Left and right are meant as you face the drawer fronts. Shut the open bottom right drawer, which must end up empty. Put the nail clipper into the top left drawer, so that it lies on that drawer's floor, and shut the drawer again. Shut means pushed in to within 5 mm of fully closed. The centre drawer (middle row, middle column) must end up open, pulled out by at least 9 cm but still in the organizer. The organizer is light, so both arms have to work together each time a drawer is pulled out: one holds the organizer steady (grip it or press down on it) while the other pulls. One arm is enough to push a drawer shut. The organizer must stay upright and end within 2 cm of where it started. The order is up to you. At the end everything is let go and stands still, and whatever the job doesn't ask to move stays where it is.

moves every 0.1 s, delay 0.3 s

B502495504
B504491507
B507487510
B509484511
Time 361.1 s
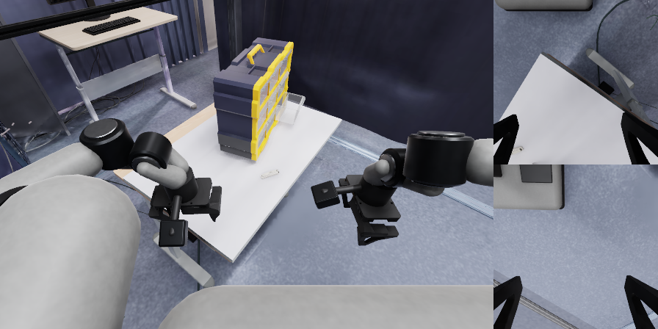C546 R558615318497600497497503600089e616528269 L472616321505600500400505498089e412560261

B509483511
B509483511
B509482511
B510482512
B510482512
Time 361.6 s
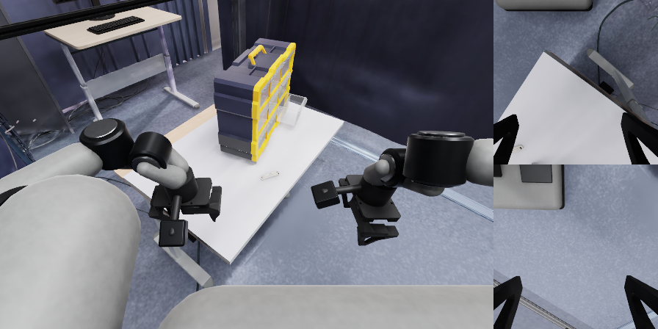C547 R554616317497600497498503600089e611529268 L468618321505600500400505498089e407561260

B510483512
B510483511
B509483511
B509483511
B509482511
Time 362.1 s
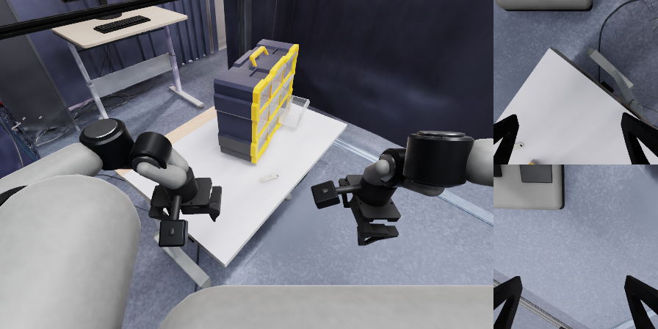C546 R558617317497600497497503600089e616530268 L472618321505600500400505498089e411562260

B509482512
B510482512
B510483511
B510483511
B509483511
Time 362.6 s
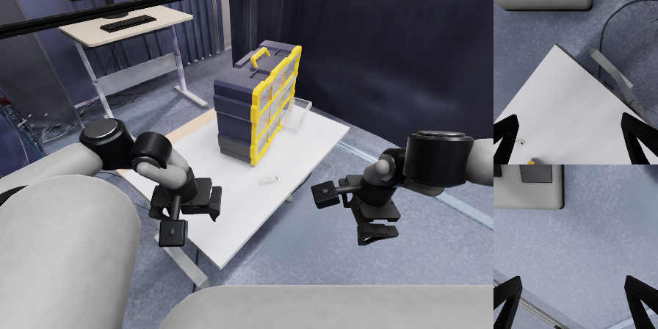C546 R558615317497600497497503600089e615528268 L472617321505600500400505498089e411560260

B509483512
B509482512
B509482512
B510482511
B510483511
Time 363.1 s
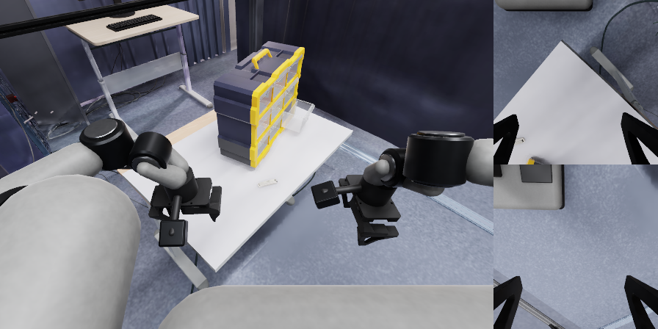C546 R557615318497600497497503600089e614528269 L471617322505600500400505498089e410560261

B510483511
B509483511
B509483511
B509482512
B509482512
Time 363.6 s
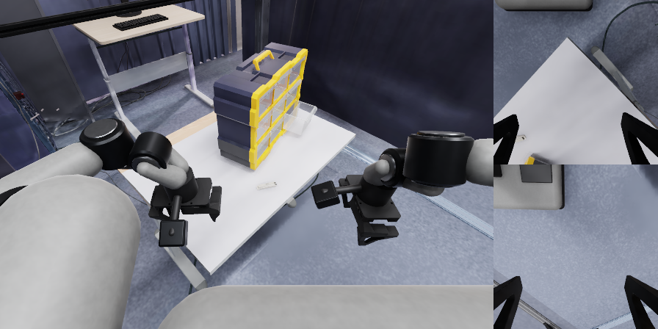C545 R557612320497600497497503600089e615525271 L471613323505600500400505498089e410557262

B509482512
B509482511
B510483511
B510483511
B510483511
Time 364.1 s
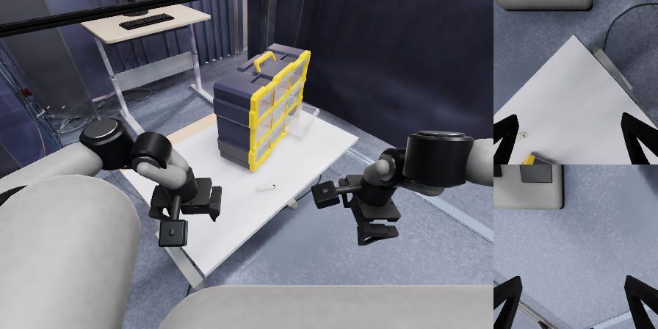C546 R558614319497600497498503600089e615527269 L472615323505600500400505498089e410559262

B509483512
B509482512
B509482512
B509482511
B509482511
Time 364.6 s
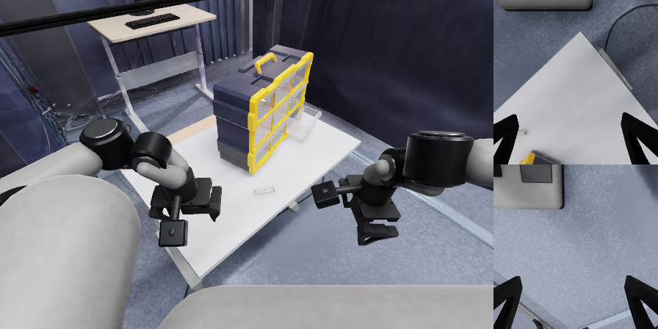C546 R558616318497600497497503600089e616529268 L472617321505600500400505498089e411561260

B509483511
B509483512
B510483512
B510482512
B510482511
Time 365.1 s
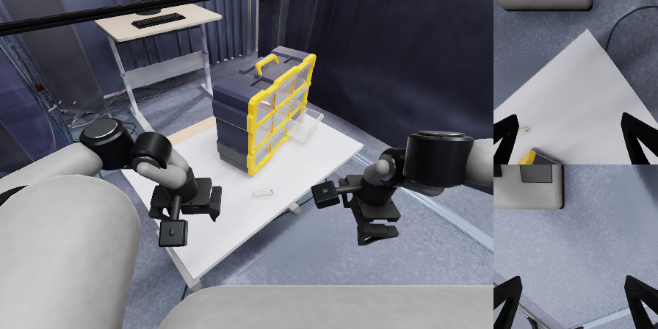C545 R558613320497600497496503600089e616526271 L472614322505600500400505497089e412558260

B509482511
B509482511
B509483511
B509483512
B509483512
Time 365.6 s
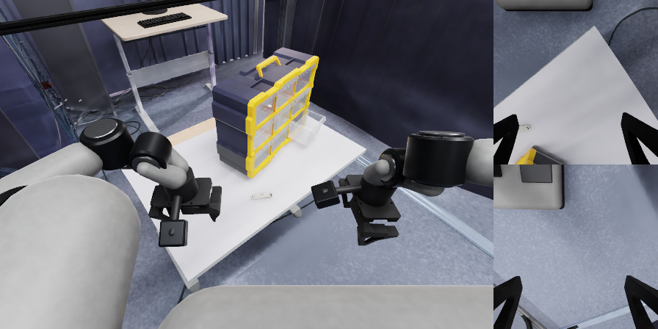C546 R557616318497600497496503600089e615529269 L471618321505600500400505497089e410561259

B509482512
B509482511
B509482511
B509482511
B509482511
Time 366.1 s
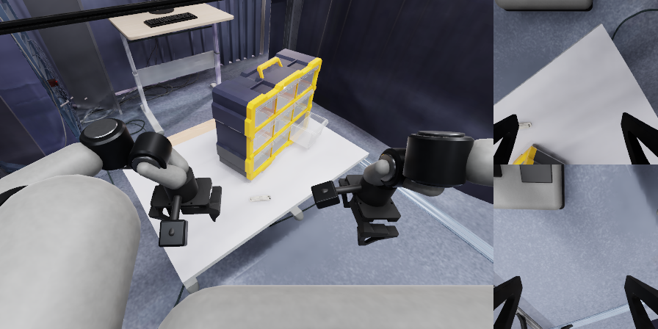C545 R559614320497600497496503600089e617527271 L473615322505600500400505497089e412559261

B509483512
B510483512
B510483512
B510482511
B509482511
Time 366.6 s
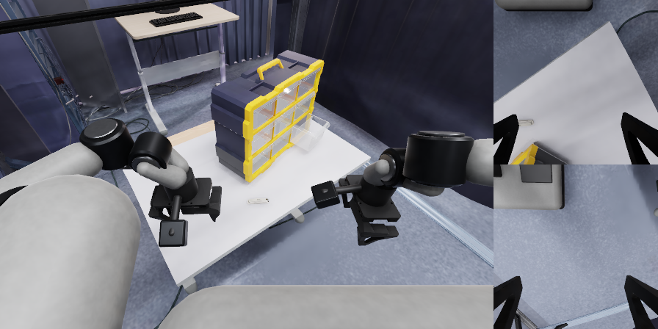C546 R559616321497600497498503600089e616529272 L473618325505600500400505498089e411561265

B509482511
B509482511
B509482511
B509482512
B509482512
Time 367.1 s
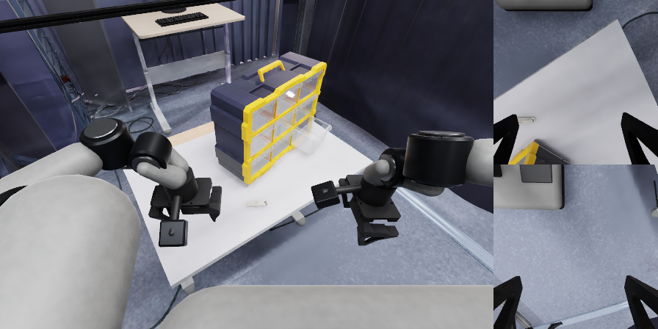C546 R556613318497600497497503600089e614526268 L471615321505600500400505498089e409558261

B509483512
B509483511
B509483511
B509482511
B509482512
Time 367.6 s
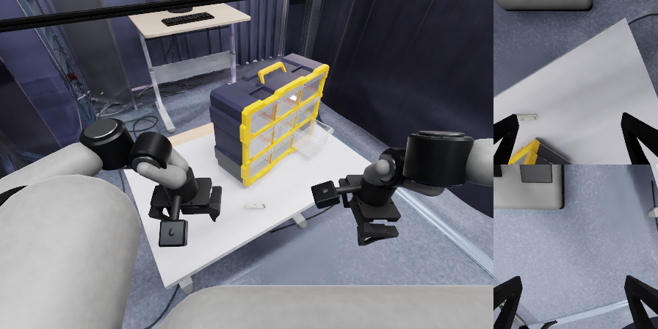C546 R557619320497600497497503600089e615532271 L471621324505600500400505498089e410564263

B509482512
B509482512
B509482511
B509483511
B509483511
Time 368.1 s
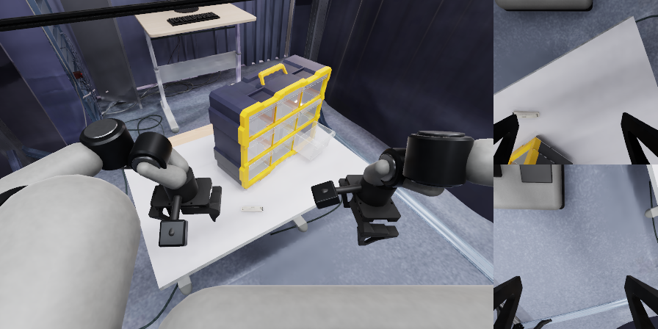C545 R556615319497600497498503600089e613528269 L470617322505600500400505499089e408560262

B509483512
B509482512
B509482512
B509482511
B509482511
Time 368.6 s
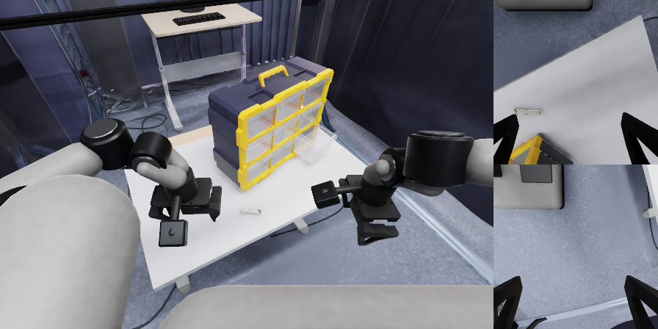C545 R556618318497600497496503600089e614531269 L470619320505600500400505497089e410563259

B509482511
B509482512
B509482512
B509483512
B509483511
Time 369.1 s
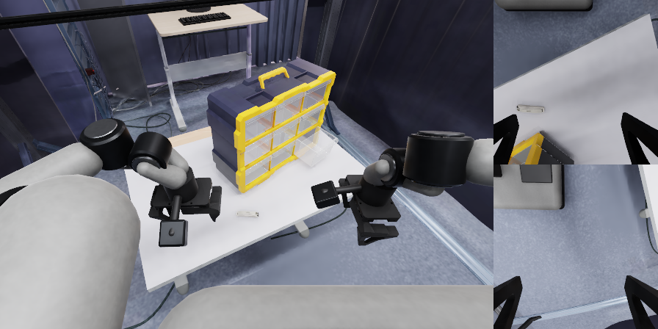C546 R561611319497600497497503600089e618524270 L475612322505600500400505497089e414556260

B509483511
B509482511
B509482511
B509482512
B509482512
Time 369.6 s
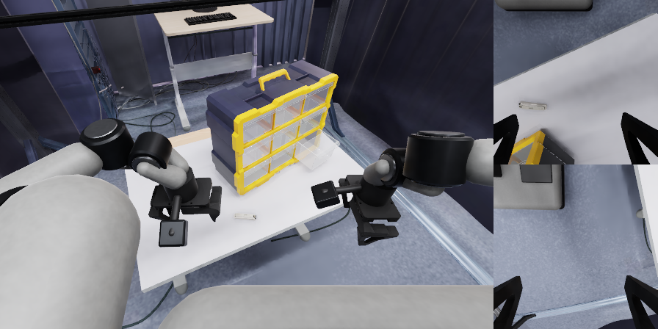C546 R559616318497600497497503600089e617529269 L473617321505600500400505498089e412561260

B509482512
B509482511
B509482511
B509482511
B509482511
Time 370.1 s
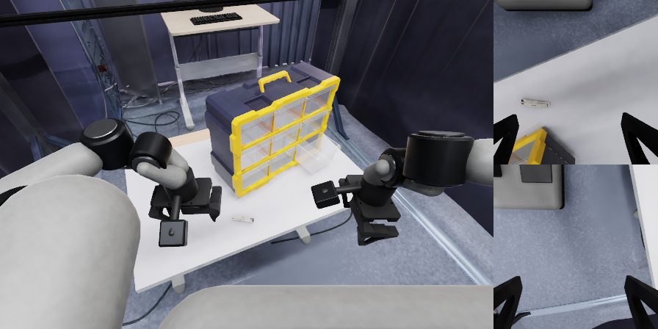C546 R560616319497600497496503600089e618529270 L474617321505600500400505497089e413560260

B509483512
B509483512
B509483512
B509482511
B509482511
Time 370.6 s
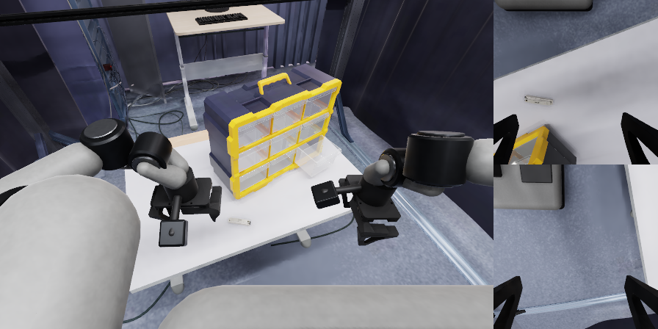C546 R557616319497600497497503600089e615529270 L471617322505600500400505498089e410561261

B509482511
B509482511
B509482512
B509482512
B508482512
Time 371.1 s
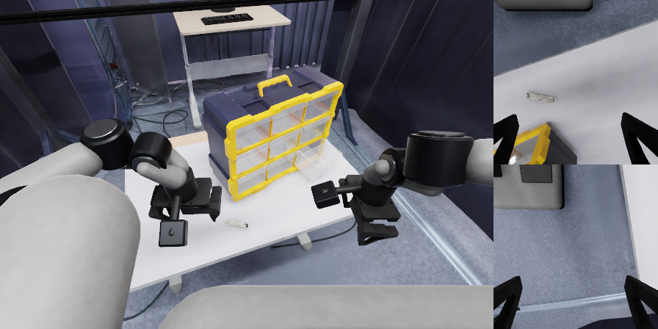C546 R553614316497600497497503600089e611527267 L467616320505600500400505498089e406559259

B508482511
B508482511
B509483511
B509483511
B509483512
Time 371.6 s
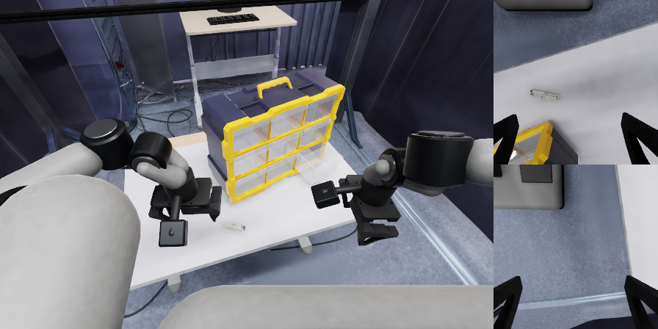C546 R557614317497600497497503600089e614527268 L471616321505600500400505498089e410559260

B509482512
B509482512
B506486508
B504491504
B502495502
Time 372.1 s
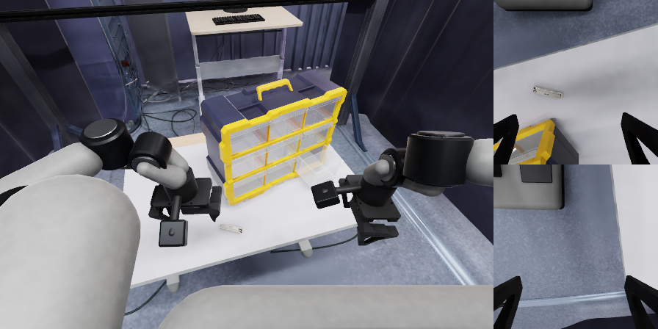C546 R558614321497600497497503600089e616527271 L472615324505600500400505498089e411559263

hold
hold
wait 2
R496498504505499502461 L501495503500498500460
R491496508510498503461 L501491505501495500460
R487495508511497504474 L501488506501494500460e496477504
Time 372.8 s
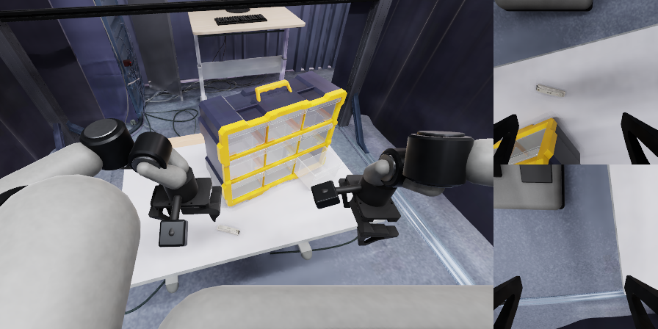C546 R558618319497600497498503600089e615531269 L472619323505600499400505499089e410562263

R493498505507498503495e498491498 L501491504501497500460e496474504
R495498505506499503500e497488499 L500489506501496500460
R495495507508499502500 L500488508502494500475
R492492512510498503500 L502486507501494499495
R490495507509497503500 L503485507501494498500e498476503
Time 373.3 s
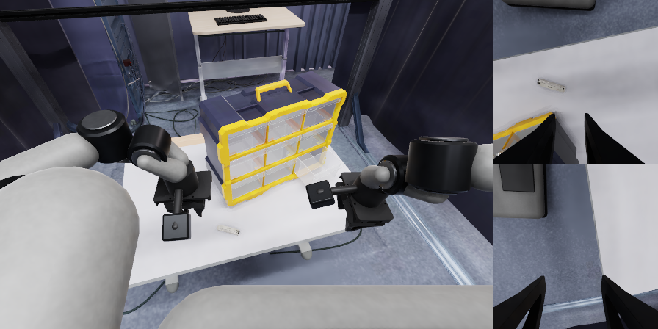C546 R554618320492599509496490599049e615530268 L473615325505600501400505492005e409555264

R494498504506498502500e497492500 L501488507501495499500e499475503
R494499503506499502500e496490500 L499488507502496500500
R494494509508499502500 L499487509502494500500
R489491512511497503500 L502487507501493499500
R490495508509497503500 L503486507501494499500
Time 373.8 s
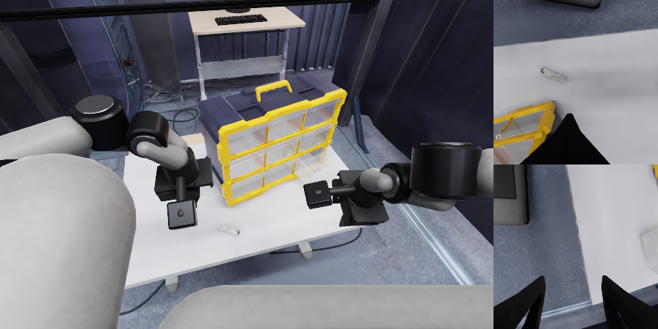C546 R552616323488597522494478597049e615527267 L474609328507600503402507483000e409547265

R492497504506498503500e497493501 L502489505501496500500e501483502
R493499503506498503500e496492502 L501488506501496500500e501480502
R493495509508498502500 L500486508502494500500
R490492512510498503500 L499483512503492500500
R491495509510498503500 L502486507501493499500
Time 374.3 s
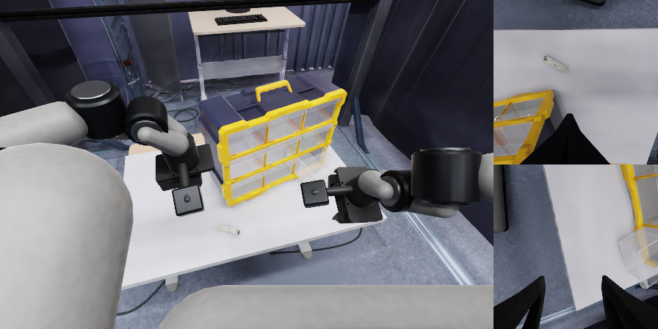C546 R548614326482592534493464593049e614526267 L476605329508600503404509475000e409543266

R493497505507498502500 L502489505501496499500
R492499502505498503500e495494504 L501489506501496500500e502486501
R490497504507497504500e494493505 L501487507501494500500e503484501
R491493510510497503500 L502483510503493499500
R490492512511498503500 L502483512503493499500
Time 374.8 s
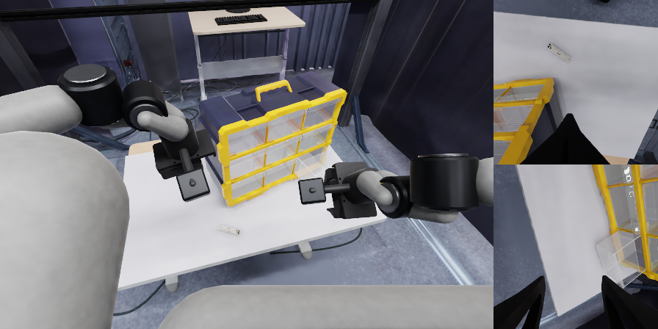C546 R544612330477586546492451587049e613525267 L476599333508600506407509465000e409538266

R493497506506499502500 L502491506501496499500
R493499503506498502500 L502490506501496500500
R492497506508498502500e496500506 L502488508501494500500e504489503
R490498506509497503500e495502508 L502486510501493499500e504487503
R489496508509497503500 L502486511502493499500
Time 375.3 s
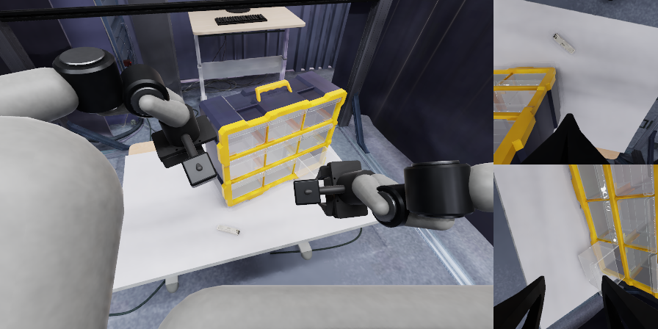C546 R540608335472577558492438578049e612525269 L476594337508599509411511456000e410533266

R490494509510497504500 L504486513503493499500
R490495508510498504500 L505489511501493499500
R490497507510498504500 L504489511501493499500e505493506
R490498506509498503500 L503490510501493499500e505490504
R491498507509498503500 L504490511502494499500
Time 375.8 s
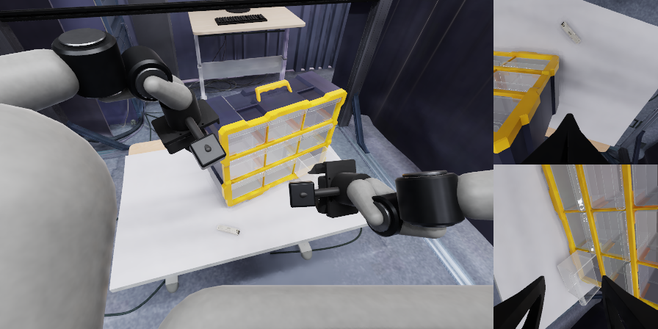C546 R536606338466565568493426567049e611527272 L477588342507599512417513446000e412530268

R489496507510497503500 L506489514502493498500
R488496507510497504500 L505492514501492498500
R490497506508497503500e504521500 L503494510501494499500e505494506
R490498506508498503500e505525499 L503494510501494500500e506492506
R491500504508498504500 L504493514502493500500
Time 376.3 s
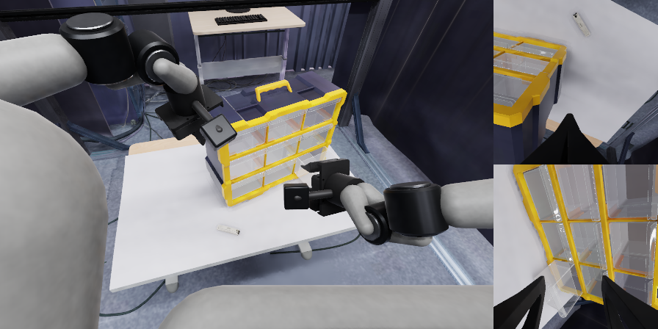C546 R532604342460550577495415553049e611533275 L478584347508599515425516436000e414529271

R492501504509498504500 L506491517502493499500
R493498506508498503500 L504495512501494499500
R489497505508498504500 L503497512501494500500e506496508
R490497506509498504500 L503497514501493500500e507495509
R489499505509498504500 L504496516502493499500
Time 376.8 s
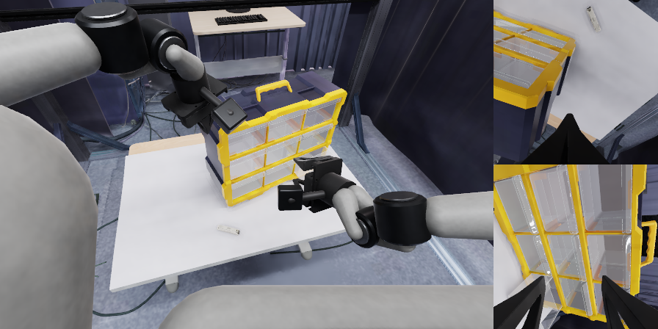C546 R528602346455535582497408538049e612542275 L480582353507598517433518428000e416529275

R489499503507497504500 L505495515503494499500
R489498504508497504500 L505498515502494499500
R491497506509498503500e499529494 L505500515501493499500
R491500505508498503500 L505501515501493500500
R489502503507498504500 L504501514501494500500e509497511
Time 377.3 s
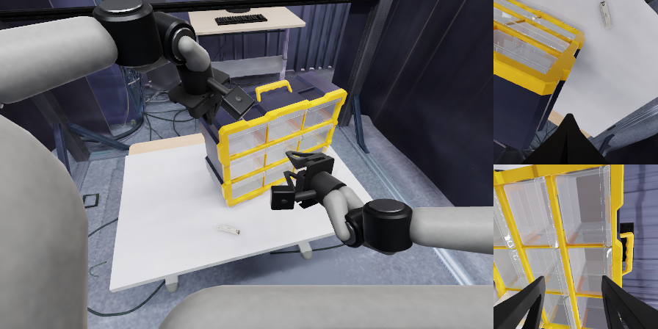C546 R523600349450519584501403523049e612554274 L482580360506598520442520421000e419529279

R493500503505498503500e498524493 L504500508500497500500e507494506
R493500503505499503500 L503498510502496500500
R492501502506498503500 L505499513502494499500
R490498505508498503500 L506502515501494499500
R491497506508498503500 L505503514501495499500
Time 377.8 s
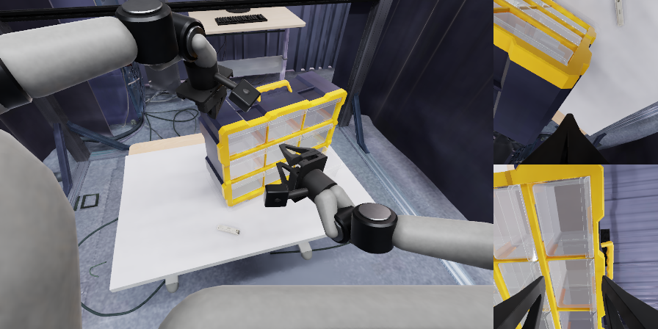C546 R520599352447506585505401510049e610566272 L483581365504598522450521416000e422530284

R492499503506498503500e493525491 L504502510501496500500
R494500503505499503500e493524491 L503503509500496500500e508495507
R493502502504499502500 L503503509500496500500e508494507
R493501502505498502500 L504499510502496499500
R495498504506498502500e492520492 L505498509502496499500
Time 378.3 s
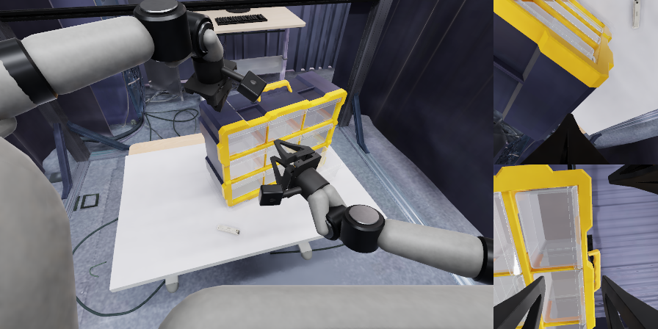C546 R517597355445492583510400497049e607575270 L484582371503597523458522412000e426531288

R495499503505499502500e491521491 L503500509501496499500
R494503501503499502500 L502501509501497500500
R495503501502499502500 L502500507501498500500
R497499503503499501500e491517492 L502500506501498500500
R497498502e492518489 L501500504e505493502
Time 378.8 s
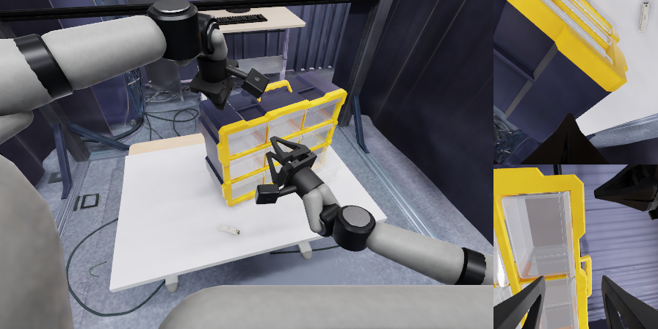C546 R514597356443484581513401490049e604584267 L486582375503597524464524410000e429531291

R496502500502500501500 L501500504501498500500e505492502
R494500499503499502500 L502498505
R495499502504499502500 L502498505501498500500
R496499503504499502500e486519490 L502500504
R496497504504499502500e484522487 L502500504500498500500
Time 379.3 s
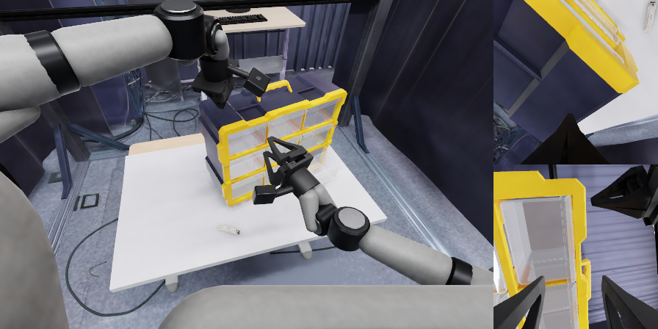C546 R513596358443479579514402485049e600590264 L486582378502597525467525409000e430530292

R495502501503499502500 L502501504
R492502500503498502500 L501501504501498500500
R496500503504499501500e485515493 L501500504
R496497503504499501500e482518490 L501500504500498500500
R497500502502500502500 L501501504
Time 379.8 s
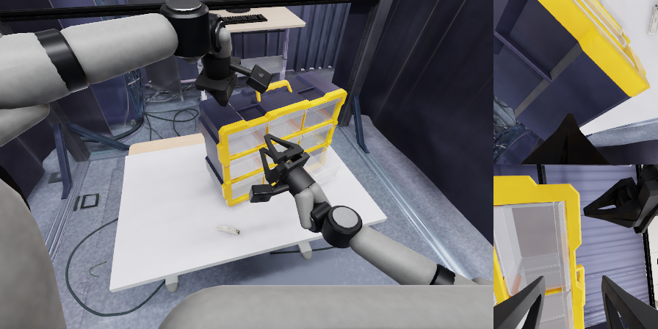C546 R511596359442473577517404479049e595596262 L487583379502597526469525408000e432530294

R496502499 L500500503
R498502500 Le501495500
Le501495499
hold
hold
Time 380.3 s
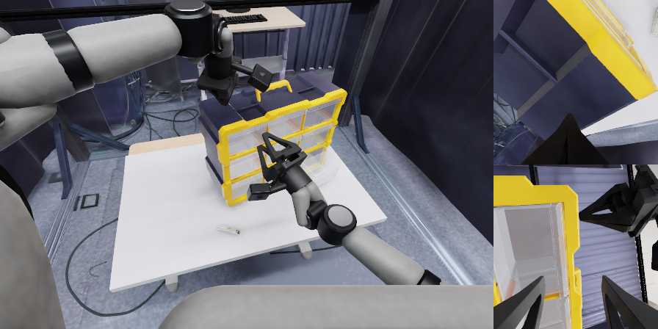C546 R510595361442469575519405475049e590601260 L487583380501597525471525408000e433530295

hold
hold
hold
hold
hold
hold
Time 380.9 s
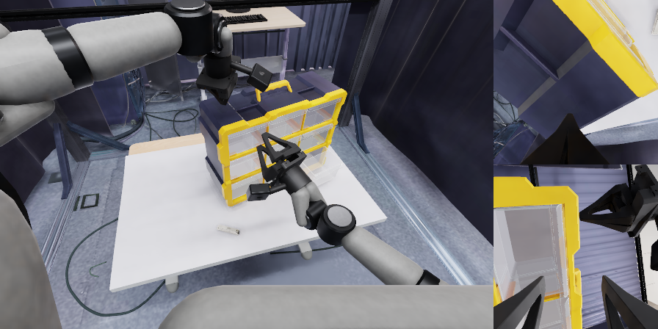C546 R510595360442468575519405474049e590601260 L487583381501597526471525408000e433529295

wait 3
R498500505 L502504500
R495499510 L503508500
R493497513e481511502 L504511500
R493493512e480512498 L502510500
R495495513 L500511499
R492500512 L498511500
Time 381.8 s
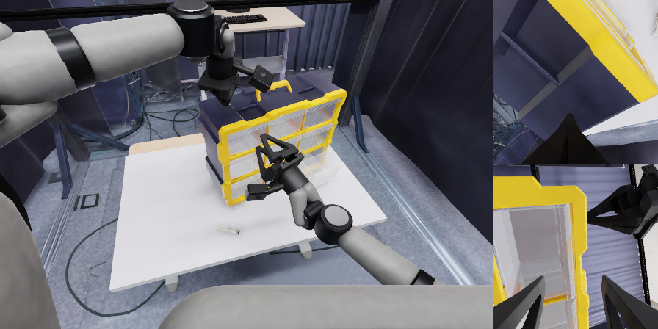C546 R508595363441469574518405475049e587602261 L488584381502597526471525408000e434530295

R494500512 L498510500
R494494511e483508501 L499510500
R495493510e481509499 L499510501
R499490507 L499509500
R498489502 L498509500
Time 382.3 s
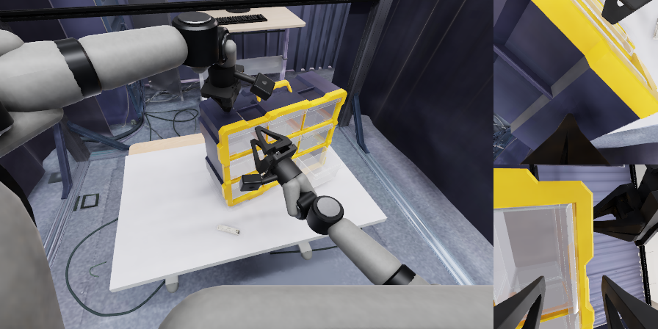C546 R505594368441468574519405474049e581605262 L489588380502597526471525408000e434531296

R499490501 L498509500
R500490501e493505495 L498509499
R501490501e491506494 L498509499
R503492497 L498509499
R504493494 L498509499
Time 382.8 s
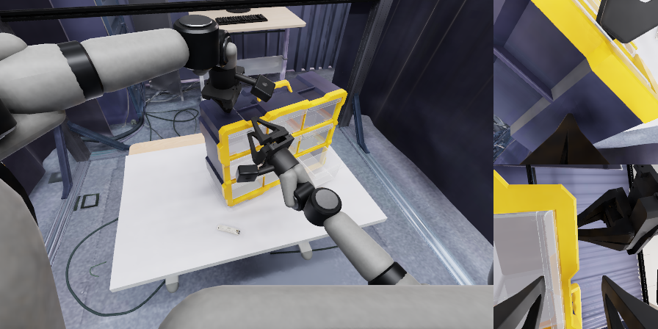C546 R504590370441469575518405475049e576607262 L489589381502596526471526408000e434532296

R506493490 L498509499
R506494487 L498509499
R507493486e500505483 L498509499
R506494490e496505485 L498509499
R505494490 L497509499
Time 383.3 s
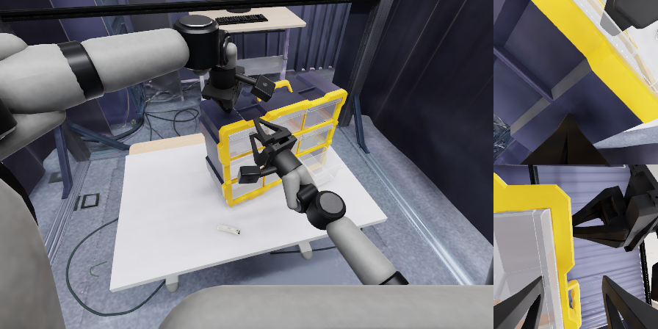C546 R506590367442470576518405476050e575609257 L489589381502596527471526408000e434532296

R506495488 L497509499
R507494486 L497509499
R506493489 L497509499
R505494489e499502487 L497509499
R506495488e498503484 L497509499
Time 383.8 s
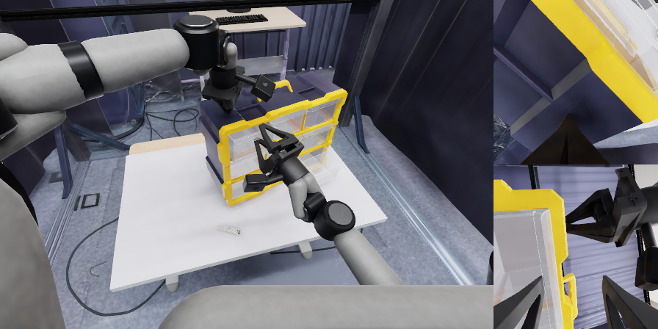C546 R509590361442470576518405476050e576610250 L489589381502596527470526408000e434532296

R507493486 L497509499
R505495490 L497509499
R505493489 L497509499
R506493487 L497509499
R508492486 L497509499
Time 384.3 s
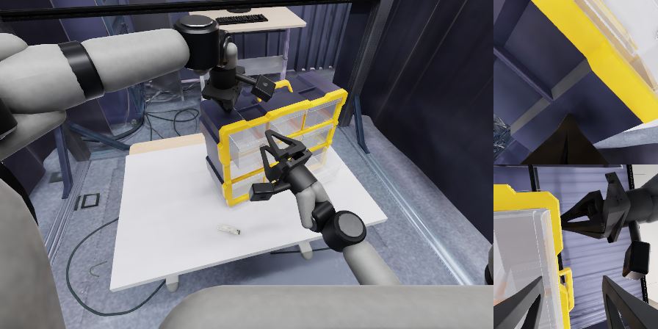C546 R512590356442470576519405476050e577611244 L489589381502596527470526408000e434532296

R506493489e498501488 L497509499
R504493492e496502489 L497509499
R503494493 L497509499
R502499495 L497509499
R501505497 L497509499
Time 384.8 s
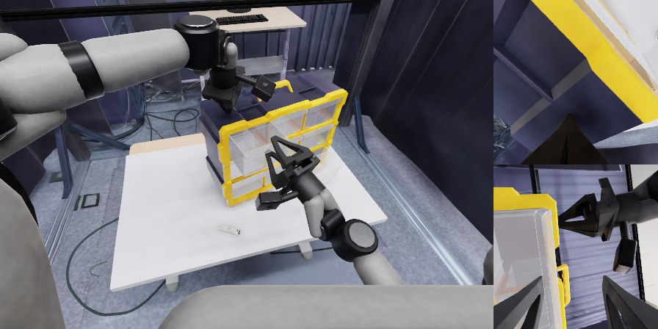C546 R514590351441470575518405476050e578610239 L489589381502596527470526408000e434532296

R500505499 L497509499
R500509500 L497509499
R500512500e491503497 L497509499
R500512501e489504497 L497509499
R504507498 L497503497
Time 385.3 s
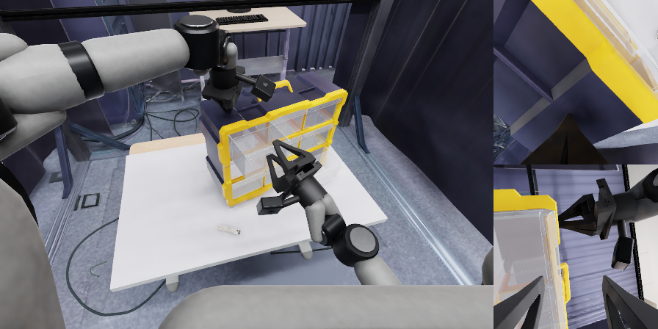C546 R515592350442468575519405475050e577611237 L489589381502596527470526408000e434532296

R507504493 L498498495
R508505491 L499492494
R507504490 L499488494
R507504490e497500487 L499484494
R506502491e494501488 L498487495
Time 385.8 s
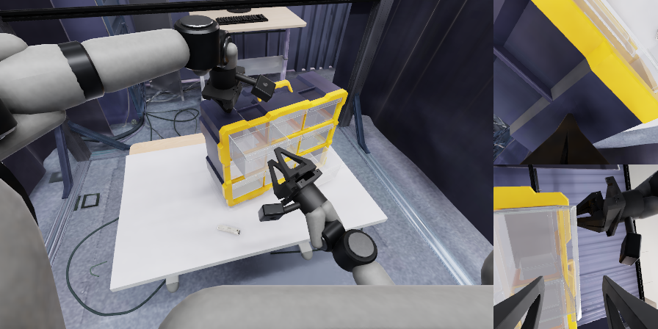C546 R516596348442468575519405475050e575611234 L489588380502596527471526408000e434531295

R508504496499501500460 L496492492500499500530
R509504501498502499460 L495493488500499500530
R511506502498502498464 L494494486500499500523
R511507501497502499485 L493494486500499500505
R511508502497502499500e495501493 L493496485
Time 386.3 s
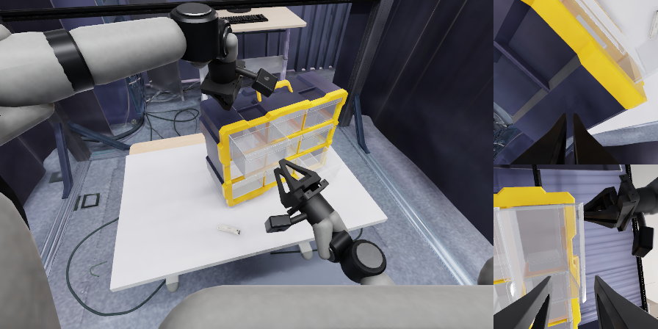C546 R520599345442470576517405476016e575611229 L489583377502596526471526408024e432528293

R510508501496502499500e493501493 L493495486
R510508502496503499500 L493494487
R507504501498502499500 L494496490
R508504503498502499500 L494498489
R510505505497502499500 L494500487499500499500
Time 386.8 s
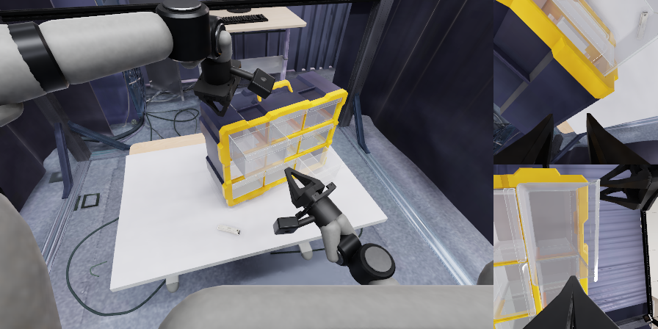C546 R525604345444476579514403480000e574611227 L487581370502596526471526408028e428526289

R511508506497502499500 L493500485
R510508506497502499500 L492499486
R510509506496502498500e495502500 L493500486
R511508506497502498500e494502500 L493501485
R510507506497502499500 L492500485
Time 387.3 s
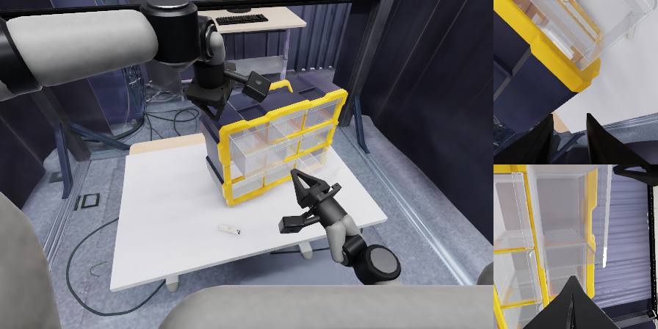C546 R529607347446480582512402484000e574611227 L485580364503597526471525408028e425523284

R508508505497501499500 L493500487
R509507505497502499500 L493500488
R510508506497502499500 L494501486
R511508506497502499500 L493502485
R511509506496502499500 L493502485500499499500
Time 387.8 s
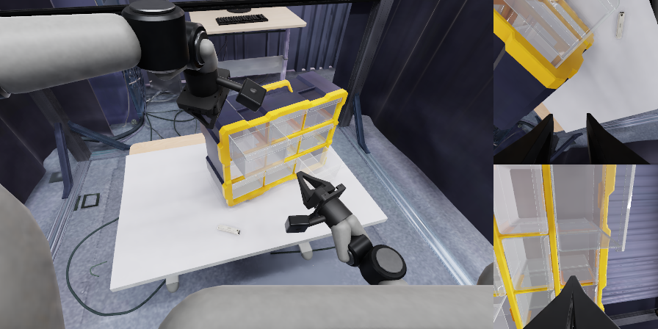C546 R533611349448486584508401488000e573611227 L482580357503597526471525408028e422521278

R510508506496502499500 L492502486
R510507507497502498500 L492503486
R511507508497502498500e497502503 L493504485
R510505507498502499500e496502503 L494503486e500488485
R509505506498502499500 L494506487e501487486
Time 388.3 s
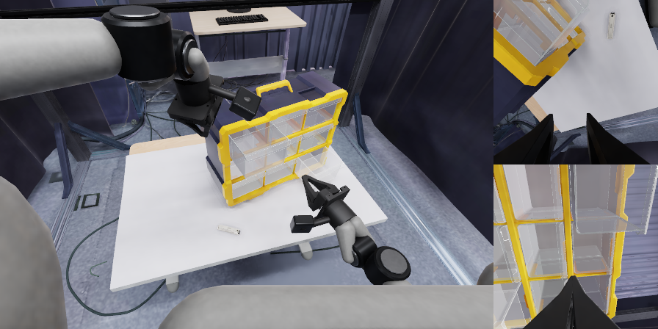C546 R537616351450492586506400494000e573611227 L480581350504596526472526408028e419518272

R509506506497502499500 L494504491
R511506508497502499500 L494504492
R511506508497502499500 L495509488
R512506508497502498500 L496510488500500499500
R511506507497502498500 L495510489e501493489
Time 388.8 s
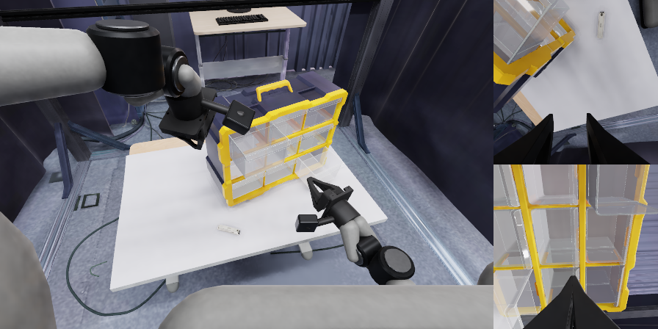C546 R542620353453497588504400499000e573612228 L477584344503597526473526407028e419515267

R511507507497502498500 L494511488e502491489
R510506507 L496505492
R510505507498502499500 L497504498
R511505507498502499500 L498512496
R511506507497502499500 L497515495
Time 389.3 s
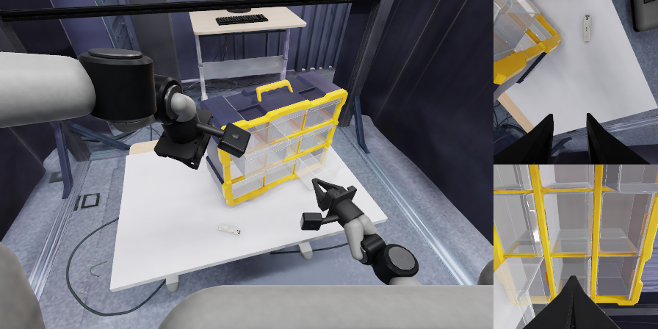C546 R546625356455503589501400504000e574612229 L476589339505597525473526407028e418513263

R512507508497503498500 L498515495e503498500
R511505508497502498500 L498515495e503497500
R512506508497502498500 L499512499501500499500
R512506508497503499500 L501510500
R510505507498502499500 L499513496
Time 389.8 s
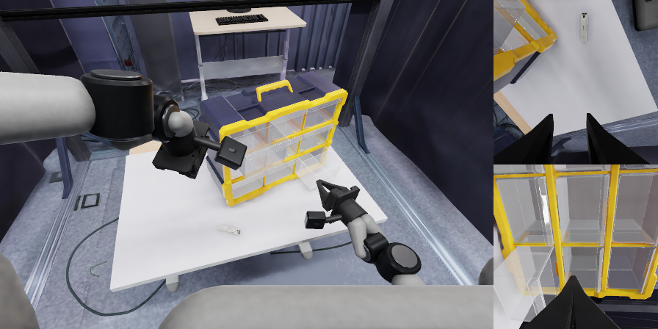C546 R550629358458508590499400508000e574612231 L474597335504597524474524407028e418514262

R511506507498502499500 L499516496
R511506508498502498500 L499515500
R510506508497503498500 L500517500e504501508
R511507508497503498500 L500517499e504500508
R511507509497503498500 L502513501
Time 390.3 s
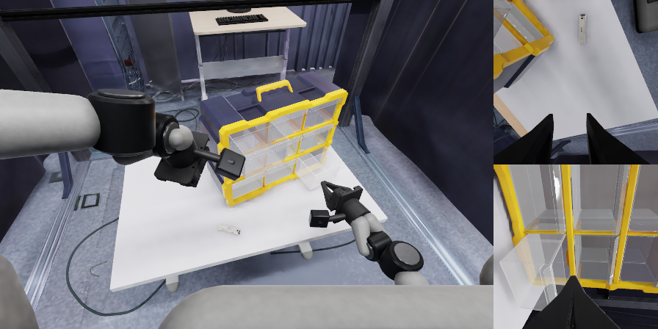C546 R554633360460513591497401513000e575612233 L474601335506596526474527407028e419515263

R511507509497502498500 L503511503
R511506509497502498500 L500515500
R511505508498502498500 L499516498
R509506508498503498500 L501516499
R509507509497503498500 L501516500500501499500
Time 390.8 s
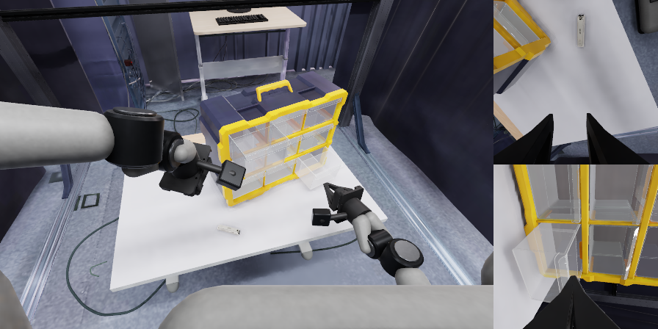C546 R558638363463519591495402519000e576612235 L474609335506596526474527407028e420517267

R508508509497503498500 L500517499
R508507510498502499500 L499517499
R508508509497502499500 L501517499
R507507509497502498500 L501517498
R506506510498502498500 L500517499
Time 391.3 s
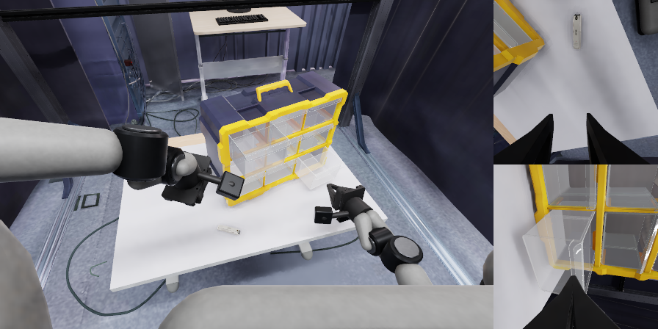C546 R562642366467524591493403523000e576612238 L474616336506596526474527407028e420520270

R506506509498502498500 L500516499
R504505508498502499500 L501516499
R503503507 L502516499
R503504507498502499500 L502517499
R503504507 L501517499
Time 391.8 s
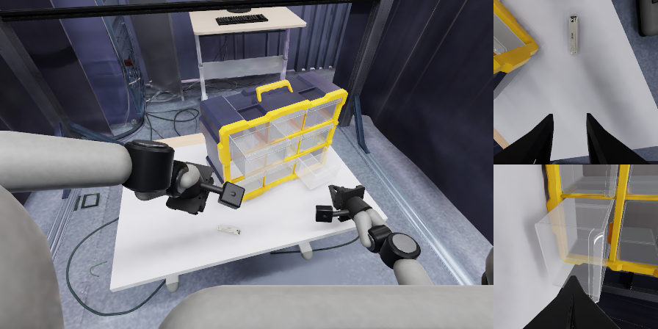C546 R565647369470529591492404528000e576612242 L474623335507596526474527407028e420525273

R503504507498501499500e505498507 L501517499499500500500
R503503507499501499500e505498507 L502517499
R503502507499501498500 L502516500
R504503506 L502514501
R502501504 L504513502
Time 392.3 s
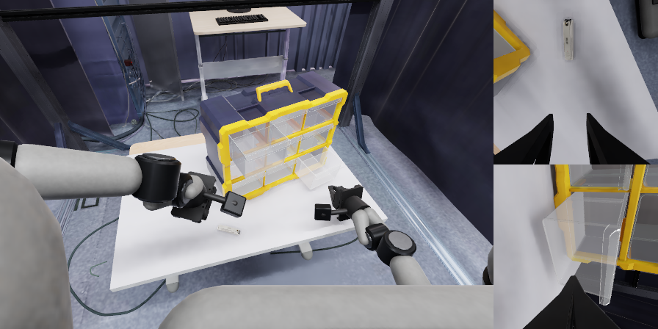C546 R565650371472532591491405531000e576612244 L475631335507597525474526407028e421529277

R502499503 L507513502
R501497503 L509513502
R501497503 L509512504
R501498502 L508511505
L508510504
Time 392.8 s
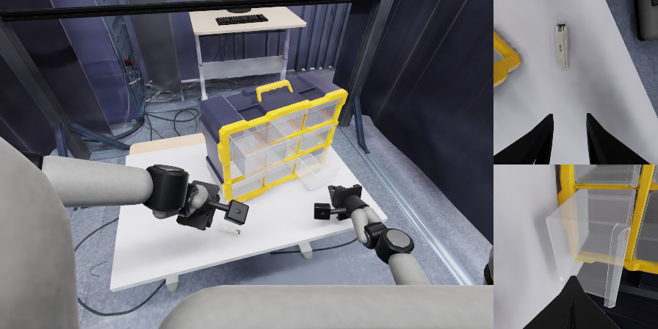C546 R566651372473533591491406532000e577611246 L477638335507597524474525407028e422535280

L508509503
L506508504
L505507504
L504505503501500499500
L505504503
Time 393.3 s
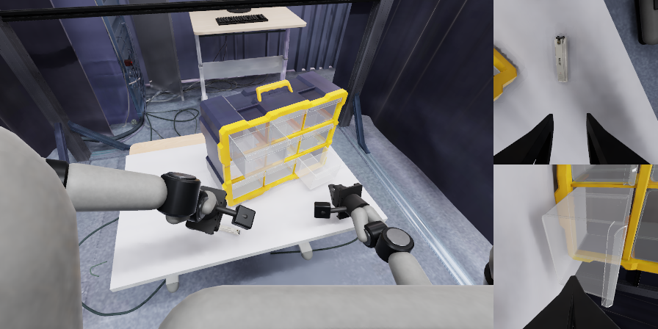C546 R567650372474533591491406531000e577611246 L480643336507597524473525407028e424539284

L505503504
L507503504
L506502504
L505502503
L504502503
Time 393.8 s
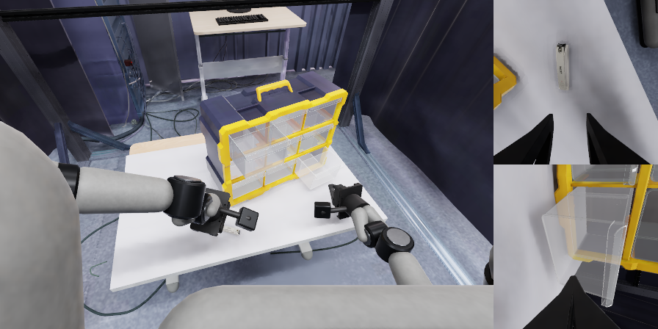C546 R567650372474533591491406531000e577611246 L483645336508597524474525407028e425542285

L504503504
L504502505
L505502504
L505502503
L504502503
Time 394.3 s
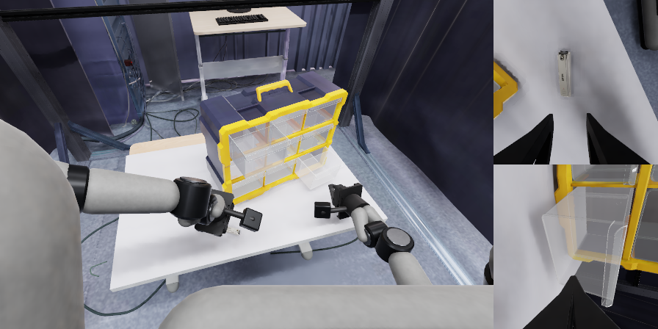C546 R567650372474533591491406531000e577611246 L485647337508597524474525407028e427544287

L504502504
L504502504
L504502504
L502501503
L501499503
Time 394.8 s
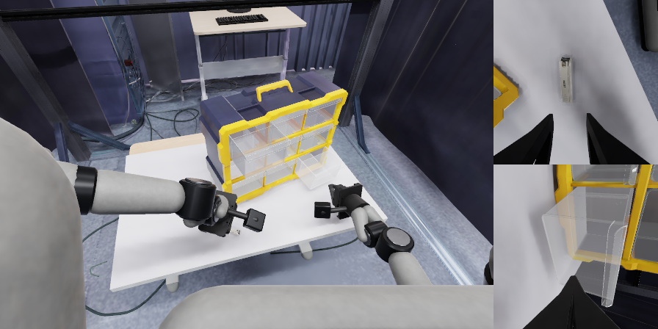C546 R567650372474533591491406531000e577611246 L486648337508597524474525407028e428545288

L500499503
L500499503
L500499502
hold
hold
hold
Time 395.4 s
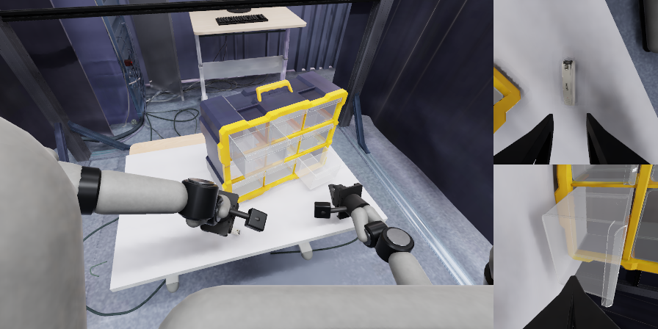C546 R567650372474533591491406532000e577611246 L487648338508597525473526407028e428547288

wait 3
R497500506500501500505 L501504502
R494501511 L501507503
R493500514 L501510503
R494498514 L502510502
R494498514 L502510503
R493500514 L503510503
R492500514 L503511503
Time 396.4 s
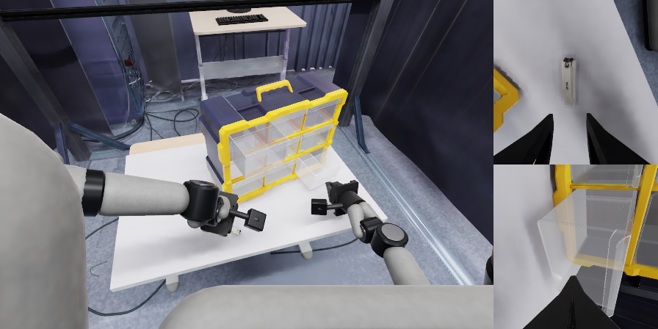C546 R565651377474533591490406532000e576611250 L486651339507597525474526407028e429549289

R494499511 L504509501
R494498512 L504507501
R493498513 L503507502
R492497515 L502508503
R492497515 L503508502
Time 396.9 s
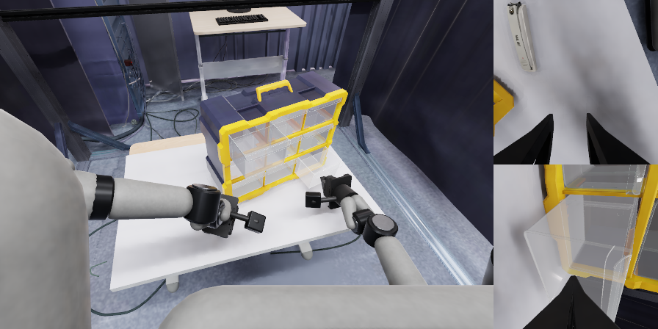C546 R562651382474534590490406533000e574611256 L487656340507597525474526407028e430552290

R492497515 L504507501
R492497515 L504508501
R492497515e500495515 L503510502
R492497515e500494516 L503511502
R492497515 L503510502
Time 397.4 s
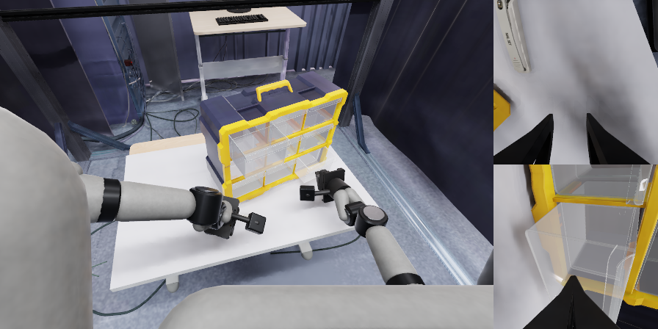C546 R559652389475534590490406533000e573609263 L487659342507597525474526407028e432555291

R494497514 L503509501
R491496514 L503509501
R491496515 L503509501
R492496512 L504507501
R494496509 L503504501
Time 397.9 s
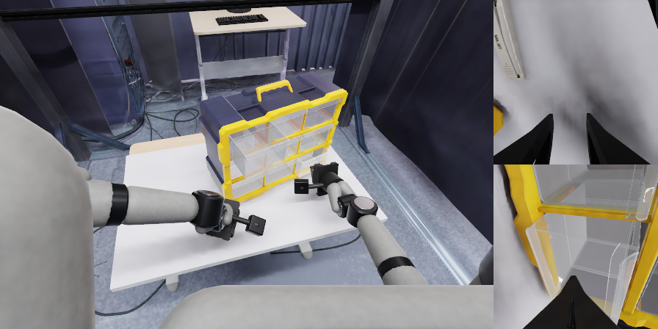C546 R556652395475535590490406533000e572607270 L487664343507597525474526407028e433558291

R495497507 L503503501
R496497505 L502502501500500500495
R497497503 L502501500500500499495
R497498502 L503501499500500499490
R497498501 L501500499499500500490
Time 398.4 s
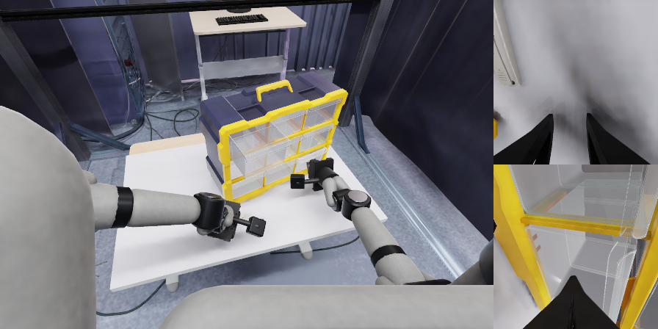C546 R554651399475534590490406533000e570605274 L487666344507597525474526407028e434560291

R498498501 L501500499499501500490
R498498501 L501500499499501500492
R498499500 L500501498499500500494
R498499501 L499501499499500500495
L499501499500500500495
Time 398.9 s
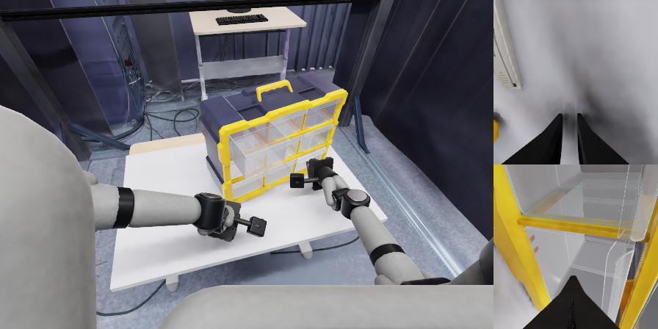C546 R554651399475534591490406533000e570605275 L488666344508596525474527407009e435560292

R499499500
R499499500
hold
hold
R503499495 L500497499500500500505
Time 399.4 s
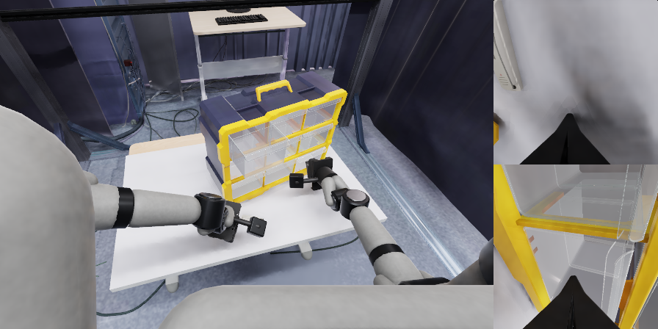C546 R554651399475534591490406532000e570605274 L488666344508596525474526407000e434560292

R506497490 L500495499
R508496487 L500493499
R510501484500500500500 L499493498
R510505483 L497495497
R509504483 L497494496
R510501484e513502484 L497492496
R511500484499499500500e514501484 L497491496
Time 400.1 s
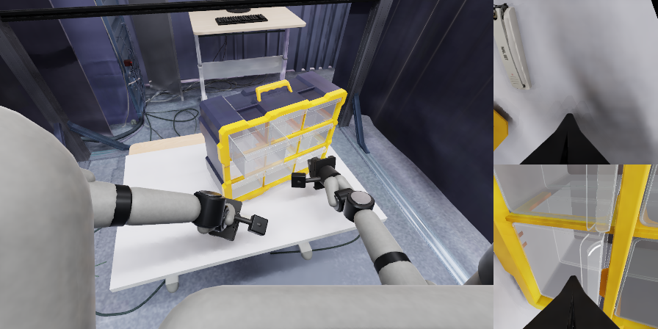C546 R554647395474531592490405529000e572607269 L489663344509596526474527407000e434558291

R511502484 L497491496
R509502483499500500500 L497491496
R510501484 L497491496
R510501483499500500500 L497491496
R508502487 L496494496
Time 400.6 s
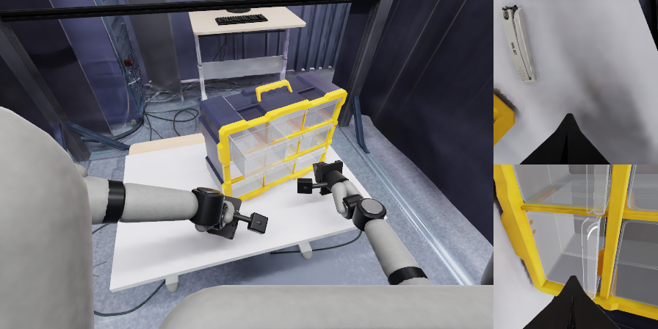C546 R557644389473530592491404528000e576609261 L489659342509596526474527407000e432555291

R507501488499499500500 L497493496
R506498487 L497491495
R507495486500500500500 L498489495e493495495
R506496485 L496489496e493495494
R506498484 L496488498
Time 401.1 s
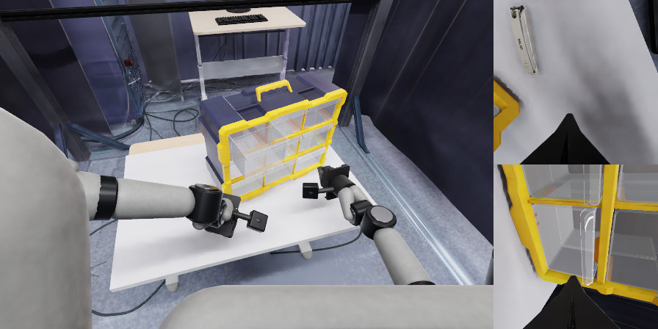C546 R560642384472529592491404527000e578609255 L488655341509596526474527407000e430552290

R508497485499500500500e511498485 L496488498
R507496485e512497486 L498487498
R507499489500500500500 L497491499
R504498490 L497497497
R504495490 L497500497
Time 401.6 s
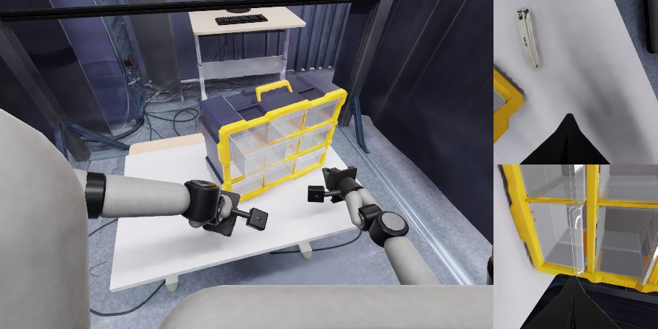C546 R561637377471527592491404526000e581610248 L488649340509596526474527407000e428549288

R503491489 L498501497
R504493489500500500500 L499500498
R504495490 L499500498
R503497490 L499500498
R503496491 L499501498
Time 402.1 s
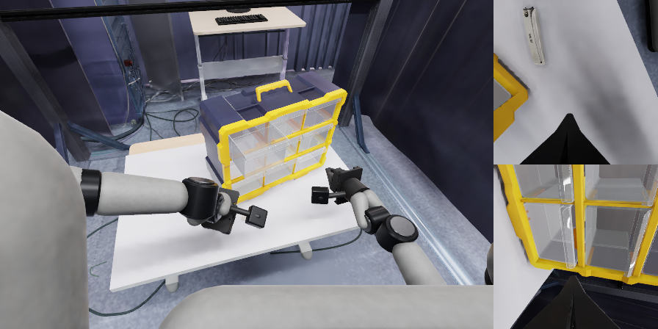C546 R561632374470526592492403524000e583609244 L487648340508596526474527407000e428548288

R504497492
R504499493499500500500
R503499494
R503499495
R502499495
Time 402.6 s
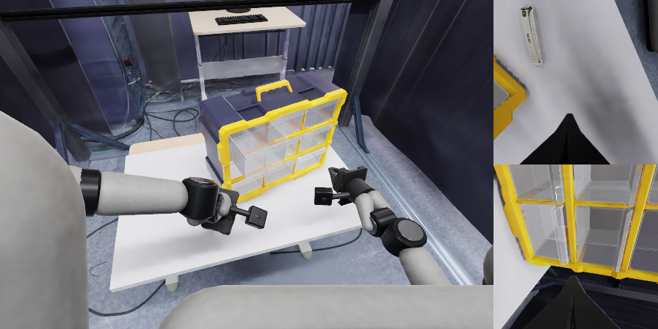C546 R561629370470525592492403524000e583609240 L487648339508596526474527407000e428548288

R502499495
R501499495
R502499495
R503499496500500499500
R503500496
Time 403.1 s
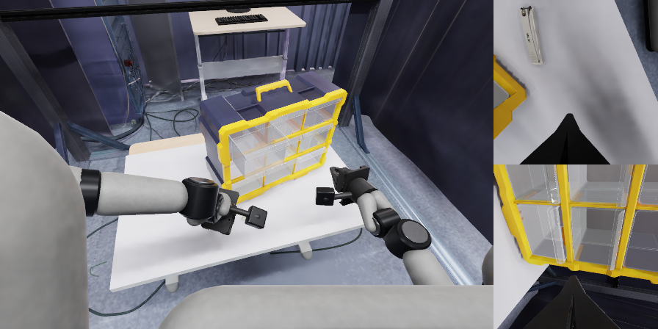C546 R561627369469525592492403523000e584609238 L487648339508596526474527407000e428548288

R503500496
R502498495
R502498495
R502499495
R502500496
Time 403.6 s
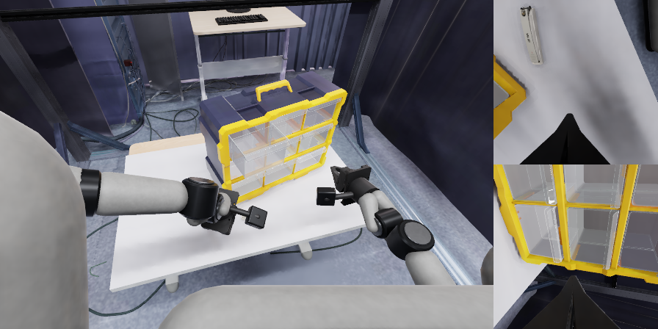C546 R561625368469524592491403522000e584609237 L487648339508596526474527407000e428548288

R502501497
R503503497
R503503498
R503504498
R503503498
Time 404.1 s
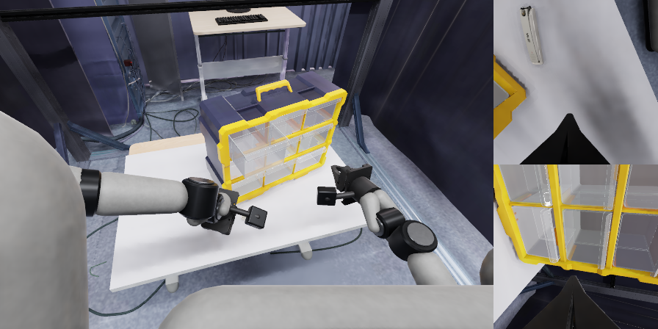C546 R561623367469524592491403522000e584608236 L487648339508596526474527407000e428548288

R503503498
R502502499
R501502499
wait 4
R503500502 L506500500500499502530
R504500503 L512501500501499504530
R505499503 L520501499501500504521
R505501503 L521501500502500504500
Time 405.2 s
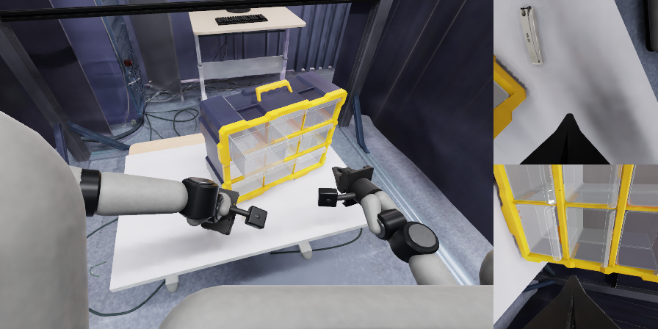C546 R562624366470525592491403524000e585608235 L486648339506597526475526407008e429549289

R506500504 L518501501502500504500
R503499503 L512501502501501503500
R503498504 L512501504501500503500
R503499504 L512501507502499504500
R505499504 L516501508503500505500
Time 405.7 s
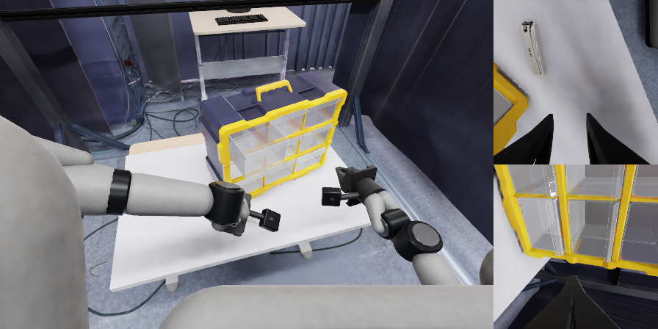C546 R565625367471526592492403525000e585608236 L494649338499596526474525407028e435552294

R504499504 L518501506502500504500
R503499504 L515501506501500504500
R503498504 L513500507502500503500
R503498503 L512500506502500503500
R503498503 L511500506502500503500
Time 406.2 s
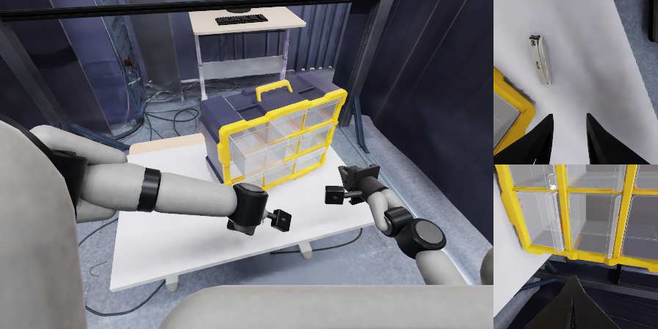C546 R567625368470526592492404525000e586607237 L499650340491596528475525406028e442555298

R502498503 L510500505501500503500
R502498503 L508500506
R501498503 L507500507502500502500
R501499502 L505499508502500502500
R501498502 L506499507
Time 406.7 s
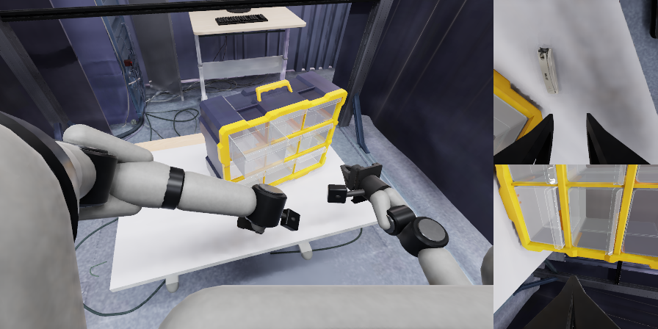C546 R568625369470526592492403525000e587607238 L503650342486595528474524406028e449557301

R501498502 L506499506501500502500
R501498502 L505499507
R501499502 L507498507502501502500
R501499502 L506499507
R501498503 L505499507502500502500
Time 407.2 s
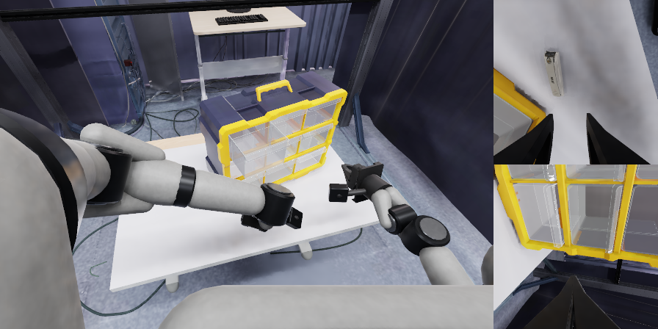C546 R569625370470526592491403525000e587607239 L505651344482594529475524406028e453558303

R501498502 L505499506
R501498502 L506499506
R501499502 L505499506501500502500
R501498502 L505499507
R500498502 L505498505
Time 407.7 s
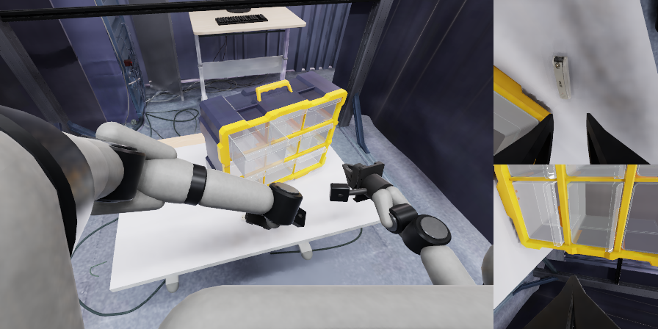C546 R570625370470526592491404525000e588607239 L506651346480593530474524406028e456558304

R500498502 L503498504
R499499502 L501498504
R499499501 L501498504
L501498504
L501498504
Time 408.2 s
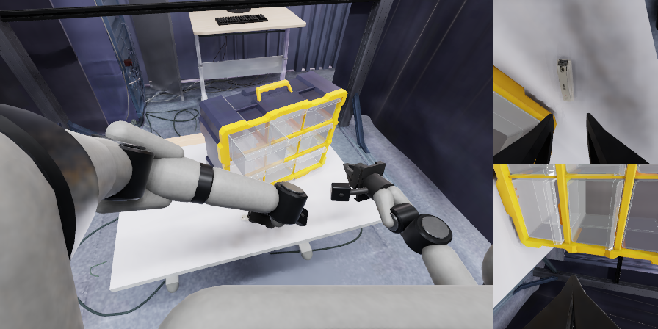C546 R571625371470526592491403525000e588607239 L507651346478593529474524406028e458558305

L501499502
L502499501
hold
hold
hold
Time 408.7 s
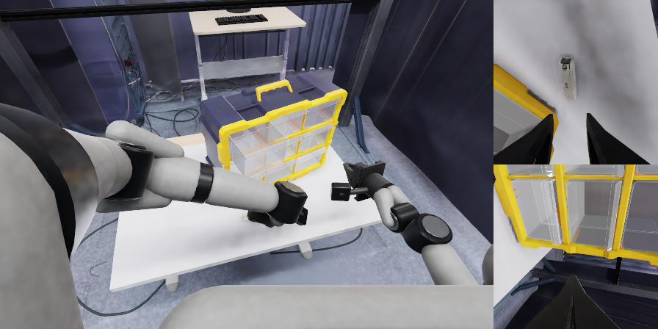C546 R570625371470526592491403524000e588607240 L507651347478593530474524407028e459558305

hold
L499506502
L498512504501501500500
L498516504
L501512501
L502511501
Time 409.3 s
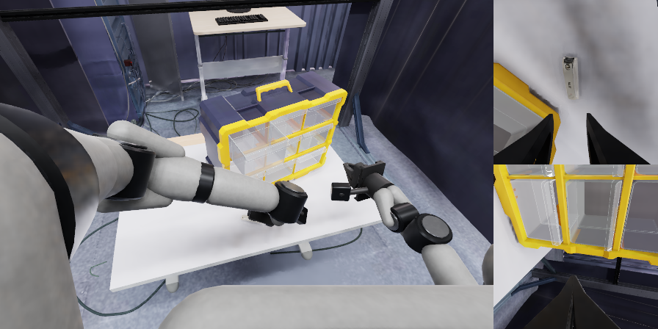C546 R570625371470526592491403524000e588607240 L506652349477592531474525407028e459559305

L502513503
L501516504500501499500
L502511503
L502510503
L502512505
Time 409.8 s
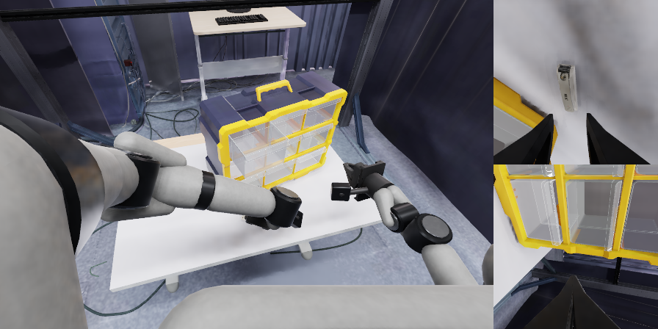C546 R570625371470526592491403524000e588607240 L505659350477592531473524407028e460563304

L500514504
L500511503
L502509502
L503506502
L503504501
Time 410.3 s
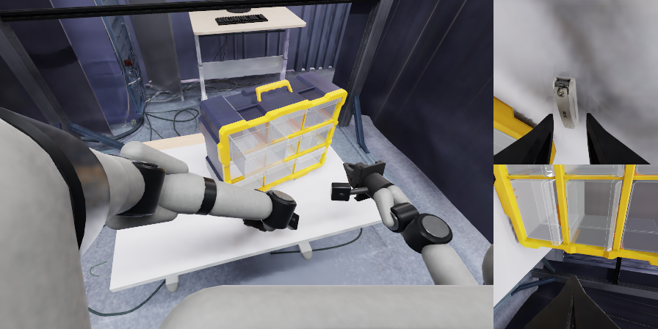C546 R570625371470526592491403524000e588607240 L504664351477592530473524407028e461566303

L503502501501501499495
L503502501501501499495
L503502501501501499490
L503502500501500499490
L503501500500500499490
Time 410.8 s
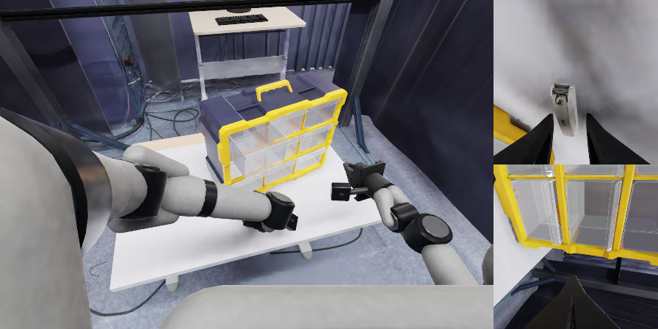C546 R570625371470526592491403524000e588607240 L504666352477592531473524407025e462567303

L502501500500500499491
L502501499500500500495
L501501499500500500495
L502495497500500500495
L502490495500500500505
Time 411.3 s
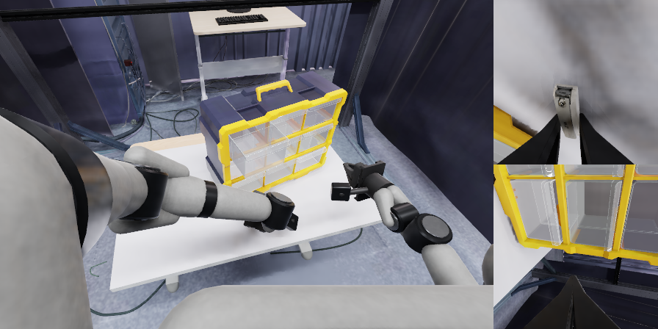C546 R570625371470526592491403524000e588607240 L504666352478592532472525407016e462567303

L504486494
L501485494
L499487493
L500488492
L500490493
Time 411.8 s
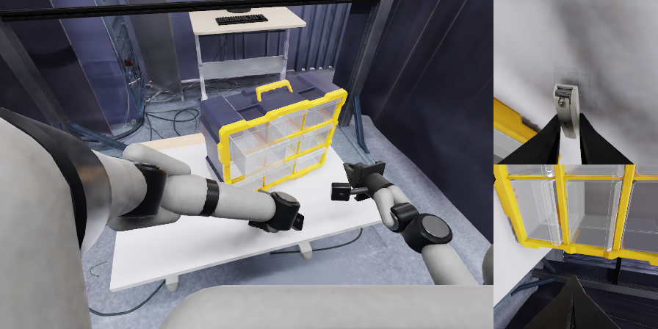C546 R570625371470526592491403524000e588607240 L508662350480592533472527408016e461566303

L500491492
L500491490
L501491488
L503491488
L502490489
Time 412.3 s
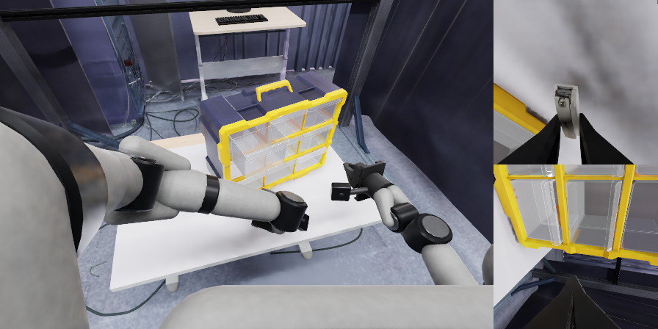C546 R570625371470526592491403524000e588607240 L510657347480592533472527408016e461563304

L503490488
L502492490
L499496495
L498499498
L497499498
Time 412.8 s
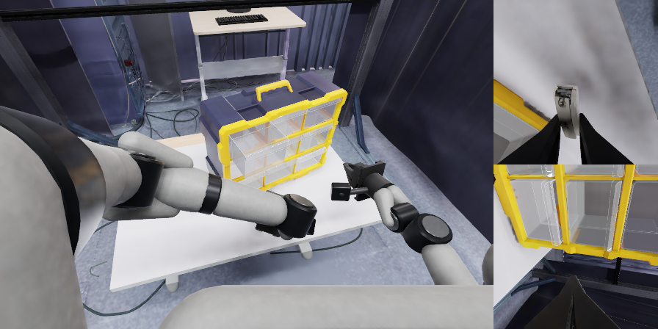C546 R570625371470526592491403524000e588607240 L512653342479592533472527408016e461562304

L498499498
L497499498
L497499498
hold
hold
hold
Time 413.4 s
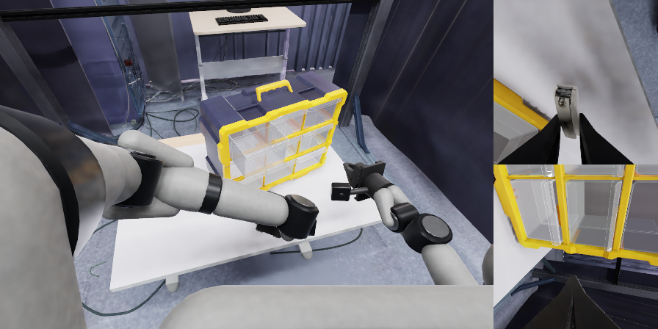C546 R570625371470526592491403524000e588607240 L512652342479592532472526408016e461561304

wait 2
L502499495
L505496490
L507495487
L509494488
L509494488
L506496492
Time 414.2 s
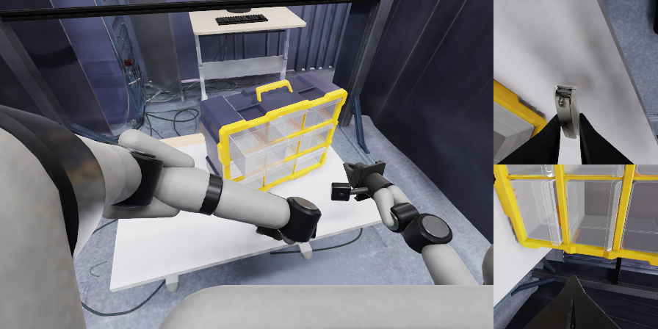C546 R570625371470526592491403524000e588607240 L512651338478592532473525407016e461561304

L506495493
L506492492
L508490490
L509490491
L507491491
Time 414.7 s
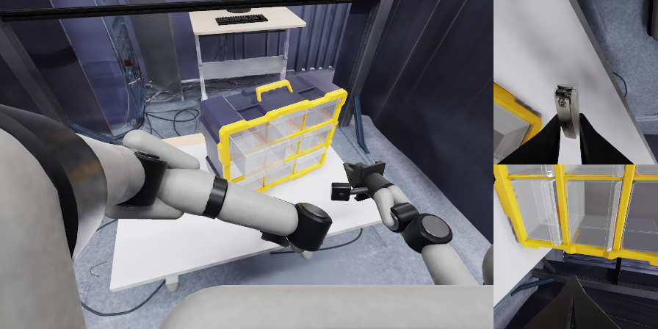C546 R570625371470526592491403524000e588607240 L515648333478592531473525407016e462561305

L507490490
L507490490
L508489496
L507487500501499499500
L506484502501497498500
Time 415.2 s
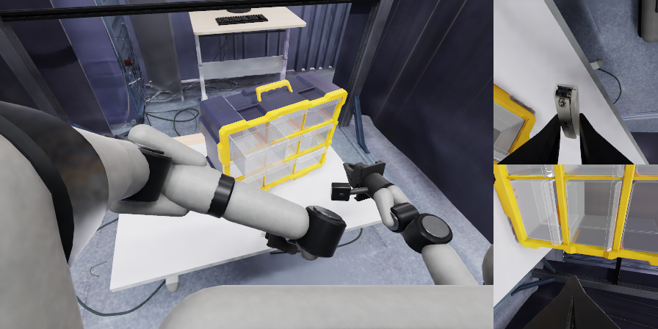C546 R570625371470526592491403524000e588607240 L517644326477593530473523407016e464559306

L506482503502497498500
L504483501501497498500
L505483501501496498500
L505483502501496498500
L504484502501496498500
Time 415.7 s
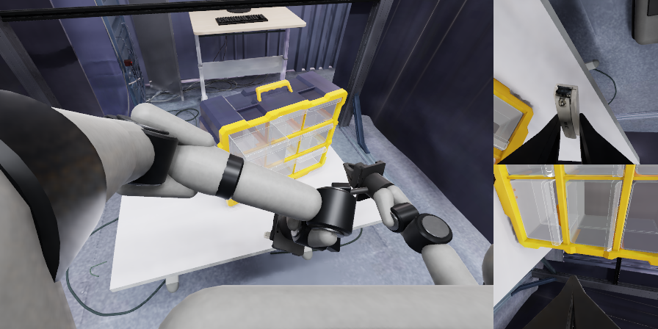C546 R570625371470526592491403524000e588607240 L519638323478594527477522405016e467553308

L504486503502497499500
L502485505502497499500
L501484505501496499500
L502482506501496498500
L501483506501497498500
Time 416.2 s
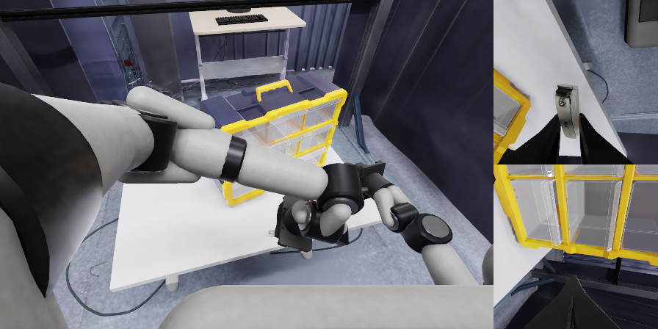C546 R570625371470526592491403524000e588607240 L520632321478594525483521404016e468548308

L500484506501496499500e503473500
L501483505501496499500e513452499
R499497500e501502500 L501480507502497499500
R498496500e501506499 L504477509503498498500
R500503500 L504485505502497498500e506474494
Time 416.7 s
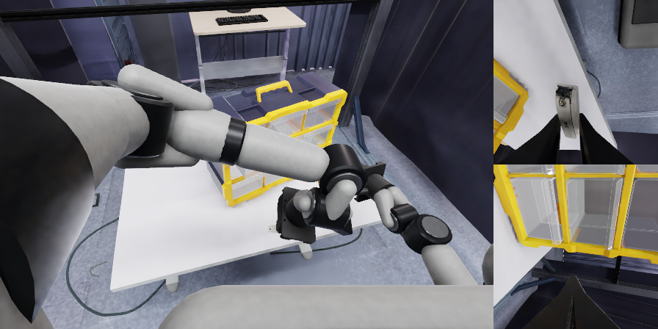C546 R571626371470526592492403525000e588607240 L519626321477595520490518402016e468540308

R503507500 L499489504501496499500e508470493
R501502500 L501483507502497499500
L503483504500497498500
L503485502500496498500e505476491
L502485503500496498500e507471489
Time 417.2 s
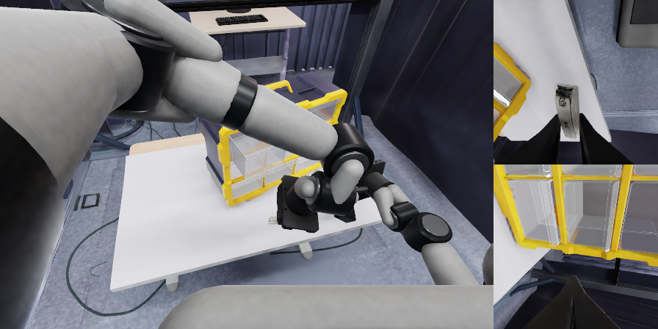C546 R570624371470525592491403524000e588607240 L519616323477595521494520402016e472523306

L502484504501497498500
L502486503500497498500
L502487503500497498500e506478489
L503485503500496498500e509474485
L502483505501497499500
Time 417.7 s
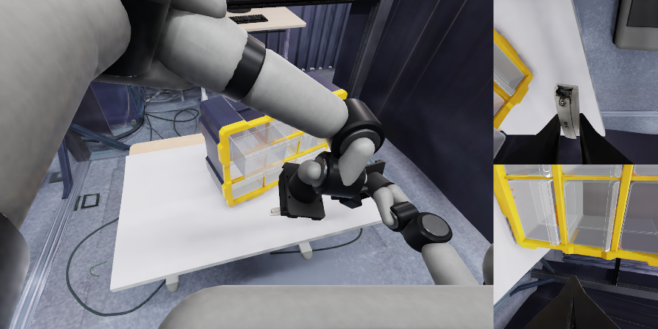C546 R570624371470525592491403524000e588607240 L520609322478596518500518402016e474513302

L502485503500497499500
L503485503500496498500e505481486
L502484504500496498500e506478484
L502483505501497498500
L502486504500497498500
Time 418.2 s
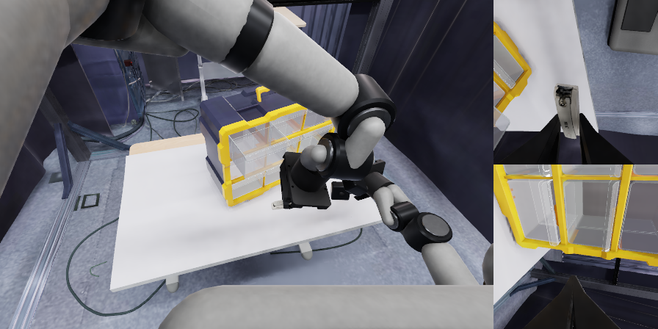C546 R570624371470525592491403524000e588607240 L520602322479597514506516401016e475504298

L501486506500496498500
L501486507500496498500e500491491
L500486509500495498500e499491491
L500485510500495498500
L500486509499495497500
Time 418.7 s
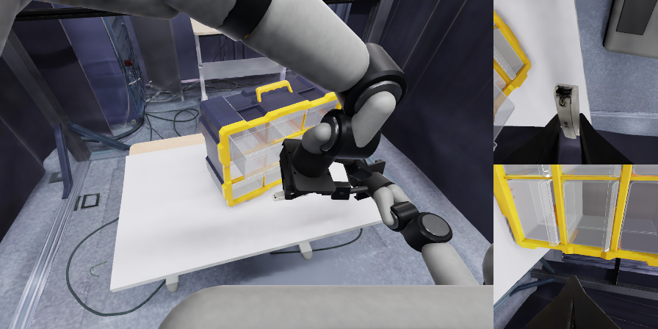C546 R570624371470525592491403524000e588607240 L520595323480597512512514402016e476498293

L501484510500495497500
L500485511500495498500
L500487510501496498500
L500490512501497498500e502494493
L498492515501497498500e503495494
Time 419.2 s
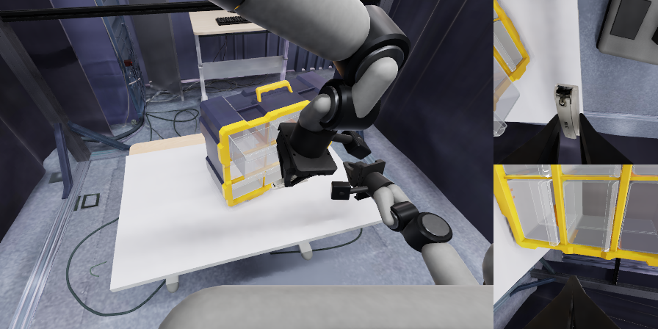C546 R570624371470525592491403524000e588607240 L519589326481598507521511403016e475495290

L497492518501497499500
L498494516500497499500
L498494517501496498500
L499494516500496497500
L499495515500497498500e503499498
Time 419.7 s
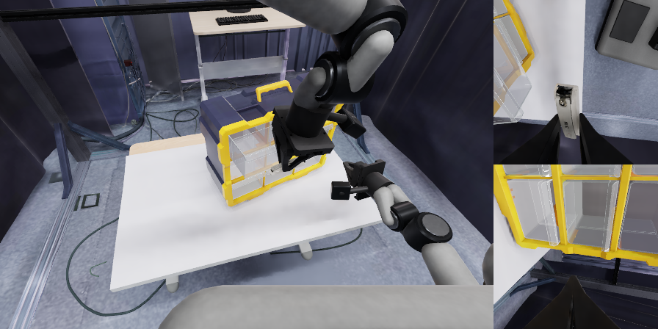C546 R570624371470525592491403524000e588607240 L517584331483598506527510404016e475493289

L498495515500497498500e505498496
L497496516501497499500
L499498516
L498500517501498499500
L498502516500497498500
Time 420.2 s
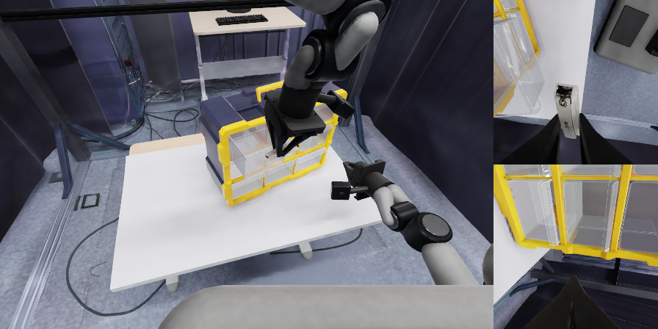C546 R570624371470525592491403524000e588607240 L516581337485599503533508406016e475493289

L498502516500497498500
L498501516500498498500e506503502
L498501516500498498500e507503501
L498501516500498499500
L498501517501498499500
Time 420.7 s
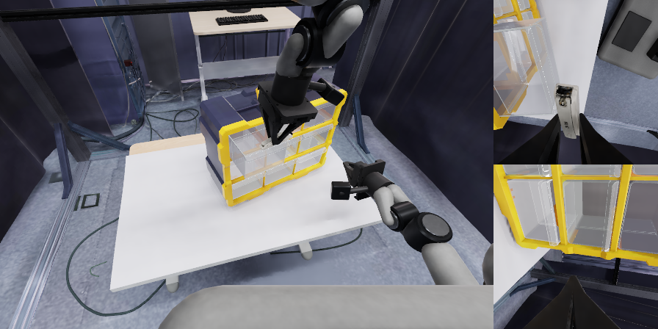C546 R570624371470525592491403524000e588607240 L514581344487599502538507408016e476495290

L498504516500498499500
L498506515500497498500
L497506516500497498500
L497506516500498499500
L499504511
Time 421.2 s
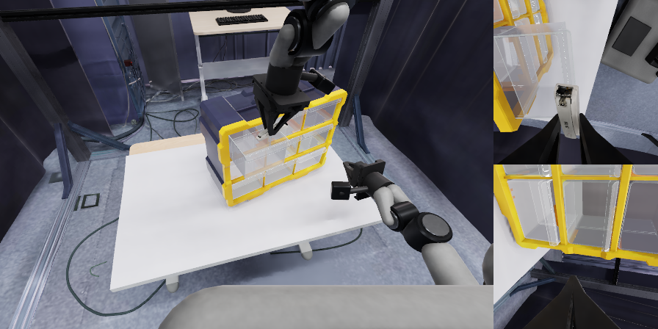C546 R570624371470525592491403524000e588607240 L512581351488599501543506410016e478496291

L501504504
L502503502
L501502502
L501502502
L501502502
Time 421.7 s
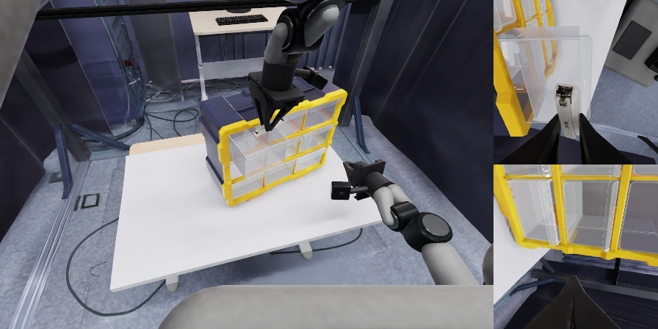C546 R570624371470525592491403524000e588607240 L511582355489599501545506411016e479498293

L500502502
L500502502
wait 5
L498504505500498499500
L496508509
L495510511500497499500
L496510509
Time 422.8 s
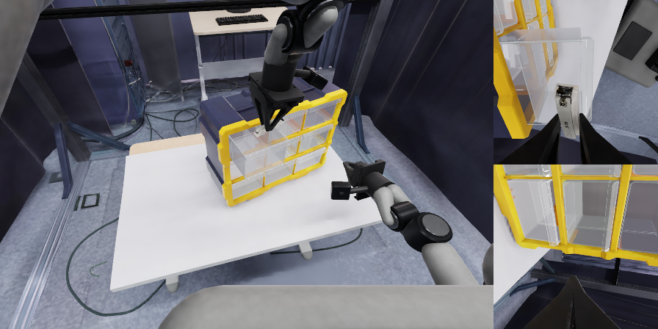C546 R570624371470525592491403524000e588607240 L511582356489599501545506411016e479499294

L496513506
L497516503
L497517502
L497517503
L497515503
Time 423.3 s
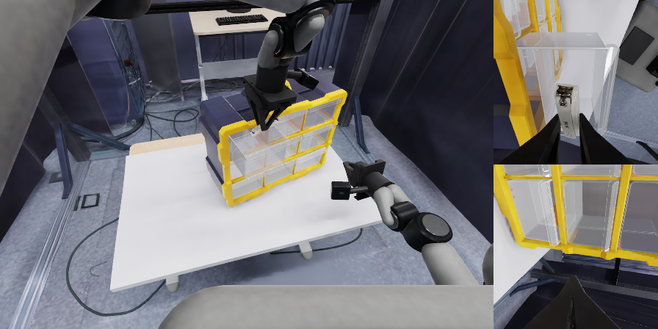C546 R570624371470525592491403524000e588607240 L509587360491600500548504412016e479503297

L497515501
L498515501
L498517500
L499515499
L498515499
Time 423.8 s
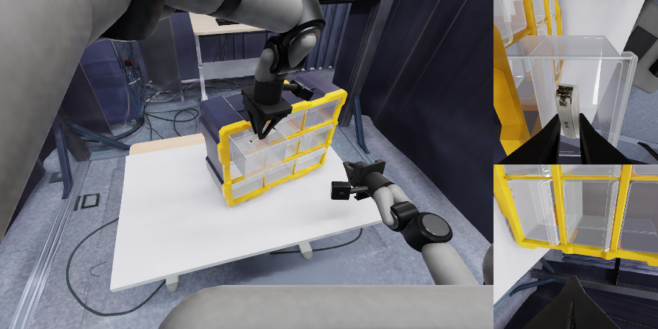C546 R570624371470525592491403524000e588607240 L508594362490600501547505412016e478506299

L498515500
L498517499
L498517499
L499512499
L498512500
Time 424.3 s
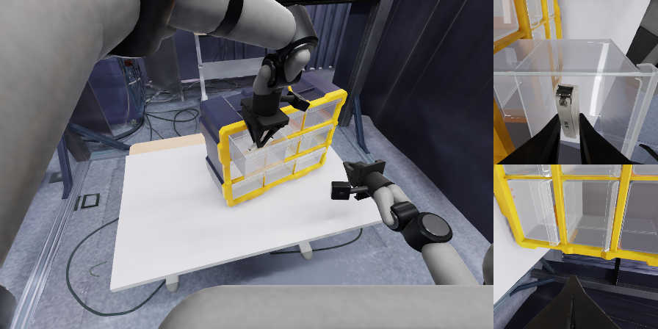C546 R570624371470525592491403524000e588607240 L507601362490600501547505412016e478510301

L498514500
L498514499
L499511499
L500508500
L499506500500499500514
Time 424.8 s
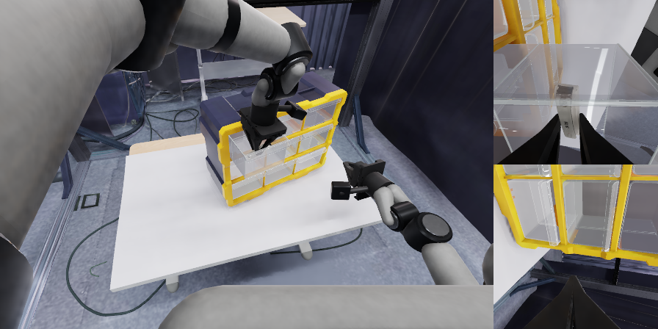C546 R570624371470525592491403524000e588607240 L507607361490600500547505412016e477513303

L499504499500499500507e496505502
L499502500
L500502500
hold
L500502499
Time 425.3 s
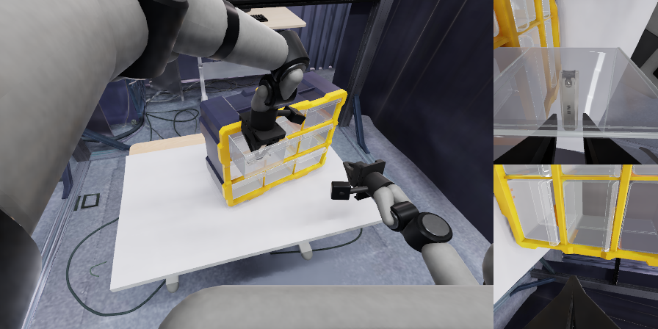C546 R570624371470525592491403524000e588607240 L507609362491600501548505413022e477515304

L501496499
L502490499
L502485500
L502481501
L500481501
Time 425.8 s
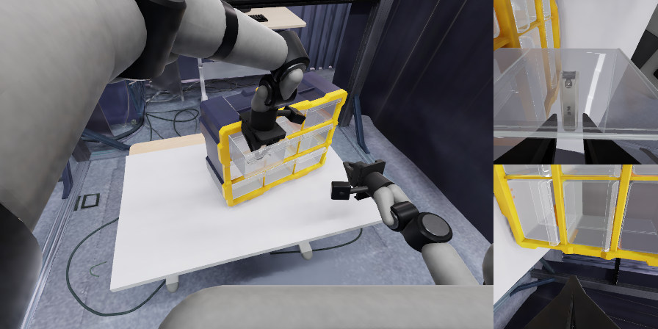C546 R570624371470525592491403524000e588607240 L507608361490600501548505412022e477514303

L500482501
L500484501
L501484501
L501484500
L502482500
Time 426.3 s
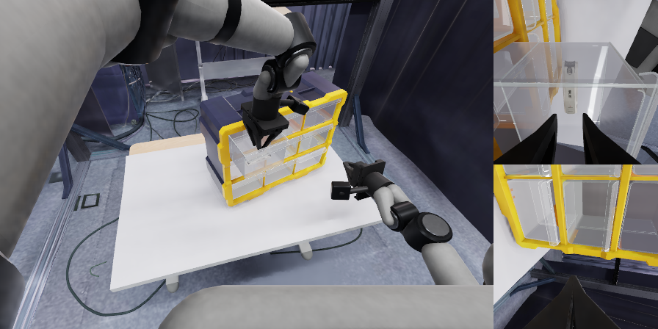C546 R570624371470525592491403524000e588607240 L508601362491600501548505412022e477510301

L502482500
L501482501
L501483501
L501483500
L501482500
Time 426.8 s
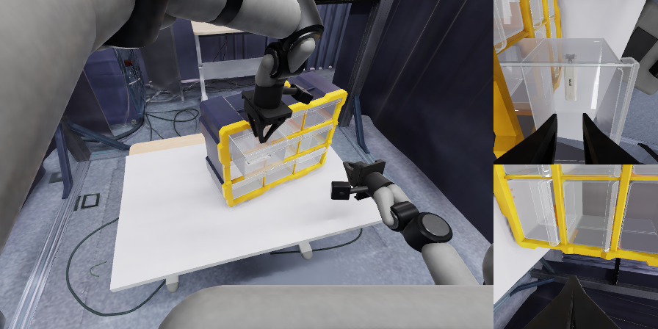C546 R570624371470525592491403524000e588607240 L509594362491600501547505412022e478507299

L501481501
L501482501
L501487501
L501493500
L500497500
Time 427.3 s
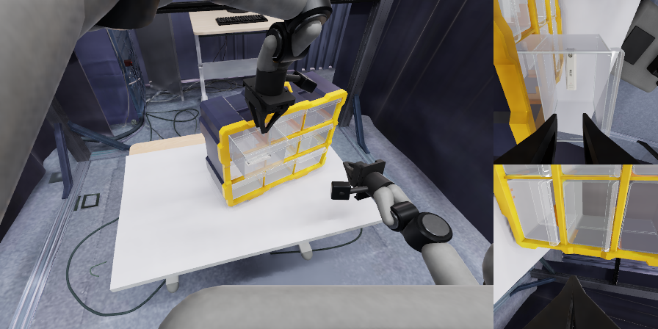C546 R570624371470525592491403524000e588607240 L509586361491600500547505412022e479503297

L500497500
L501497500
L500497500
hold
hold
hold
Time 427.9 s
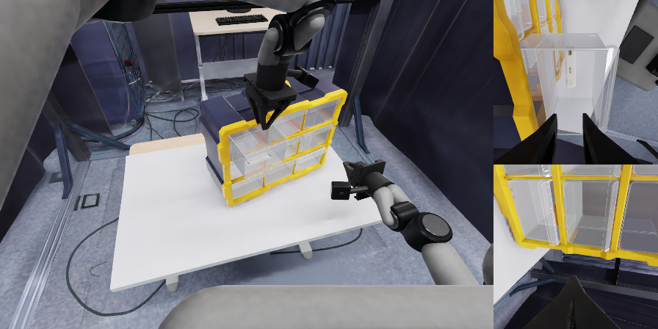C546 R570624371470525592491403524000e588607240 L509585361491600500547505412022e480502296

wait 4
R495499497500499501500 L496501503500500500495
R490497494500498501500 L492500507500500500495
R487497492500498501500 L488500509500500500490
R487499492500498500500 L488501509500500500491
R491500494 L490502506500500500493
R490500493500498500500 L491502506500501500495
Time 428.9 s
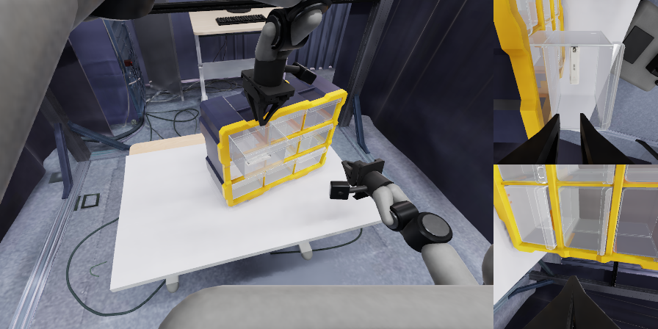C546 R568622370468524592491403523000e588607239 L507583363491600500548505412014e479502296

R489500492 L490503506499501500495
R486499491500497500500 L489502507
R486499492 L488503508
R487499492499497500500 L489503507
R486499492 L488504507
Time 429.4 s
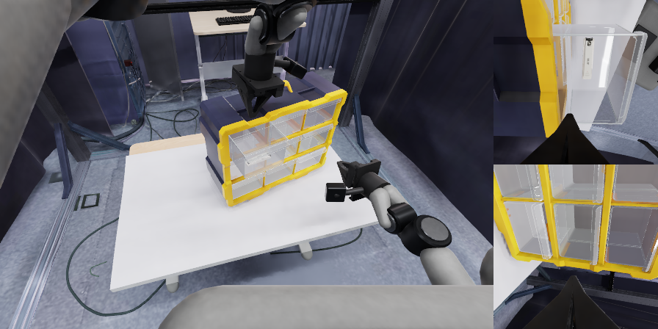C546 R563619367465523591491403521000e587607236 L503582367491600500548505412000e479502296

R487499492500498500500 L489504507
R487499492 L490504506
R489500493500498500500 L491505506
R489499493e504499496 L491507506
R487498492500497500500 L490508507
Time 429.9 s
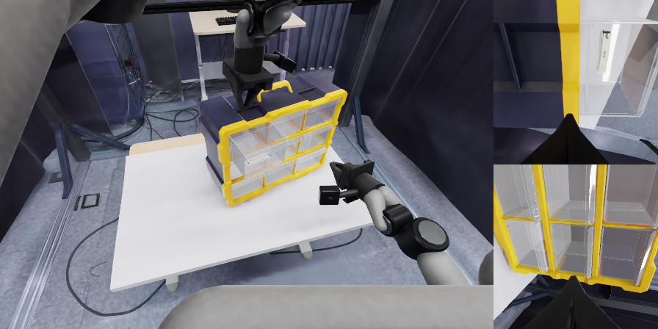C546 R556617363461522589491403520000e587607234 L498581371491600501548505413000e478503297

R486498491500497500500 L491508506
R487499491499497500500 L491507507
R485499491 L491507507
R486498492500498500500 L491507507
R488499493 L493508505
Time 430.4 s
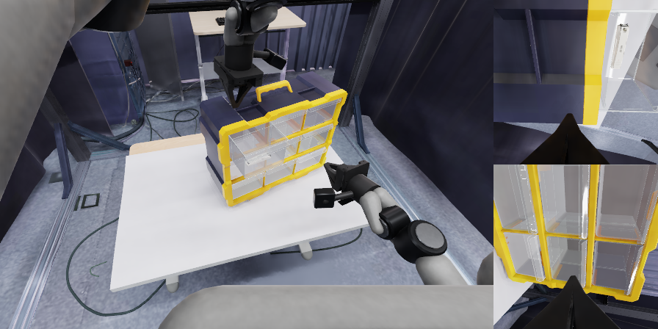C546 R551614360458522588490402520000e588606232 L493581375491600501549505413000e478504298

R490499493500498500500 L496509504
R488498492 L497510503
R487498492500497500500 L498511503
R487498492 L498511503
R487499492500498500500 L498511503
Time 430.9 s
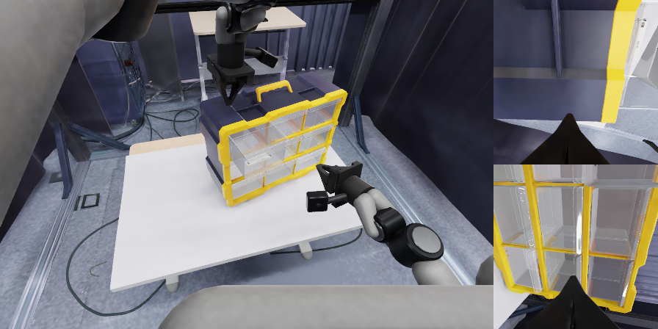C546 R545612357455522587490402519000e587606230 L490582378491600501549505413000e478506299

R485498491500497500500 L498511503
R488499492 L498511503
R489498493500498500500 L498510503
R488498493500498500500 L500509501
R488498493500498500500 L501509499
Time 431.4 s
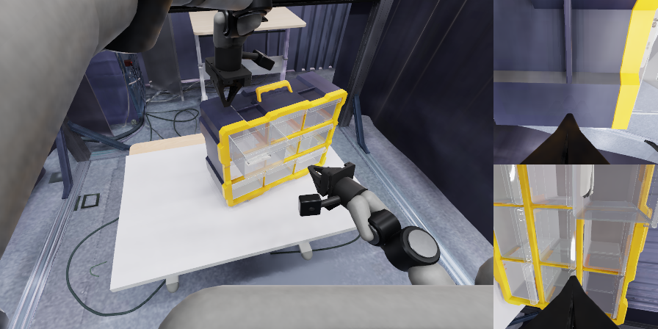C546 R539610353451521585489402518000e586606228 L488585380491600501549505413000e478508300

R487498491500497500500 L502509499
R488499492 L501509499
R487497492500498500500 L502509499
R487493492500498500500 L502505500
R488491493500498500500 L502504500
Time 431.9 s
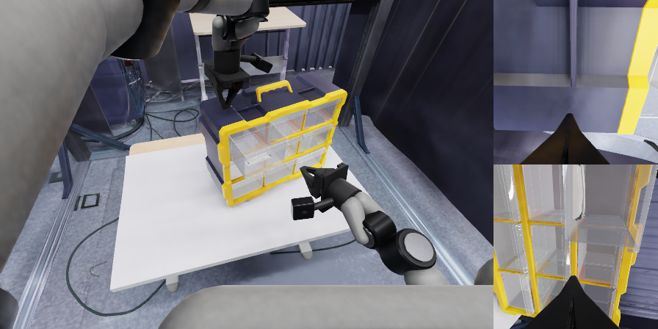C546 R533609350448521583488402517000e586606227 L487587381491600500549504413000e478509301

R488492493500498501500 L503505499e495497505
R488493496501498501500 L503504499
R486493499501498500500 L502505499
R484493501501498500500e501498508 L498506500
R485493501500498500500e502498509 L498506500
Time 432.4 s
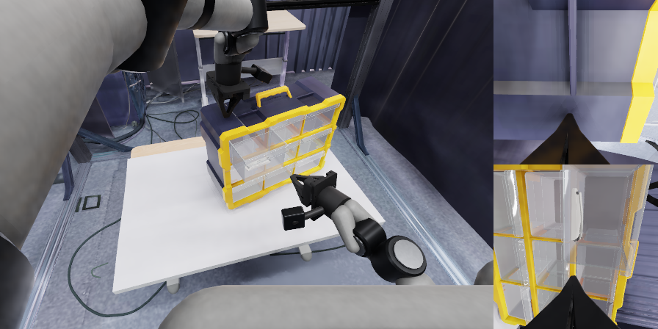C546 R528607344444521580487402517000e588602224 L490589377492600500549504413000e479509298

R487493503501498500500 L498507500
R489495502 L498507500
R491496507 L498508500
R492499512 L498509500
R493498515 L498510500
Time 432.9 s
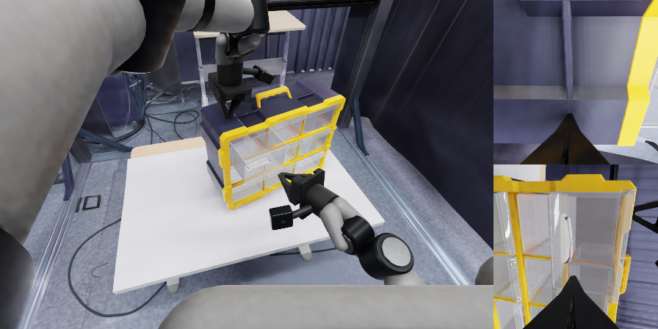C546 R518604347441520578488402516000e583603230 L488589382492600500548504413000e476509304

R493497515 L498511499
R496498511 L498511499
R495498511e501498513 L498510499
R494500512e501498516 L498511499
R495499512 L498510499
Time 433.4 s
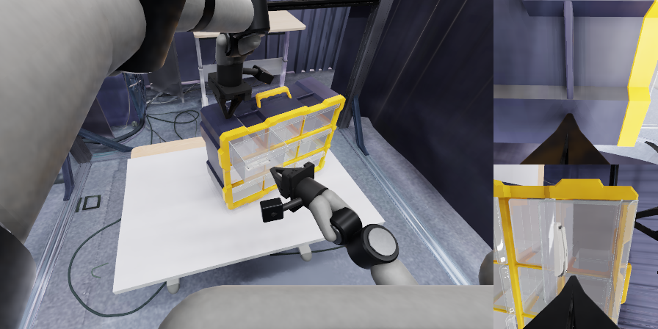C546 R515604353441520578488402516000e581605236 L488589382492600501549505413000e476509304

R495499513 L499511498
R494498514 L499511498
R493498515 L498511498
R495498513 L498510498
R495498514 L498510499
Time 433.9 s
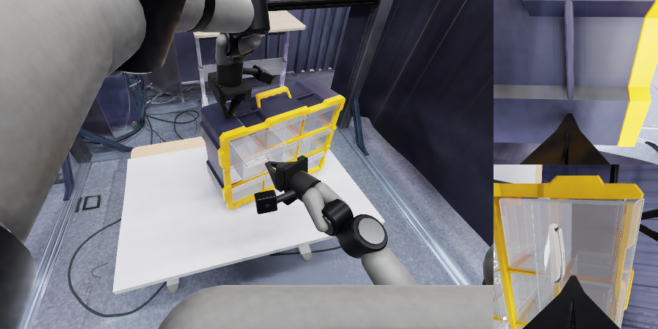C546 R512604358441520578488402516000e580605242 L488589382492600501549505413000e476509304

R494498514e499497517 L498510499
R493498515e499496518 L498510498
R494498513 L499511498
R494498513 L498510499
R493498514 L498510499
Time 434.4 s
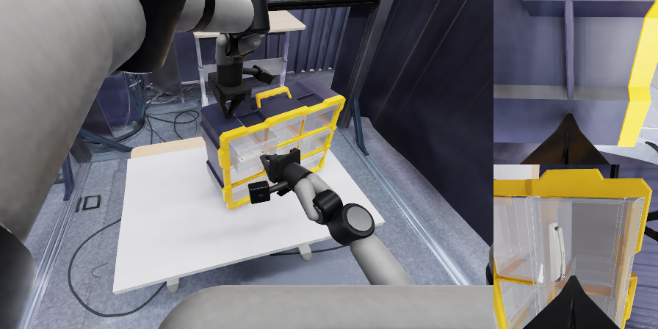C546 R509604364442521579487402516000e578606248 L488589382492600501549505413000e476509304

R492498515 L499511498
R494498513 L499511498
R494498513 L499511498
R493498514 L498510498
R494497511 L498510498
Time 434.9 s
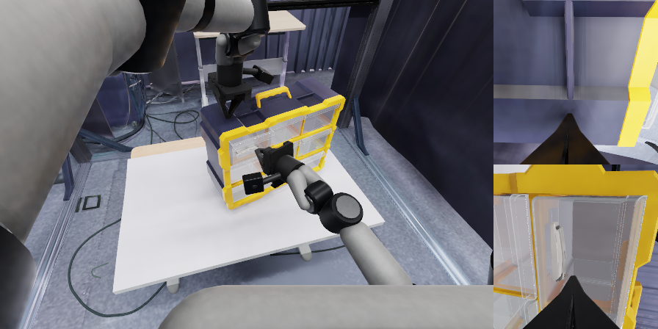C546 R506605370442521579488402517000e576605254 L488589382492600501549505413000e476509304

R495497508 L498510499
R495497508 L498510499
R496497506e500496508 L498510498
R498497503e502496505 L499511498
R503497497503500501500 L499510498
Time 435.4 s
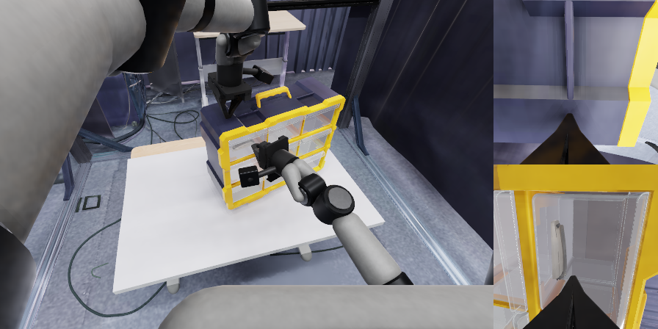C546 R504605374442521579488402517000e574605258 L488589382492600501549505413000e476509304

R508497493505501502500 L499510497
R510500489505502503500 L499511497
R511504488504502503500 L499510497
R510505490504502502500 L499510497
R512504493505502502500 L499510497
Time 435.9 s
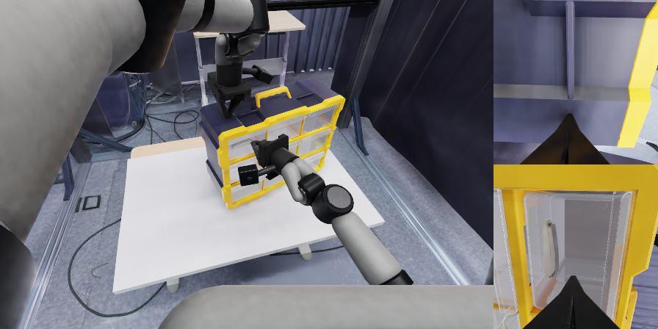C546 R505603373442514580491401511000e575605258 L487589382491600501549505413000e476509304

R513504494505502503500 L499510497
R514505494506503503500 L500510497
R513506494506502503500 L500510497
R513507494505502503500 L499510497
R514510498504502502540 L499510497
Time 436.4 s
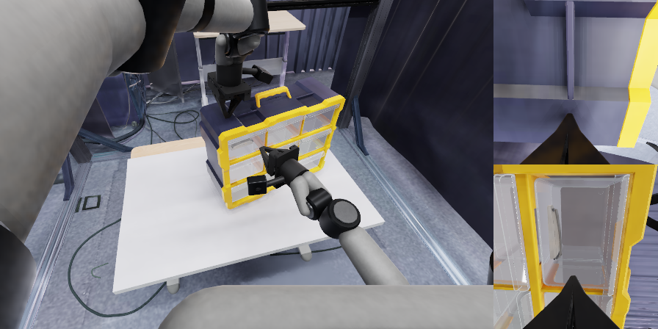C546 R511604370444504583497400502000e576606252 L487589382491600501549505413000e476509304

R511511500505502503540 L499510497
R512511503505502503540 L499510497
R512510503505502503519 L500510497
R512507504505502503507 L500510497
R508505503504501502500 L499510497
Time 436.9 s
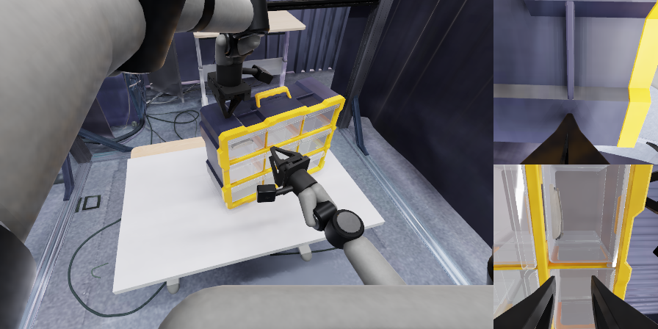C546 R518609369447493585502400494043e577606250 L487589382491600501549505413000e476509304

R508505504504501502500 L500510497
R508505506505502503500 L500510497
R510506508506502502500 L499510497
R510505508506501502500 L499510497
R511504508505502503500e474505504 L499510497
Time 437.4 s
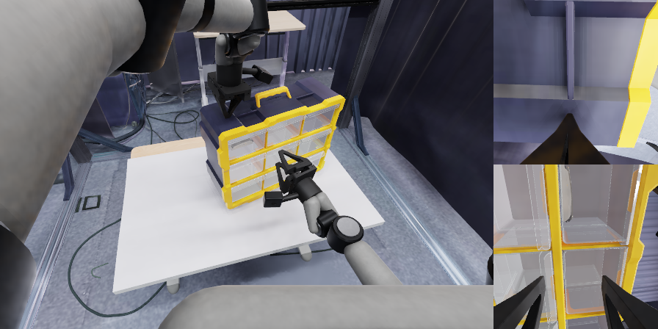C546 R523613370451485586507401487049e574607251 L487589382491600501549505413000e476509304

R510504508505502503500e463518499 L500510497
R504502504503502504500 L500510497
R501509502503501503500 L499511497
R507511504504501503500e467528500 L499511498
R511512506506502504500 L499511497
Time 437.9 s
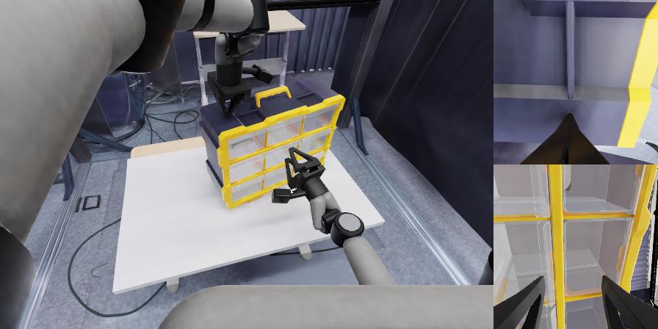C546 R530614370453476585510403478049e569611250 L489589377492600501550505414000e479510298

R507512505505502504500 L499510498
R500510508504501503500 L499510498
R496507511 L499510498
R492503513 L499510498
R492498515 L499510498
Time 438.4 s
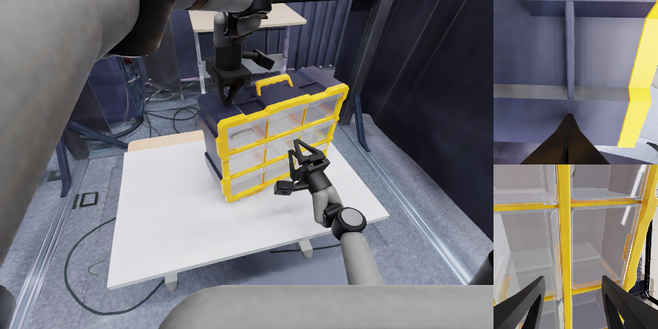C546 R529613373456470585514405473049e555615252 L485584378491600501550505414000e476509297

R492497513 L499510498
R493498511 L499510497
R494498509 L498510497
R495493506 L498510497
R496487503 L499510497
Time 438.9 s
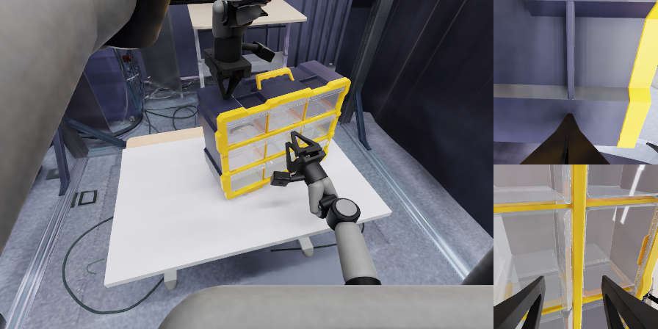C545 R533607383457470585514405473049e558611260 L491578382492600502549505413000e481505300

R498490502 L499510497
R498491501 L499510498
R498492500 L499510497
R500493497 L499510497
R501494493 L499510497
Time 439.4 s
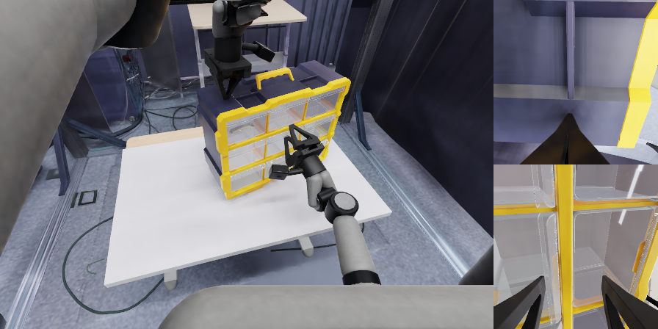C545 R533603384457469585513405472049e557611261 L491578382492600502549506413000e481505300

R503496489 L499510497
R505495487 L499510497
R505495485 L499510498
R505494486 L499510498
R505495486 L499510497
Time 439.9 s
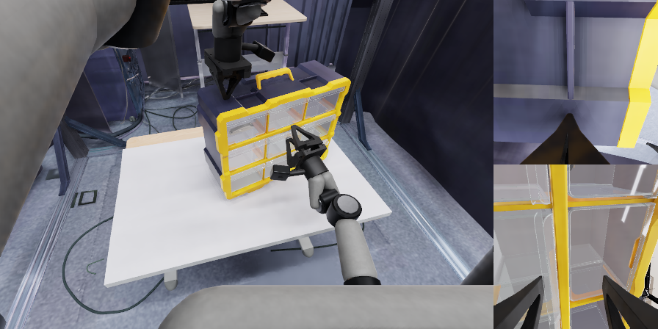C545 R534603381458471586513404473050e557611257 L491578382492600502549506413000e481505300

R505495486 L499510497
R505495486 L499510497
R505494486 L499510497
R505494486 L499510497
R505495485 L499510498
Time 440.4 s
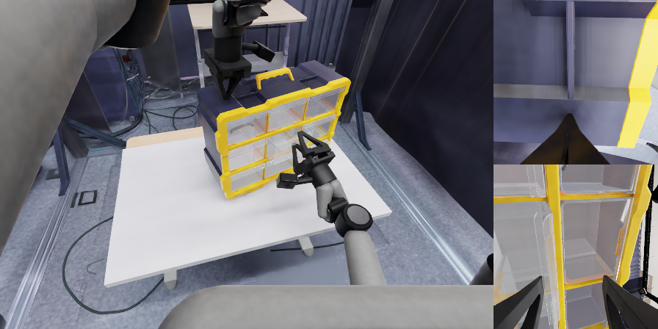C545 R538603375458470586513404473050e558612251 L491578382492600502549506413000e481505300

R505495485 L499510497
R505494486 L499510497
R505494486 L499510497
R505495486 L499510497
R505495485 L499510497
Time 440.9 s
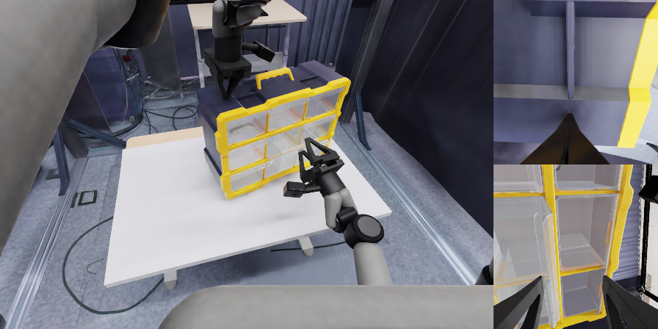C545 R541603369458471586513404473050e559613245 L491578382492600502549506413000e481505300

R505494486 L499510498
R503494488 L499510497
R502494491 L499510497
R501500495 L499510497
R499506497 L499510497
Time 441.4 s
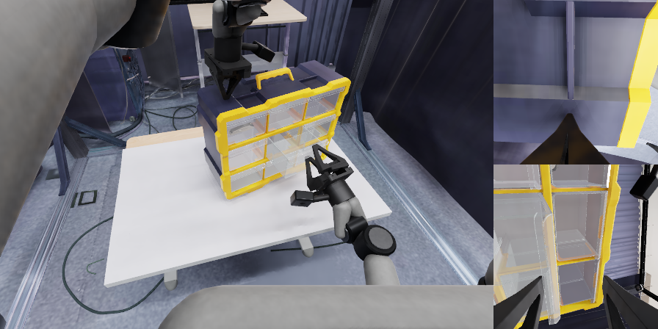C545 R544603363458471586513404474050e560613239 L491578382492600502549506413000e481505300

R498507499 L499510497
R498511500 L499510497
R498514500 L499510498
R498514500 L499510498
R501508495 L499504497
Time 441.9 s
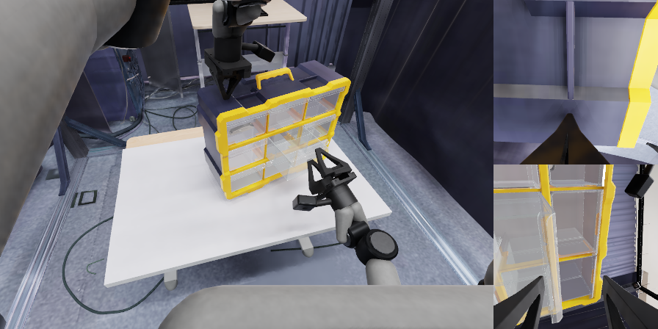C545 R545604361459468585514405471050e561613238 L491578382492600502549506413000e481505300

R503503490 L498499497
R505503486 L499494498
R505504488 L500493498
R505502488500499500520 L500489500500501501540
R505498488500499500520 L500486501501501501540
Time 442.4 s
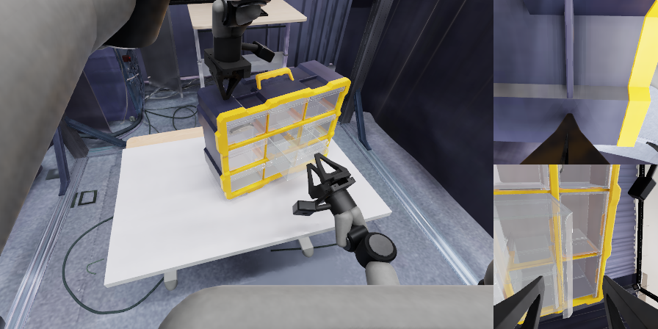C545 R546607359458468585513405471050e562613237 L491578381491600500549504413000e482504300

R506498487500500500512e496500489 L500486501501500500540
R504501488e495500489 L501487500500500500531
R504502489 L500488500500500500518
R504500491 L501489501501501500508
R502500494 L501493500
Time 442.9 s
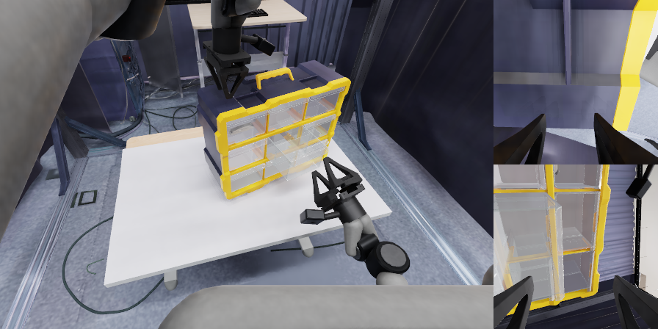C545 R549606353457469584513405471069e562612232 L491573381491600499549504413052e482503299

R501496495 L501492500
R502490495 L501490500
R502487494 L501488500
R502489495 L500488501
R501490494 L500488501
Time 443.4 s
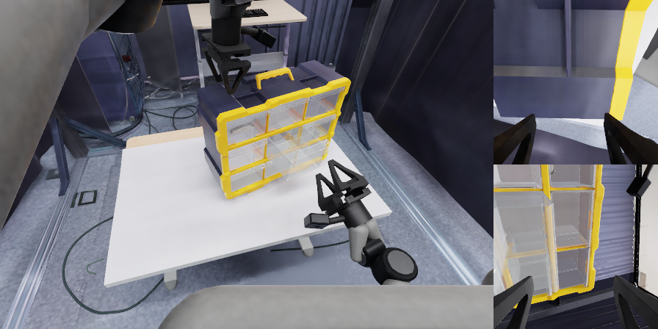C545 R550603351457468585513405471069e561612229 L491569381492600500549504413059e483501298

R501494496 L500492501
R500499497e493501500 L502496500
R500503499e493501501 L502499500
R500503499
R500502500
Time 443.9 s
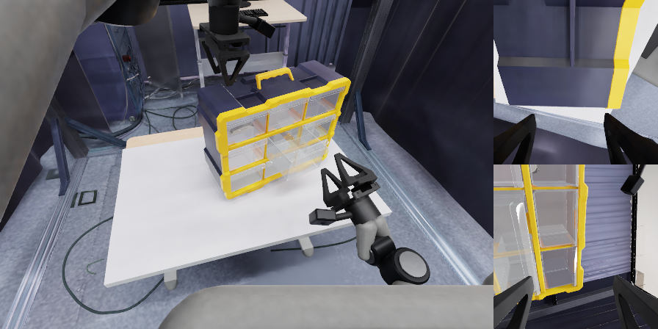C545 R551598349456468584513405471069e560612227 L490565381492600500549504413059e483500297

R499502500
R499502500
R500502500
R500502499
hold
hold
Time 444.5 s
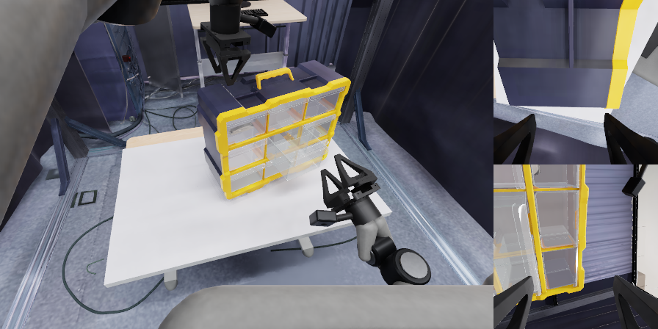C545 R551598349457468584514405471069e559612227 L491564381492600500549504413059e484500297

hold
hold
hold
hold
hold
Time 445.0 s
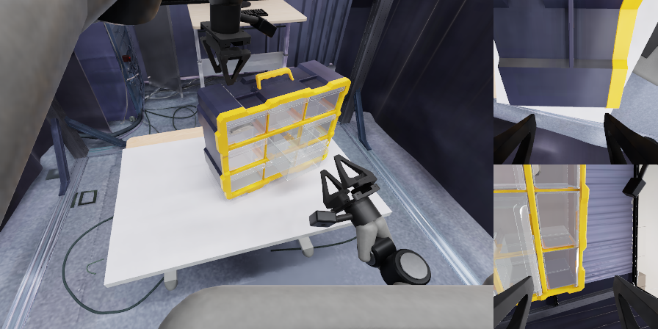C545 R551598348457468584514405472069e559612227 L491564381491600500549504413059e484500297

hold
hold
hold
hold
hold
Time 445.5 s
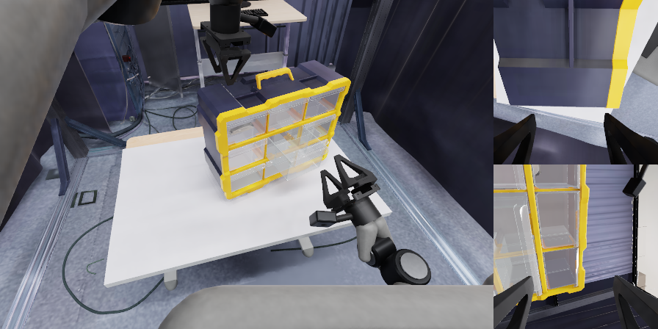C545 R551598348457469585514405472069e559612227 L491564381491600500549504413059e484500297

hold
hold
hold
hold
hold
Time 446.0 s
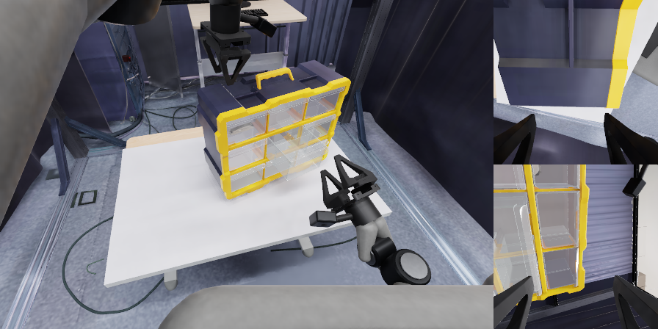C545 R551598348457469585514405472069e559612227 L491564381491600500549504413059e484500297

done
